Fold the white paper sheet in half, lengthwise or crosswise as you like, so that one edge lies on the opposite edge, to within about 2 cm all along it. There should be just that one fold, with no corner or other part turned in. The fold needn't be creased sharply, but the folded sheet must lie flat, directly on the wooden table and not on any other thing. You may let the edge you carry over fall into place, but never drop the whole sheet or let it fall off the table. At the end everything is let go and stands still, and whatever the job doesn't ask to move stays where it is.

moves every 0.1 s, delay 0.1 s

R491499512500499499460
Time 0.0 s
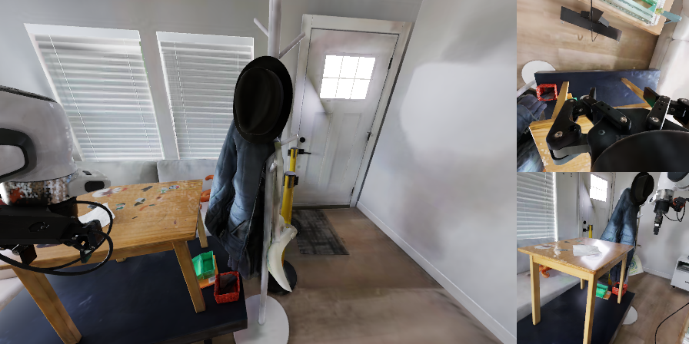C523 R392584315477597494406477477087e392496201

R482499524501499498460
R474498536501498497460
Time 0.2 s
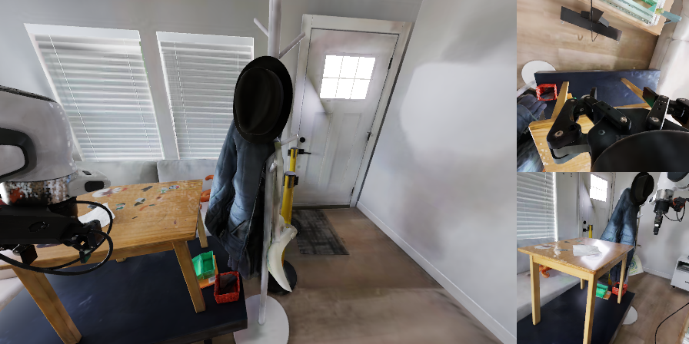C523 R391584315478597494406477476080e392495202

R477498533501499498464
R476498537500500498473
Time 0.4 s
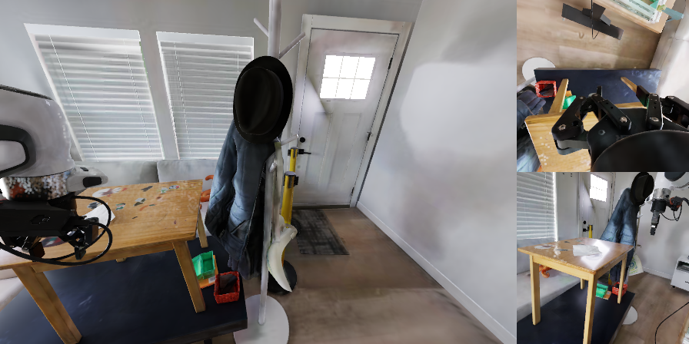C523 R388584319480598494406479474061e392495204

R475498540501501498482
R472497545501501498492
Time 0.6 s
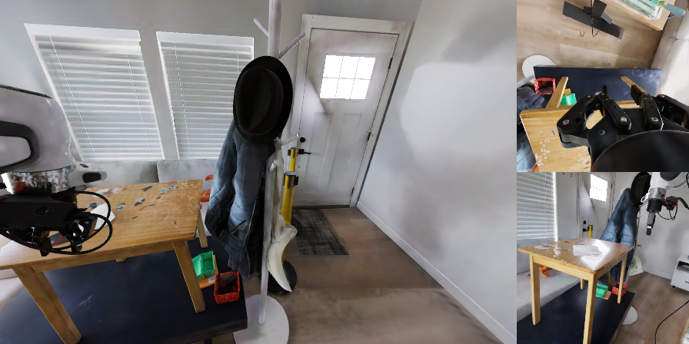C523 R384584324481598494406480473039e391493210

R477498536
R476498537500500498500
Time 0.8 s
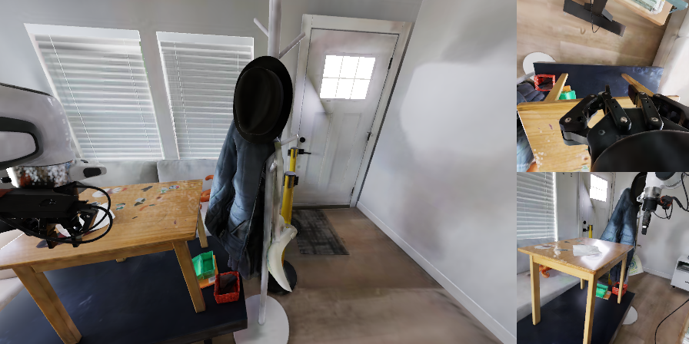C523 R381584328482598494406481472038e391492214

R475498540
R471497544501500498500
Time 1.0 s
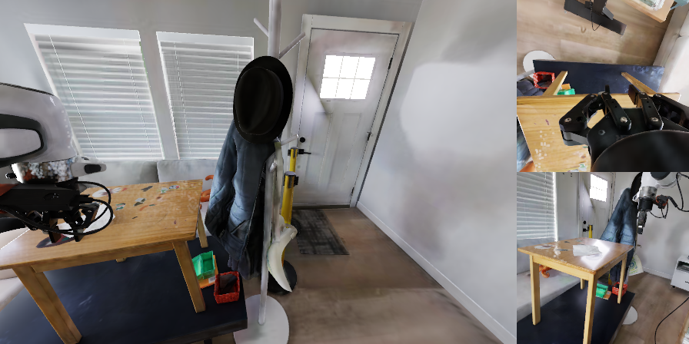C523 R378584334484598494406483471039e390492219

R476497537
R475498538501500498500
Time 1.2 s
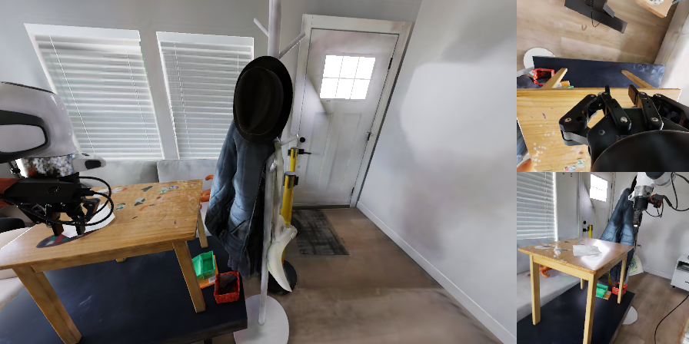C523 R375583338485599494406484470039e389491223

R474498540
R471497544502500498500
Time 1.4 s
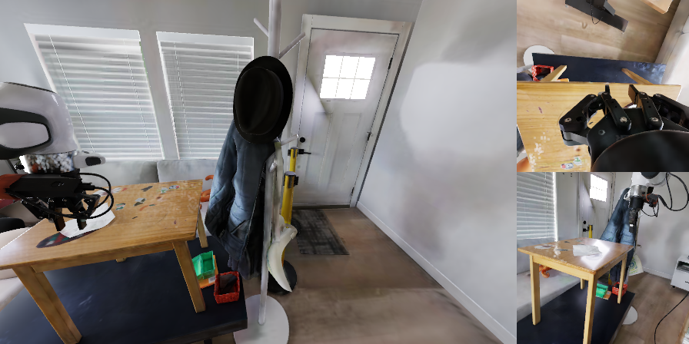C523 R371583343486599494406485469039e388491229

R477498536
R476498538501501498500
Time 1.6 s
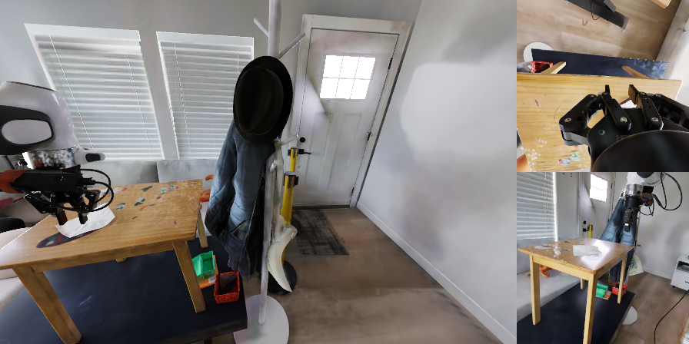C523 R367583348487599495406486468039e387492233

R476498540501501497500
R473497544502500497500
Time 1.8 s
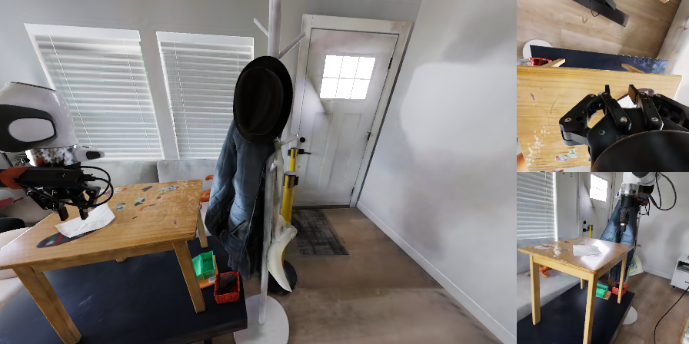C523 R364582351487599495406486468039e386492237

R479498536501500497500
R478499537501500496500
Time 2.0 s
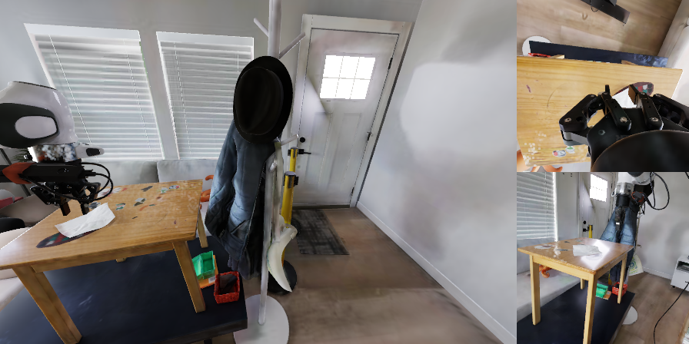C523 R359582358488599496406487467039e385493243

R478499539501500496500
R475497543501500495500
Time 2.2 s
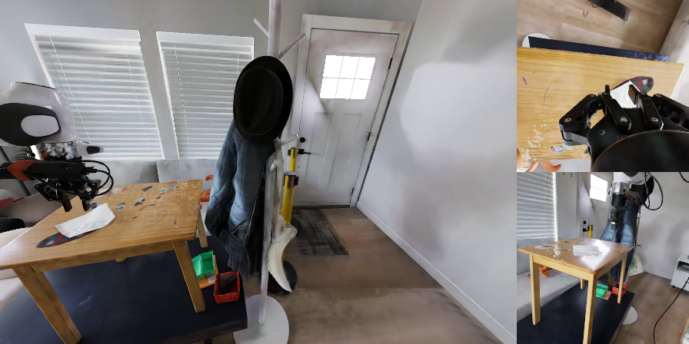C523 R356582363489599497406489466039e383494247

R480498534500500496500
R479498534499500496500
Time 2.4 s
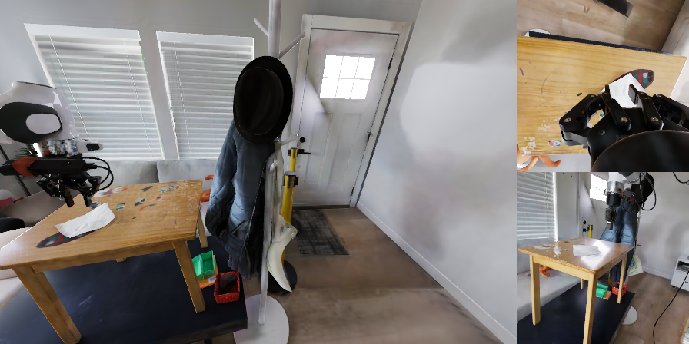C523 R353582367490599498407490466039e382495251

R478498536499500496500
R475496540499500495500
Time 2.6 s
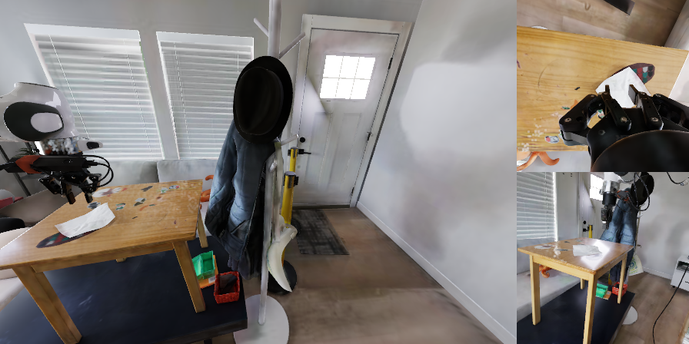C523 R350582372491600498407491465039e380497256

R480497533499500496500
R479498534499500496500
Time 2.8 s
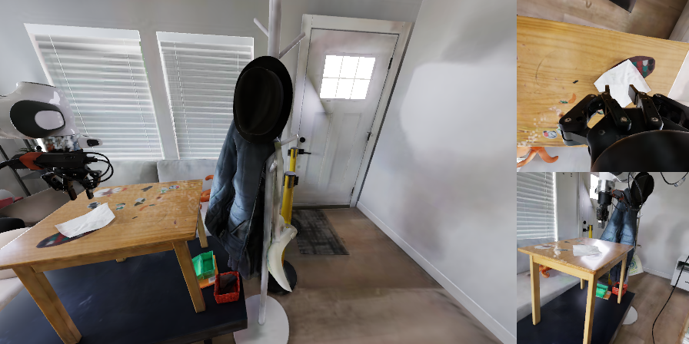C523 R346581377493600499407493464039e379499261

R478498537500500496500
R477497539500500495500
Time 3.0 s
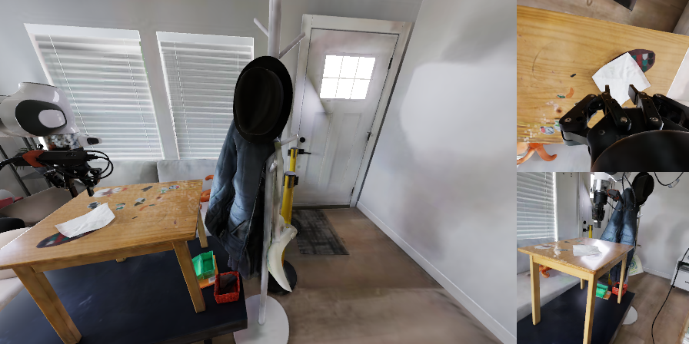C523 R344581380494600499407494463039e378501265

R480498533500500496500
R482498530499500496500
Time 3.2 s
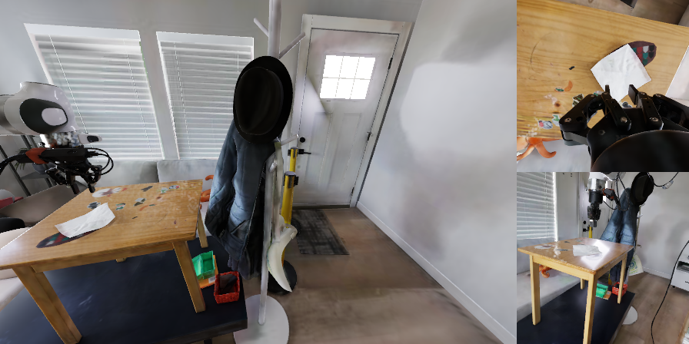C523 R340581385495600499407495463039e376504269

R485498527499501497500
R487497525500501497500
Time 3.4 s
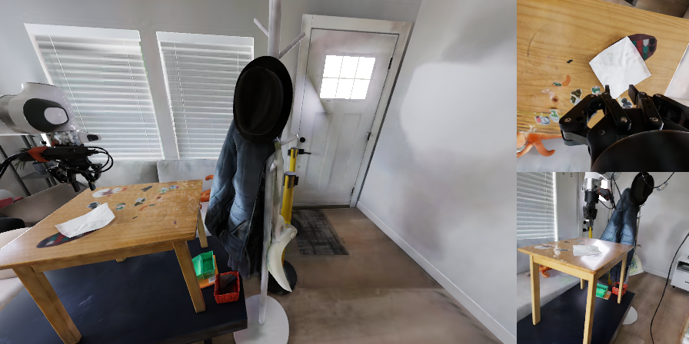C523 R337581389496600499408496462039e374507273

R488498522500501497500
R490498519500501497500
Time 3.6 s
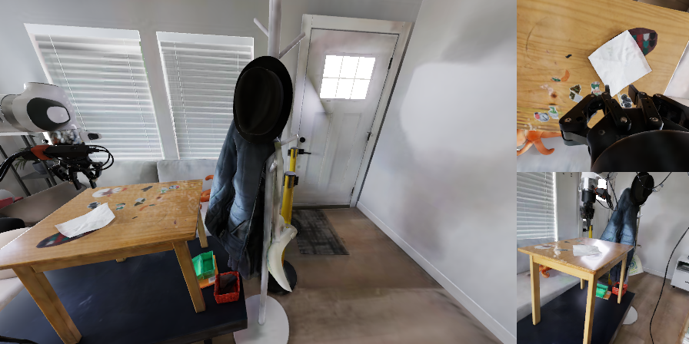C523 R335581393497600500408497461039e372510277

R492498515500501497500
R493498513
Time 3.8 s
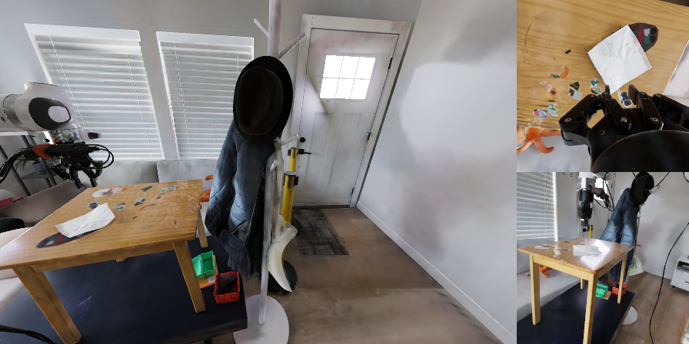C523 R334580395497600500408498461039e371513280

R494498512
R494498511
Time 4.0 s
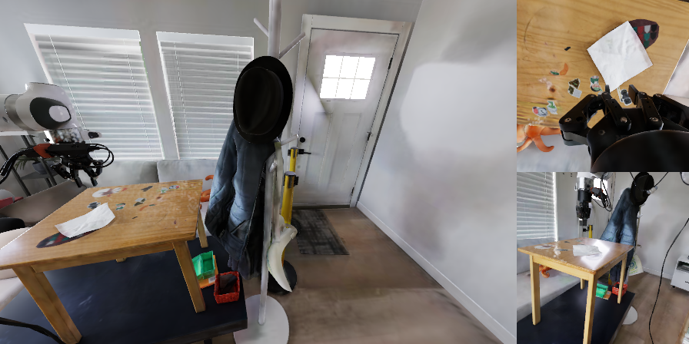C523 R333580397498600500408498461039e370514281

R495499511
R496499508
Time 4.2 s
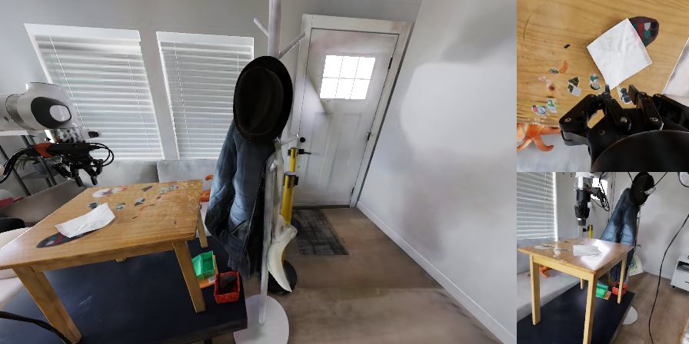C523 R332580398498600500408498461039e370516283

R498500506
R499499503
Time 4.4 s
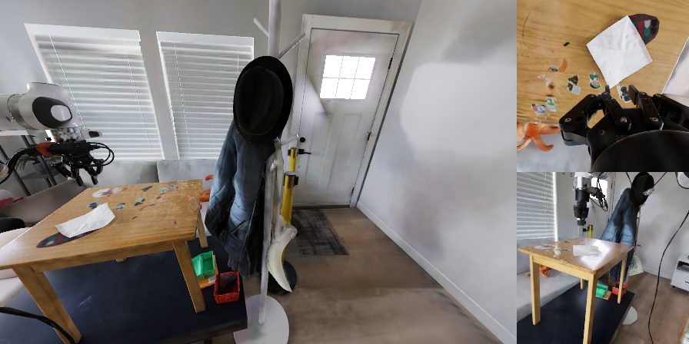C523 R331580399498600500408498461039e369517284

hold
hold
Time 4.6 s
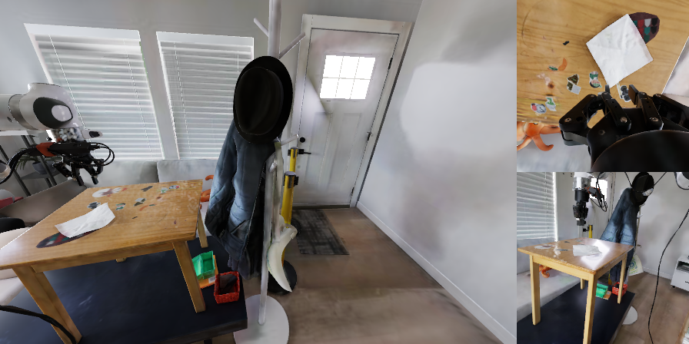C523 R331580399498600500408498461039e369518284

hold
hold
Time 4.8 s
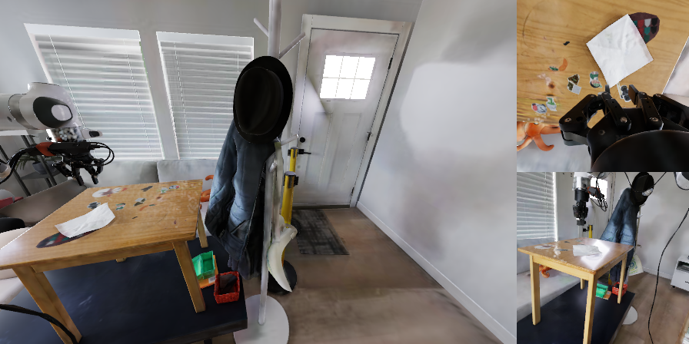C523 R331580399498600500408498461039e369518284

hold
hold
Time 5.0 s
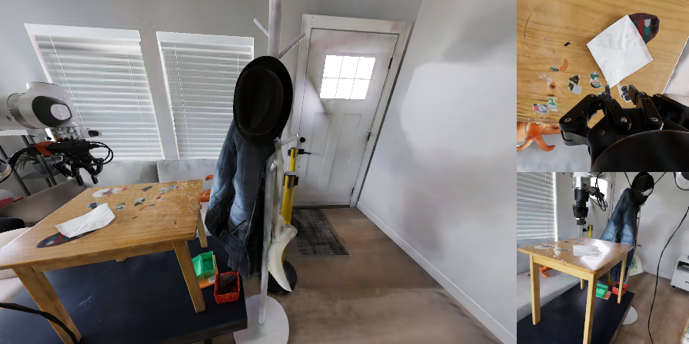C523 R331580399499600500407499462039e369518285

hold
hold
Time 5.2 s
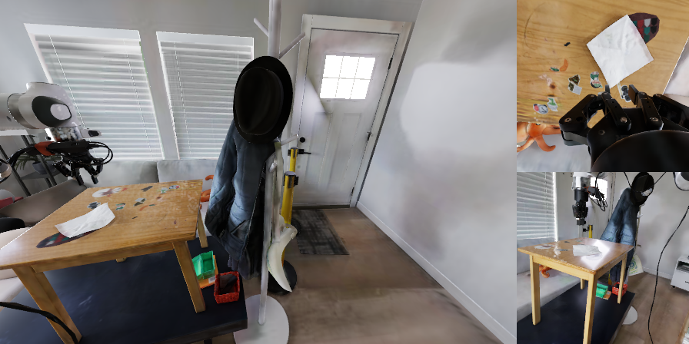C523 R331580399500600500407499462039e369518285

R507514500500493499500
R513527500499487499500
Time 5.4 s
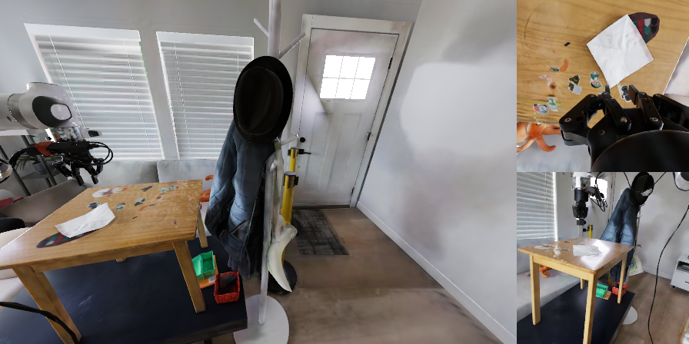C523 R331580399500600499408500462039e369519285

R517535500499484499500
R520543502500481500500
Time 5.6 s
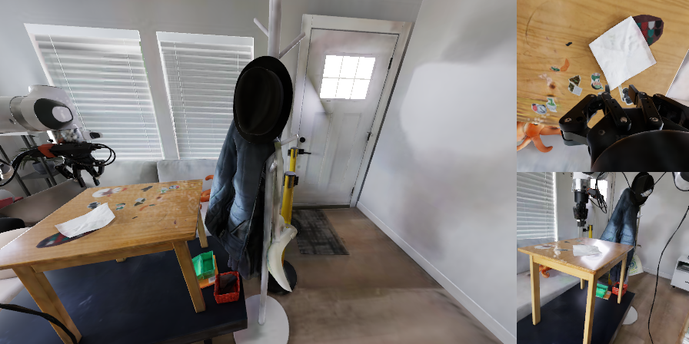C523 R333585399502600498410501456039e369519286

R520544502501480501500
R518541500501480501500
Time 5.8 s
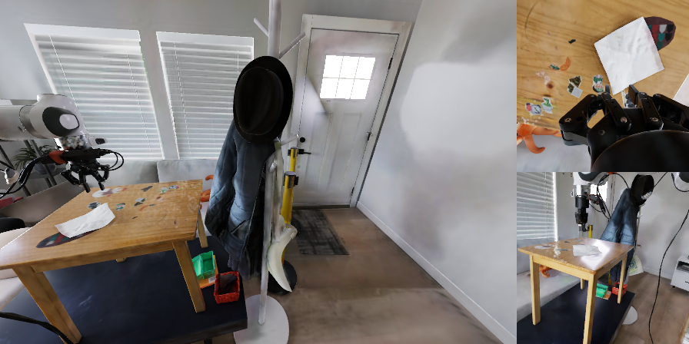C523 R336591400502600497414501448039e370519286

R513529498501485501500
R510523497501487501500
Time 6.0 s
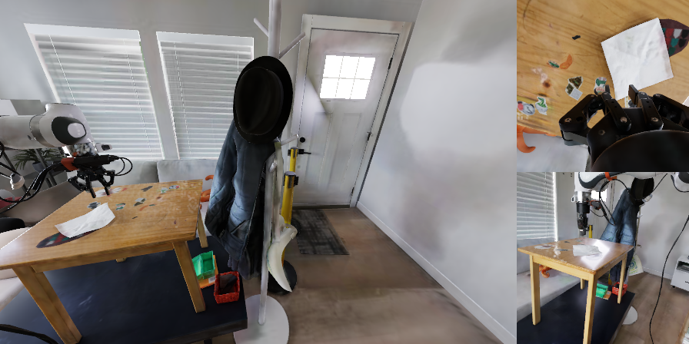C523 R338597400503600497418501442039e371520286

R508520497502488501500
R508519498502488502500
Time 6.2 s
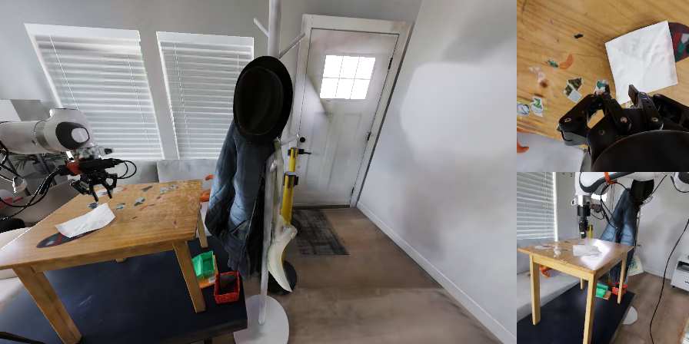C523 R339600400503600497421501439039e371520287

R508518498502489502500
R508515498502490502500
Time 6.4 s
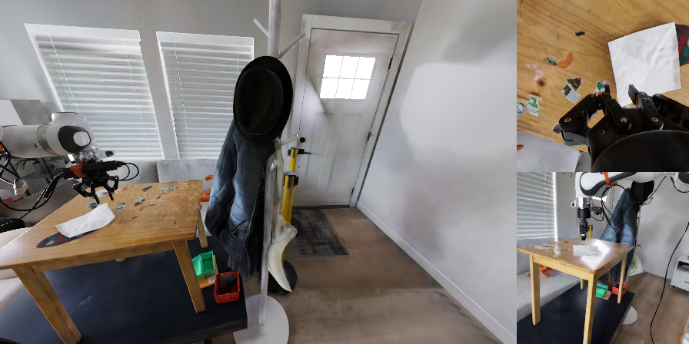C523 R340603400503600497424501435039e371520287

R507512498502492501500
R506511498502492501500
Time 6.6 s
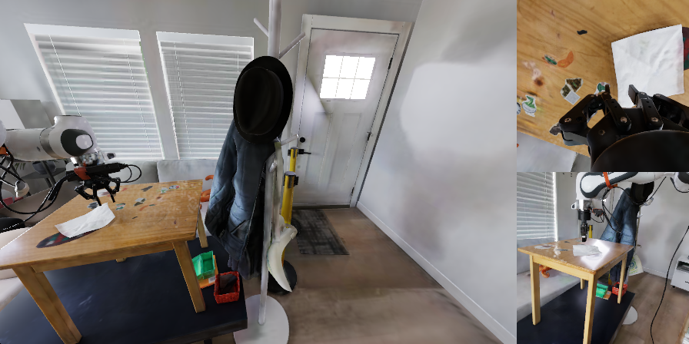C523 R340605400503600497426501433039e372520287

R505510498502493501500
R505510498501493502500
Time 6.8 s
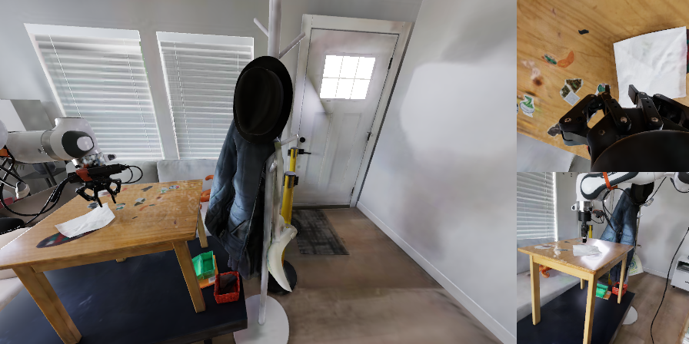C523 R341606400504600497427501432039e372520287

R505509498501493502500
R505507499502495502500
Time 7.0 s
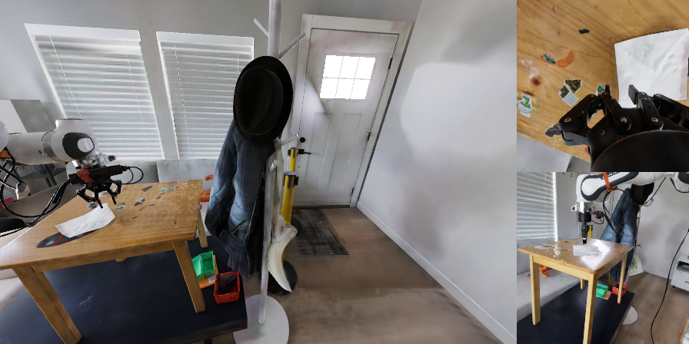C523 R341607400504600497429500430039e372520287

R504505500502496502500
R503503500502496502500
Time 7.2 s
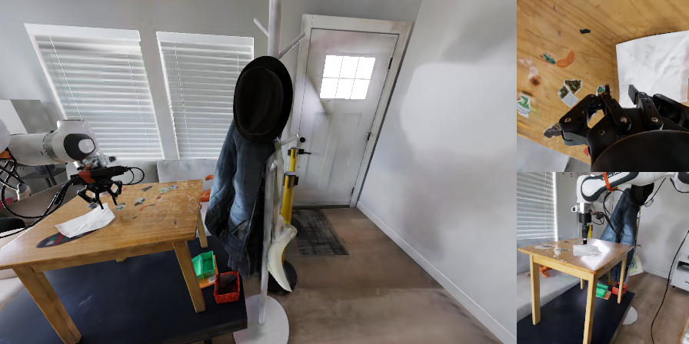C523 R341608400504600497429500429039e372520287

R502502500502496502500
R502502500502497502500
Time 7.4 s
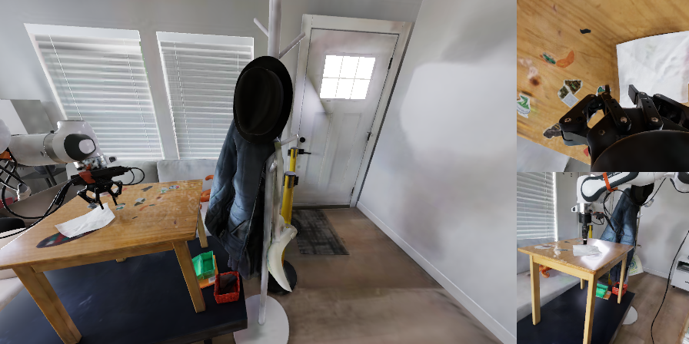C523 R341608400504600497430500429039e372520287

R502502500502497502500
R503502498
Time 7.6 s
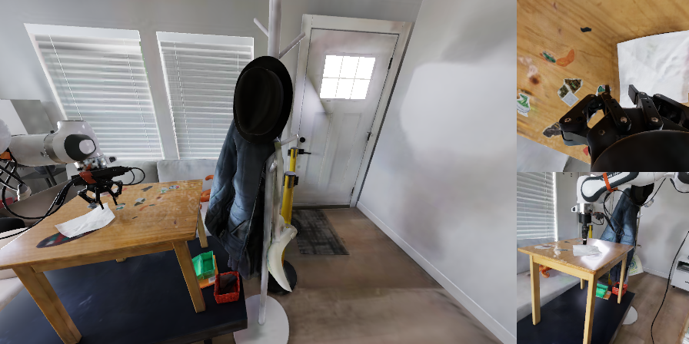C523 R341608400503600498430501428039e372520287

R502500497
R501497496
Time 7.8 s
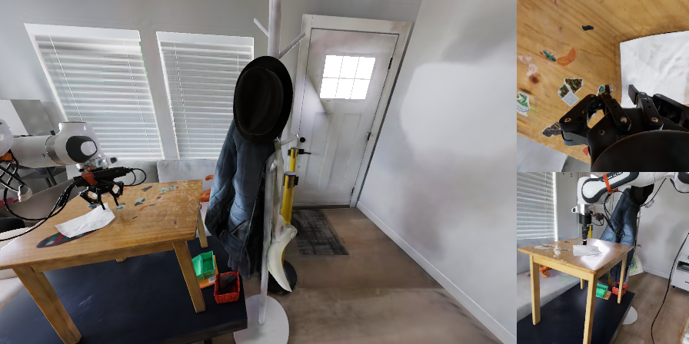C523 R342609401502600499431501427039e373519287

R500496496
R499496497
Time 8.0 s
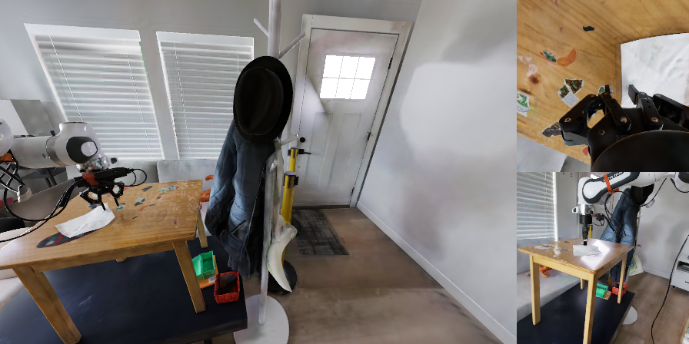C523 R342609400502600499432501427039e373519286

R499498498
hold
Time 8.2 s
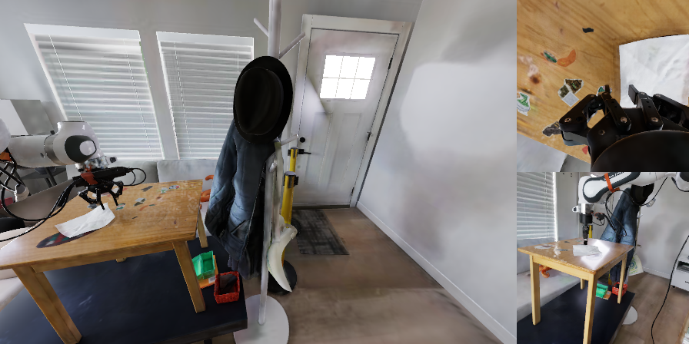C523 R342608400502600499432501427039e373518286

hold
R499502501
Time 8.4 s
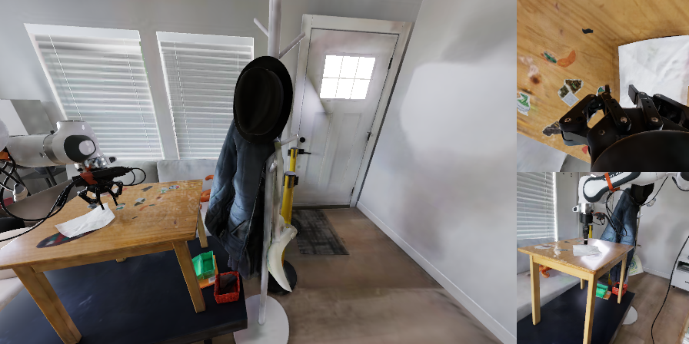C523 R342608399502600499432501427039e373518286

R499501501
R499501502
R500501502
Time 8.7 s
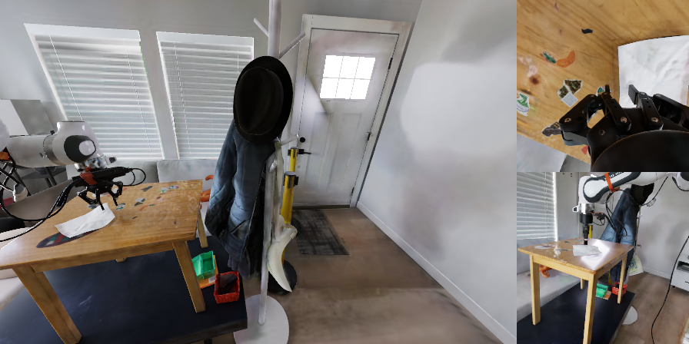C523 R342608399502600499432501427039e373518286

R500501502
R500501502
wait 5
R500504502
R499506503
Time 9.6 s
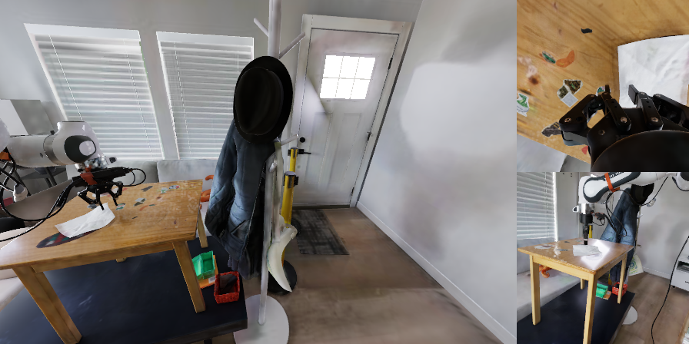C523 R342608399502600499432500427039e373518286

R499507503
R499508504500499500500
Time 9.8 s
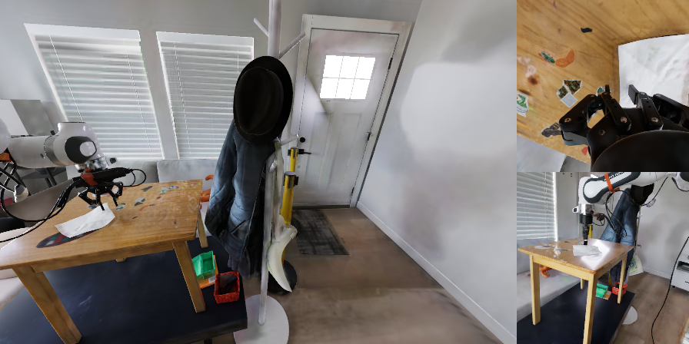C523 R342609400502600499432500427039e373518286

R499508504
R499507504
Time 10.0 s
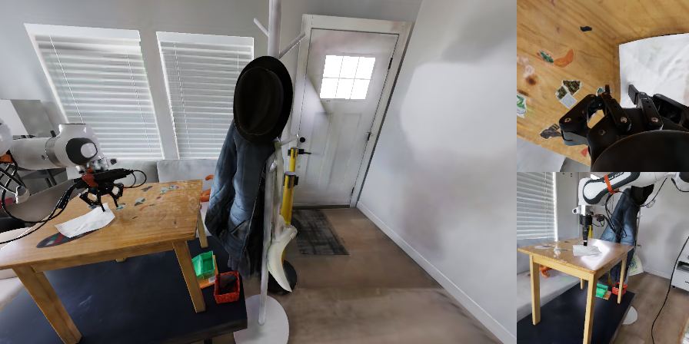C523 R342611400502600499432500427039e373519286

R499507504501498501500
R499508505
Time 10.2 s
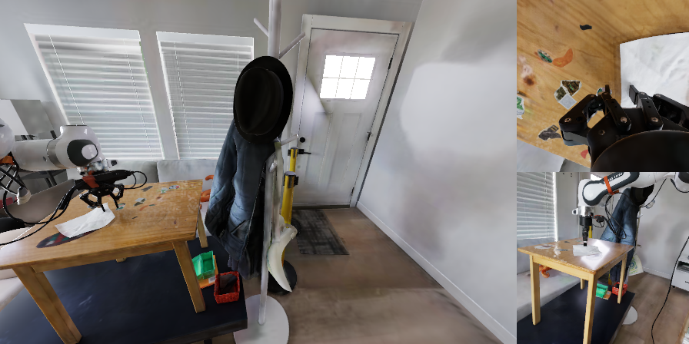C523 R342612400502600499432500427039e373519287

R499507504
R500508502
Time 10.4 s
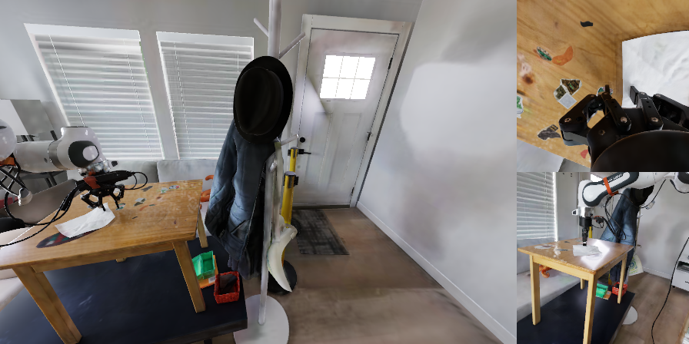C523 R341613401501600500432500426039e373520287

R499508501
R500509500
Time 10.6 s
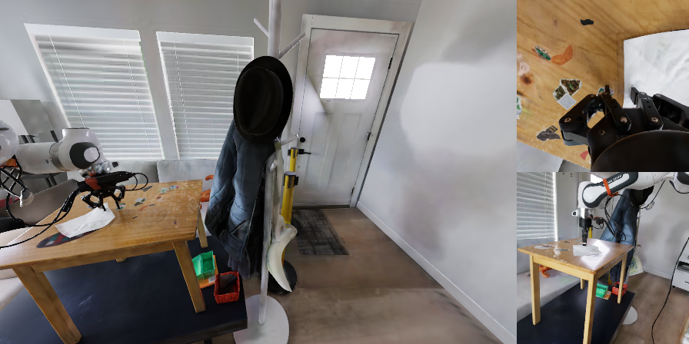C523 R341614401501600500432500426039e373520288

R500509500
R500509499
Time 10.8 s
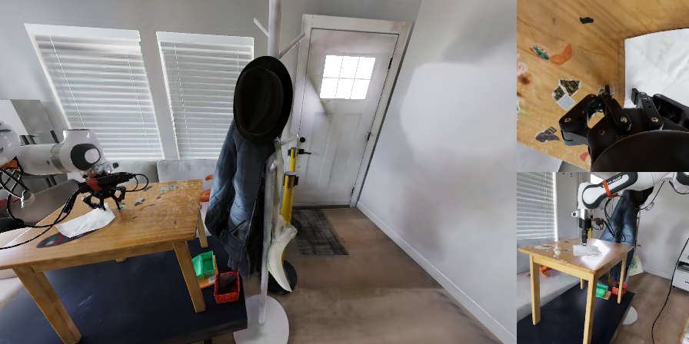C523 R341616401501600500432500426039e373521288

R500509499
R500512499
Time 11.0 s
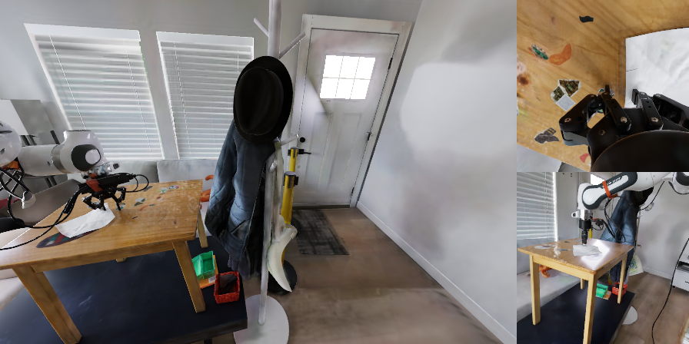C523 R341616402501600500433500426039e373521288

R500500500
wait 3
R500496500500500500461
R500492500500500500461
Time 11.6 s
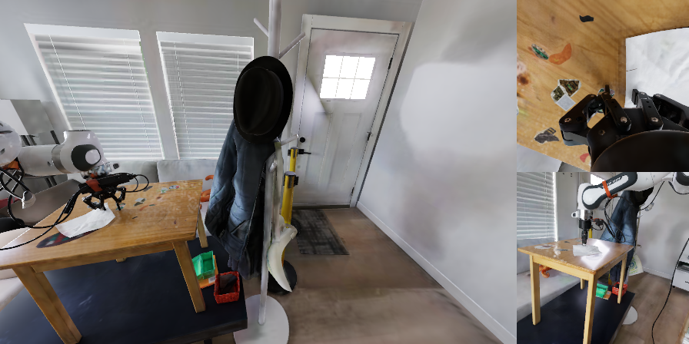C523 R341616402501600500433500426038e373521288

R500493499500500500462
R501495498499500500472
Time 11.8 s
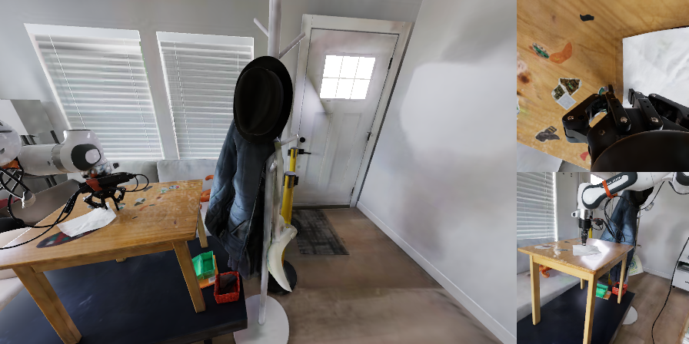C523 R341615402500600500433500426023e373521288

R501495498499500500481
R501495498499500499490
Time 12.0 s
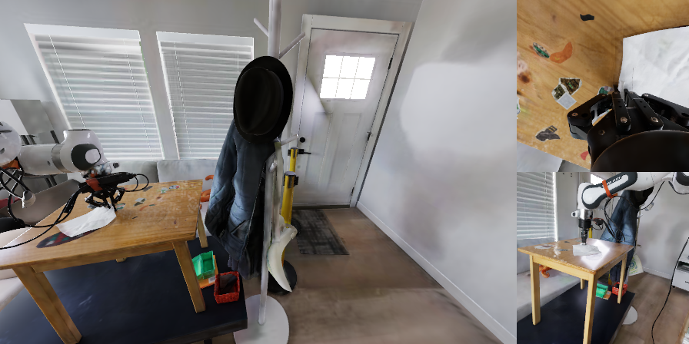C523 R341615402500600500432500426009e373521288

R501495498499500499491
R501496497499500499491
R501496497
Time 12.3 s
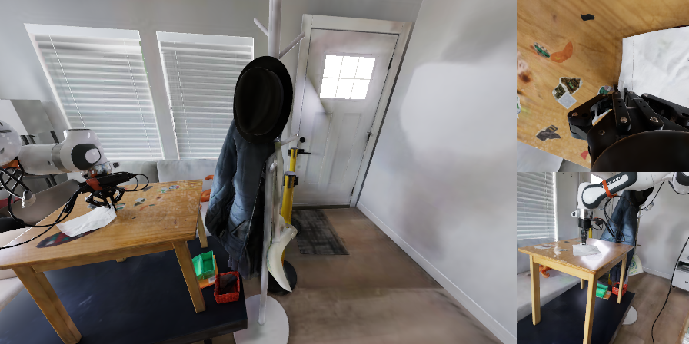C523 R341615402500600500432500426009e373521288

R501497496
R501497497
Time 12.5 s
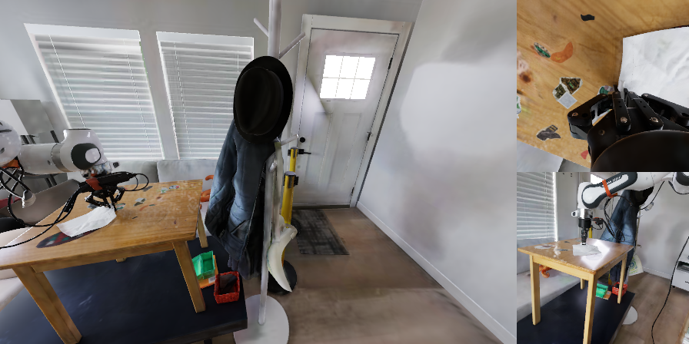C523 R341614402500600500432500426009e373521288

R501498498
R500499498
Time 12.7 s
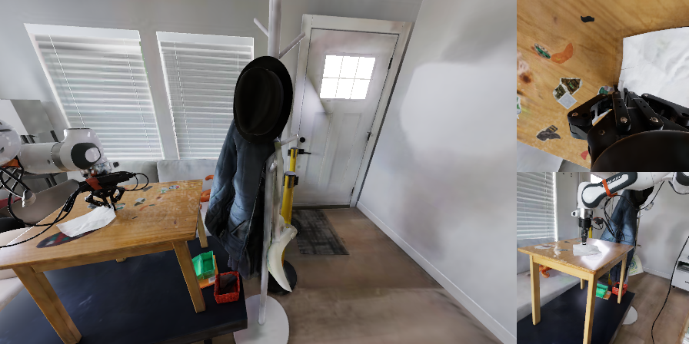C523 R341614402501600499432500426009e373521288

hold
R500494499501500501491
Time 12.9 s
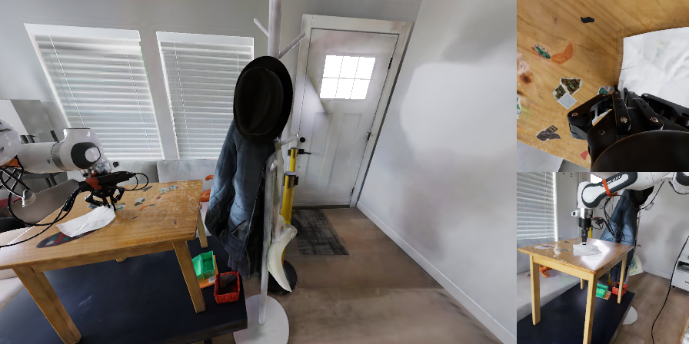C523 R341614402501600499432500426009e373521288

R500488499502500502491
R500481498506499501491
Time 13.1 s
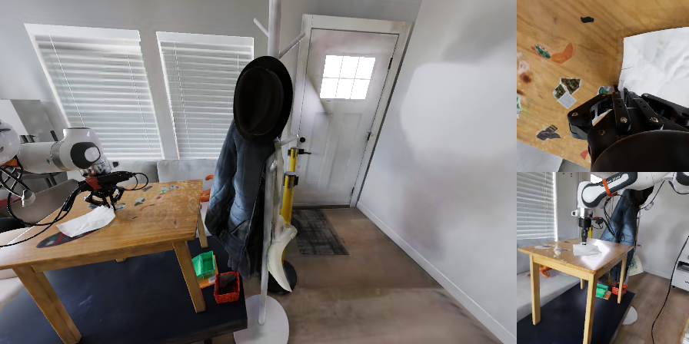C523 R341613402500600500432500426009e373520288

R500476497508499501491
R498474493512498498491
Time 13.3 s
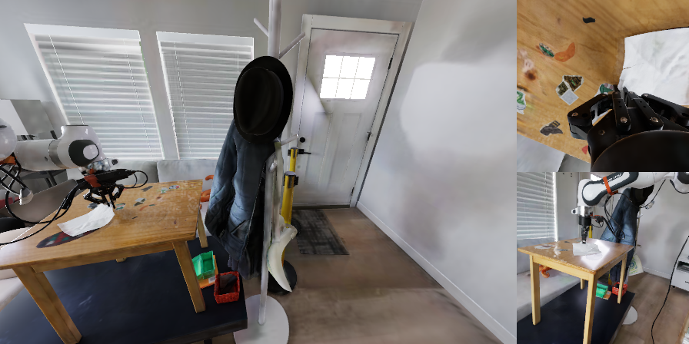C523 R341609402500600502433502426009e373518286

R498474490515498496491
R496476485517498494491
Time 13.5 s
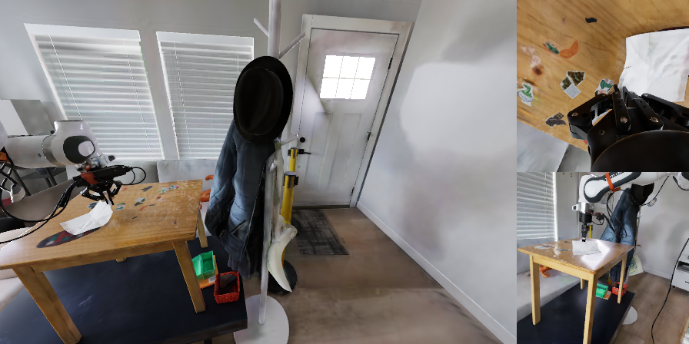C523 R340604402501600508434507425009e373515283

R495478481518499493491
R494481477518499493491
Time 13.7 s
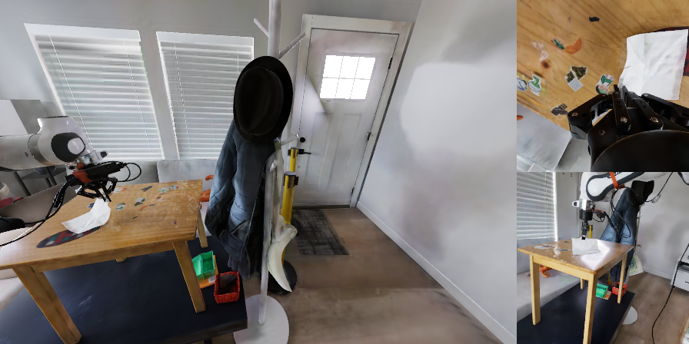C523 R339601402503599515436513425009e373512279

R493483474518499493491
R491487471518499493491
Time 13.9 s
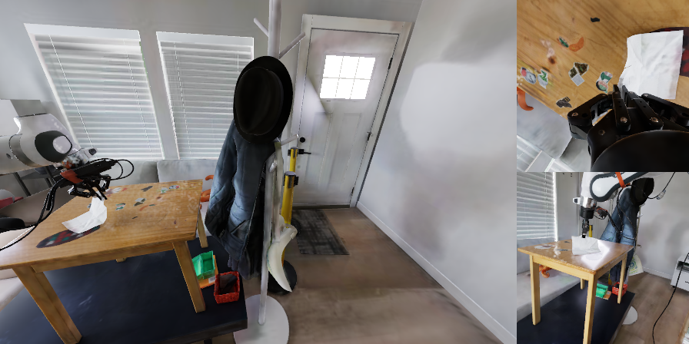C523 R337597399508597525438525425009e372507272

R490490470517498493491
R487494468517498494491
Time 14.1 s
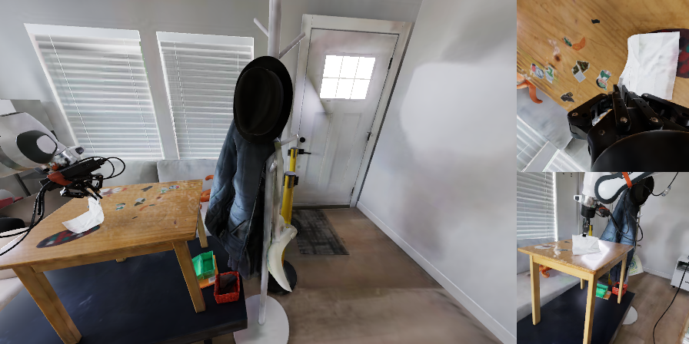C523 R335595396513594533440534427009e372504267

R486497467517497494491
R485500467516496494491
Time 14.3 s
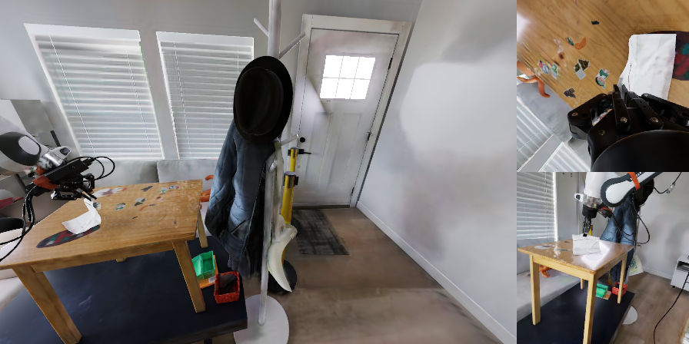C523 R333594392517590540443542429009e372501263

R484502466516496494491
R483505467515496494491
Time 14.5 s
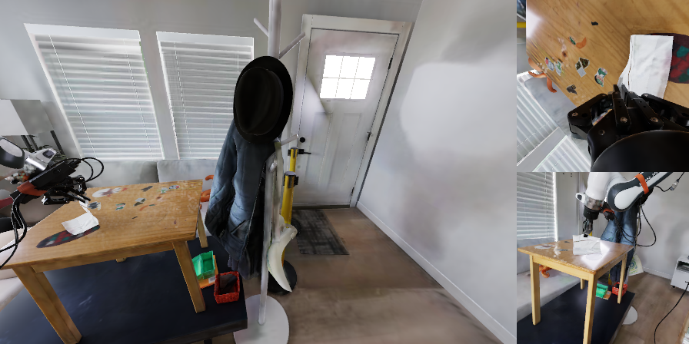C523 R331594388520586547447550432009e372499259

R482507468515495494491
R482510469514495494491
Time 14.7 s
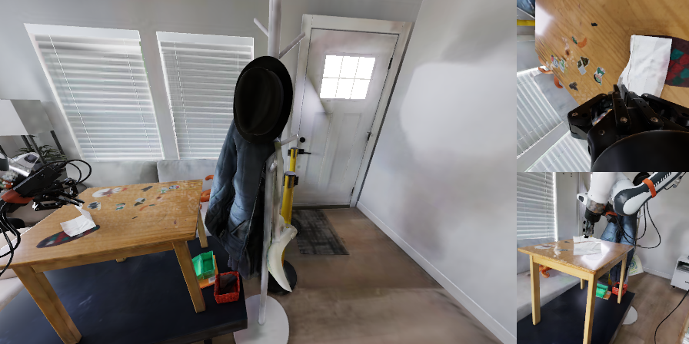C523 R329594385523582552451556434009e372498257

R482512470512495495491
R483515471509495496491
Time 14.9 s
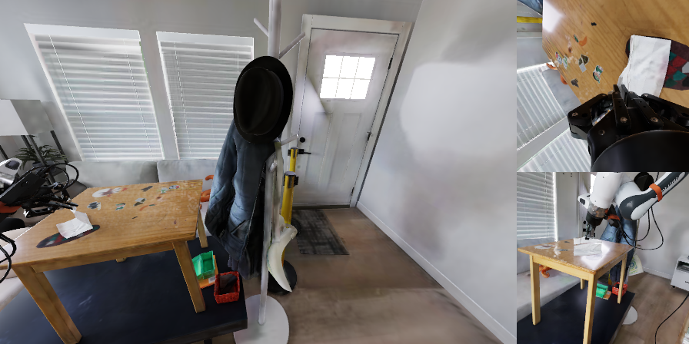C523 R326596380526576560456564437009e371497254

R485516473507495496491
R491511480504497497491
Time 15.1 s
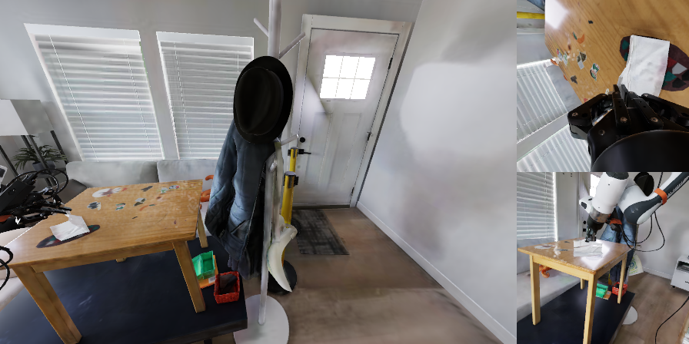C523 R323598376526573563460568438009e371497253

R492512483503498498491
R493512485502498498491
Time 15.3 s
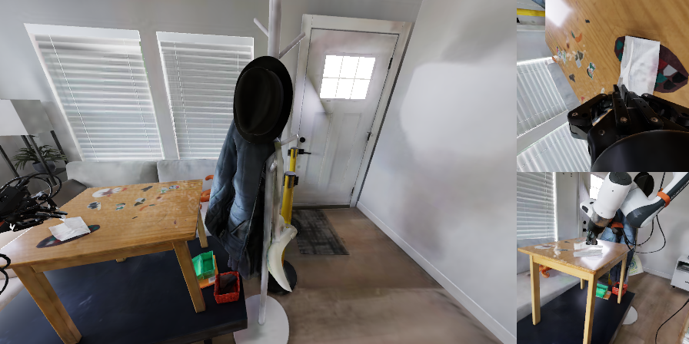C523 R322600374527572564462569439009e370497253

R493513486502498498491
R493511488
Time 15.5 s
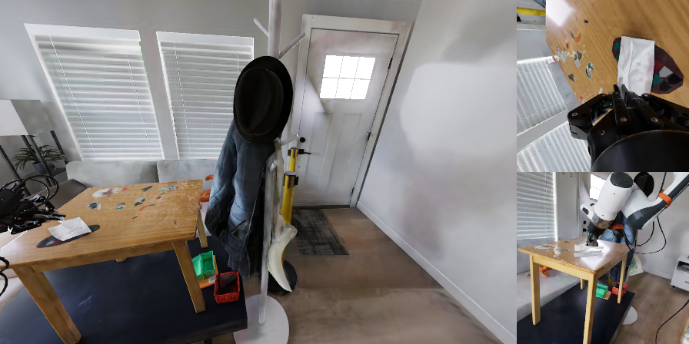C523 R322601373527571565463570439009e370497252

R493511490501499499491
R493511491
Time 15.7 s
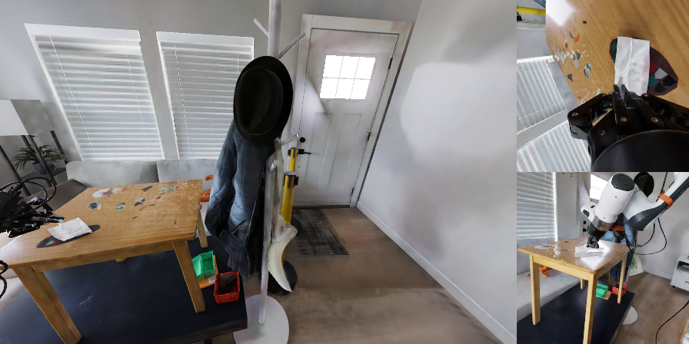C523 R322603371528571565465570438009e370497252

R492512492500499499491
R492513492
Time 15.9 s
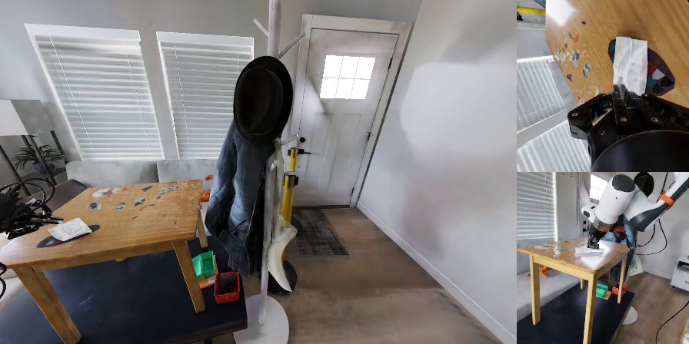C523 R322603371528571565465571438009e370497252

R491514493
R491514493500499499491
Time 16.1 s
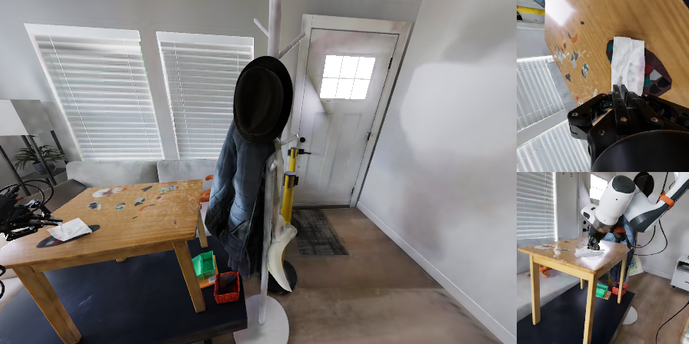C523 R321604370528571565466571438009e369497252

R492512494
R493509496
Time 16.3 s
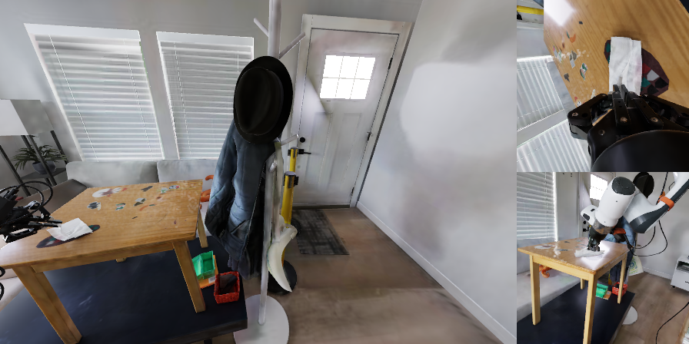C523 R321605369529571565467571437009e369498253

R493507497
R494506498
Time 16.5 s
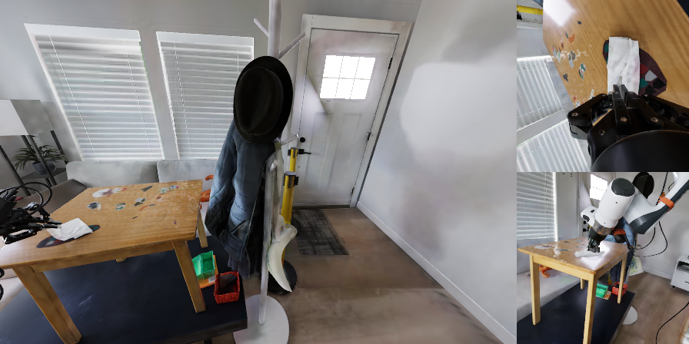C523 R321606369529571564467571437009e369498253

R494505498
R494505498
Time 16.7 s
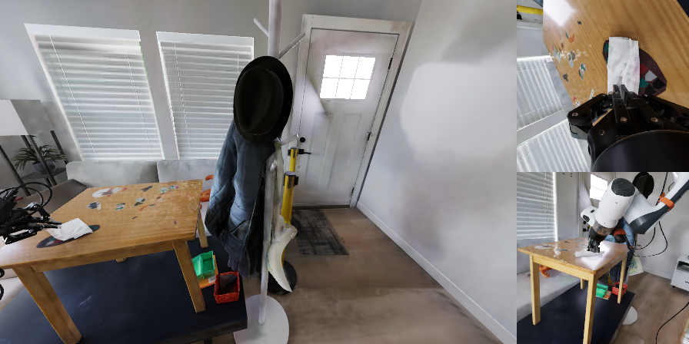C523 R321606369529571564467571437009e368498253

R495505498
R496504498
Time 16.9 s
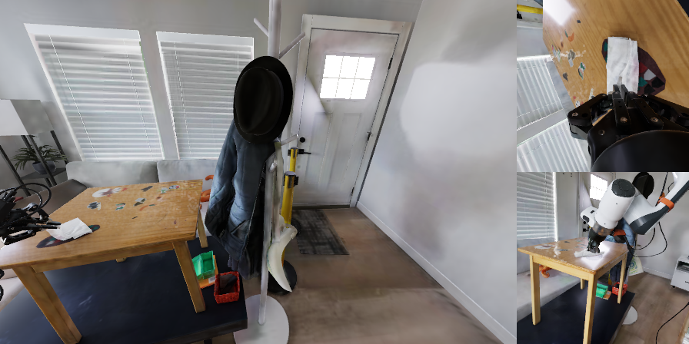C523 R320607369529570565467571437009e368498253

R499502499
hold
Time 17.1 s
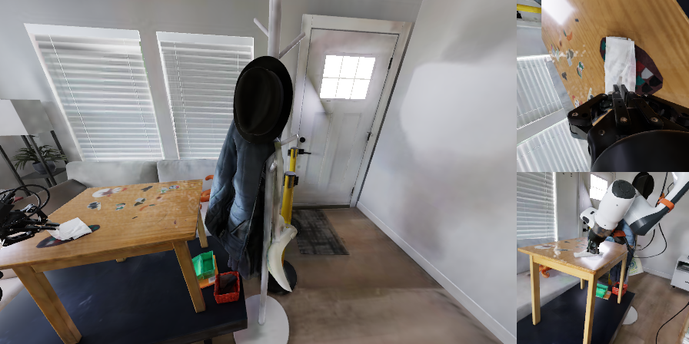C523 R319608368528570565467571438009e368498254

hold
hold
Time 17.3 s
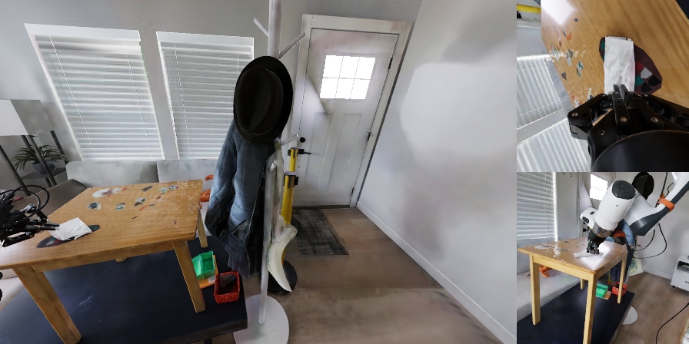C523 R319608368528570565467571438009e368498254

R501498499500500500530
R500497498500500500530
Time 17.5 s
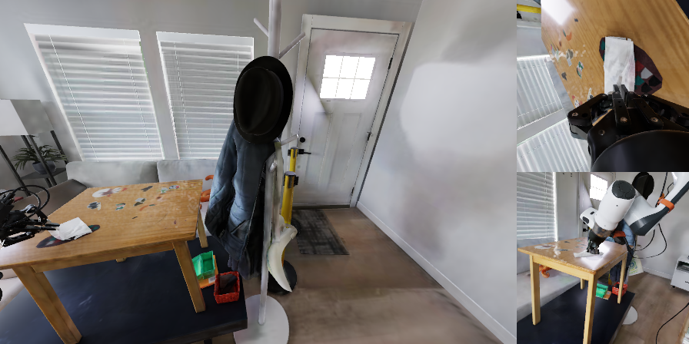C523 R319608368528570565467571438009e368498254

R496482490492500503530
R493467482485500507521
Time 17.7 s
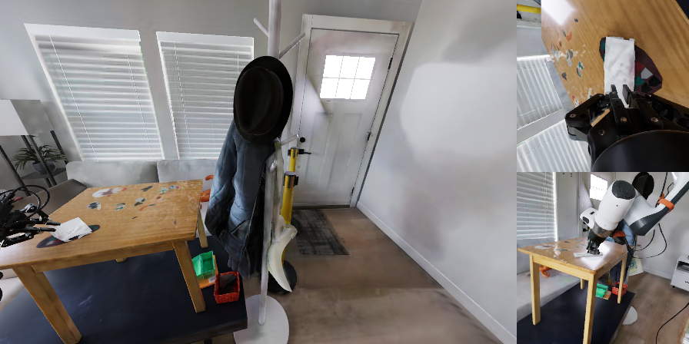C523 R319608368528571564466570437026e368498253

R492449481479499509513
R493436484477498510500
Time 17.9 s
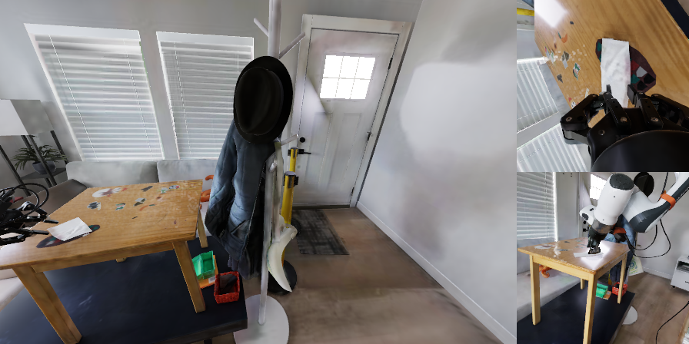C523 R318605366527577558463564433037e369497251

R497433489476497510500
R498435492476496510500
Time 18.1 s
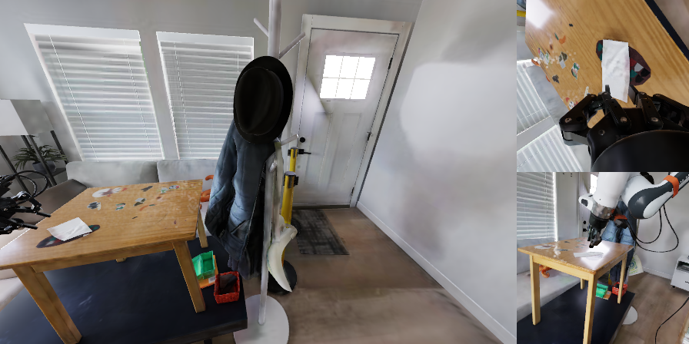C523 R317593363522586546458551425039e373495247

R497456496483496508500
R495476499490496505500
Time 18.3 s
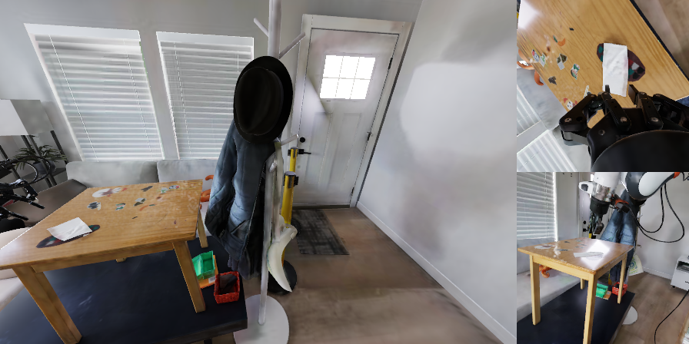C523 R318584362517591537456541420039e375494244

R494493500495496502500
R494501499496497501500
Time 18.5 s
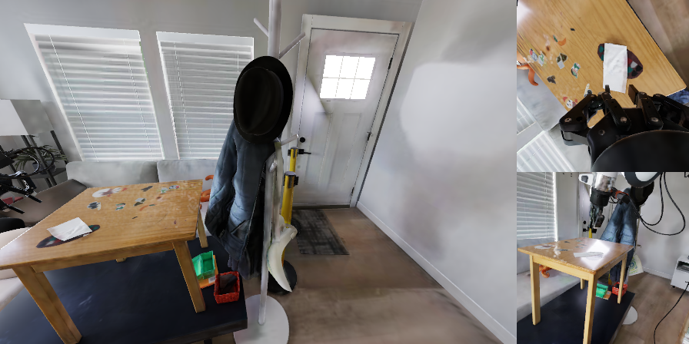C523 R318582362516592535456539419039e376494244

R495501499497497501500
R495500500497497502500
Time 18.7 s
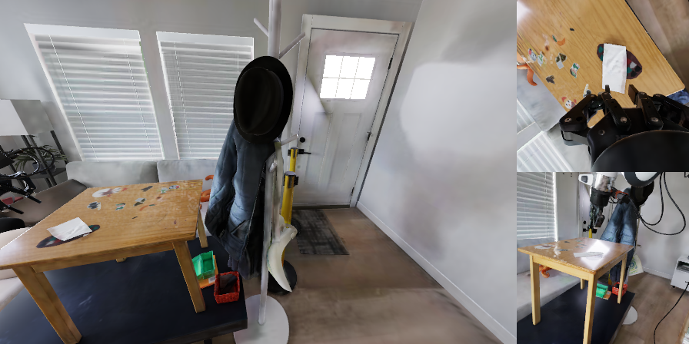C523 R318582362516593534457538418039e376494244

R496499502498498501500
R497498503
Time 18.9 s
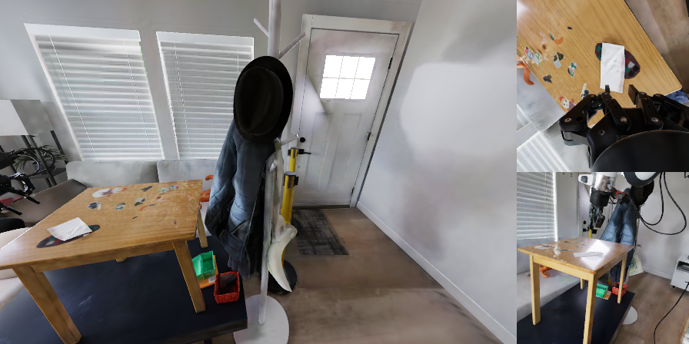C523 R317582362515593533458537417039e375494244

R499499503
hold
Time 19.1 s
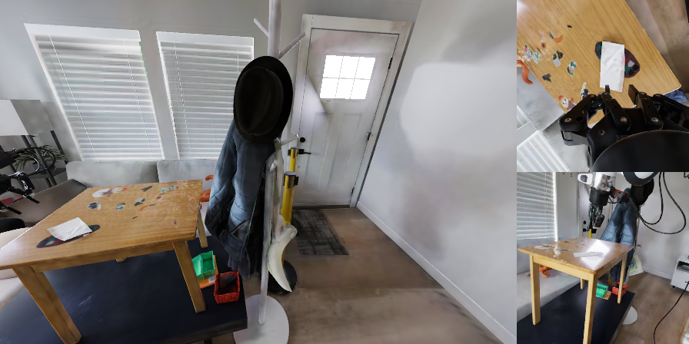C523 R317582362515593533458536417039e375494245

hold
hold
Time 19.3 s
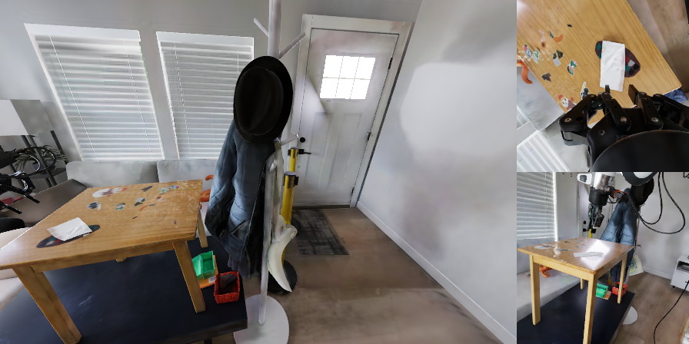C523 R316582362515593533458536417039e375494245

hold
hold
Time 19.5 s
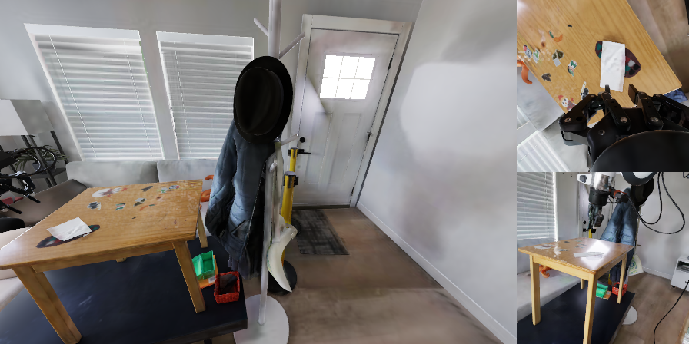C523 R316582362515593533458536416039e375494245

hold
hold
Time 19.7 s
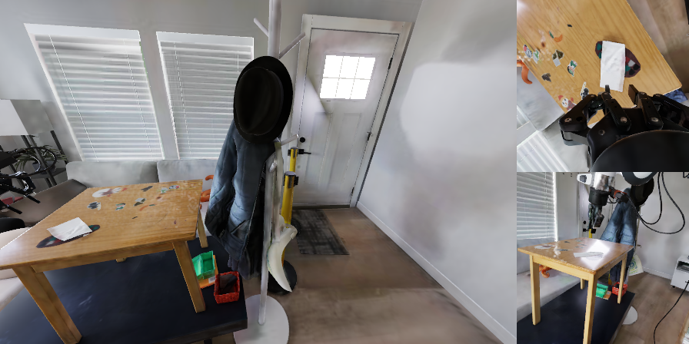C523 R316582362515593533458536416039e375494245

hold
hold
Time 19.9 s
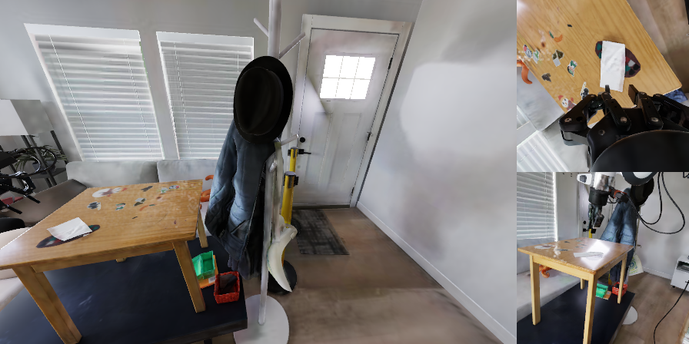C523 R316582362515593533458536416039e375494245

hold
hold
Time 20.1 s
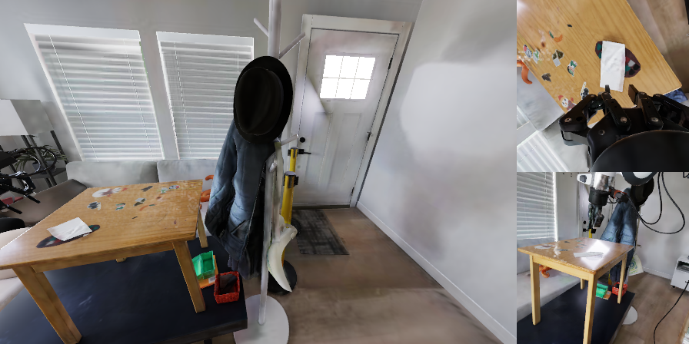C523 R316582362515593533458536416039e375494245

hold
hold
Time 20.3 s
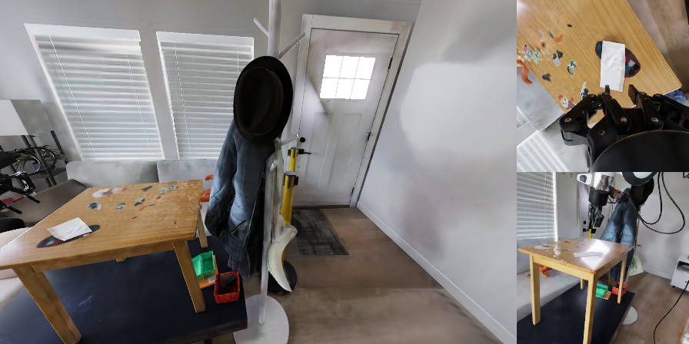C523 R316582362515593533458536416039e375494245

hold
hold
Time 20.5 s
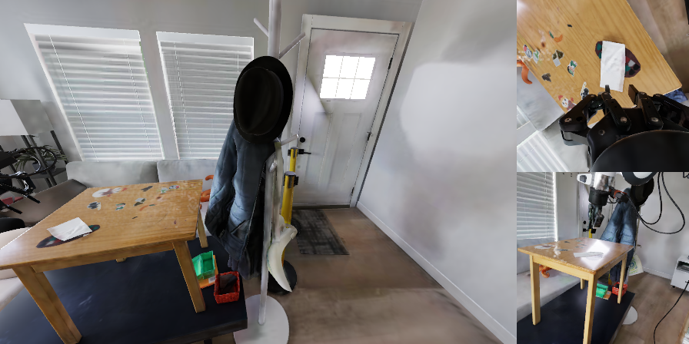C523 R317582363515593533458536417039e375494245

done
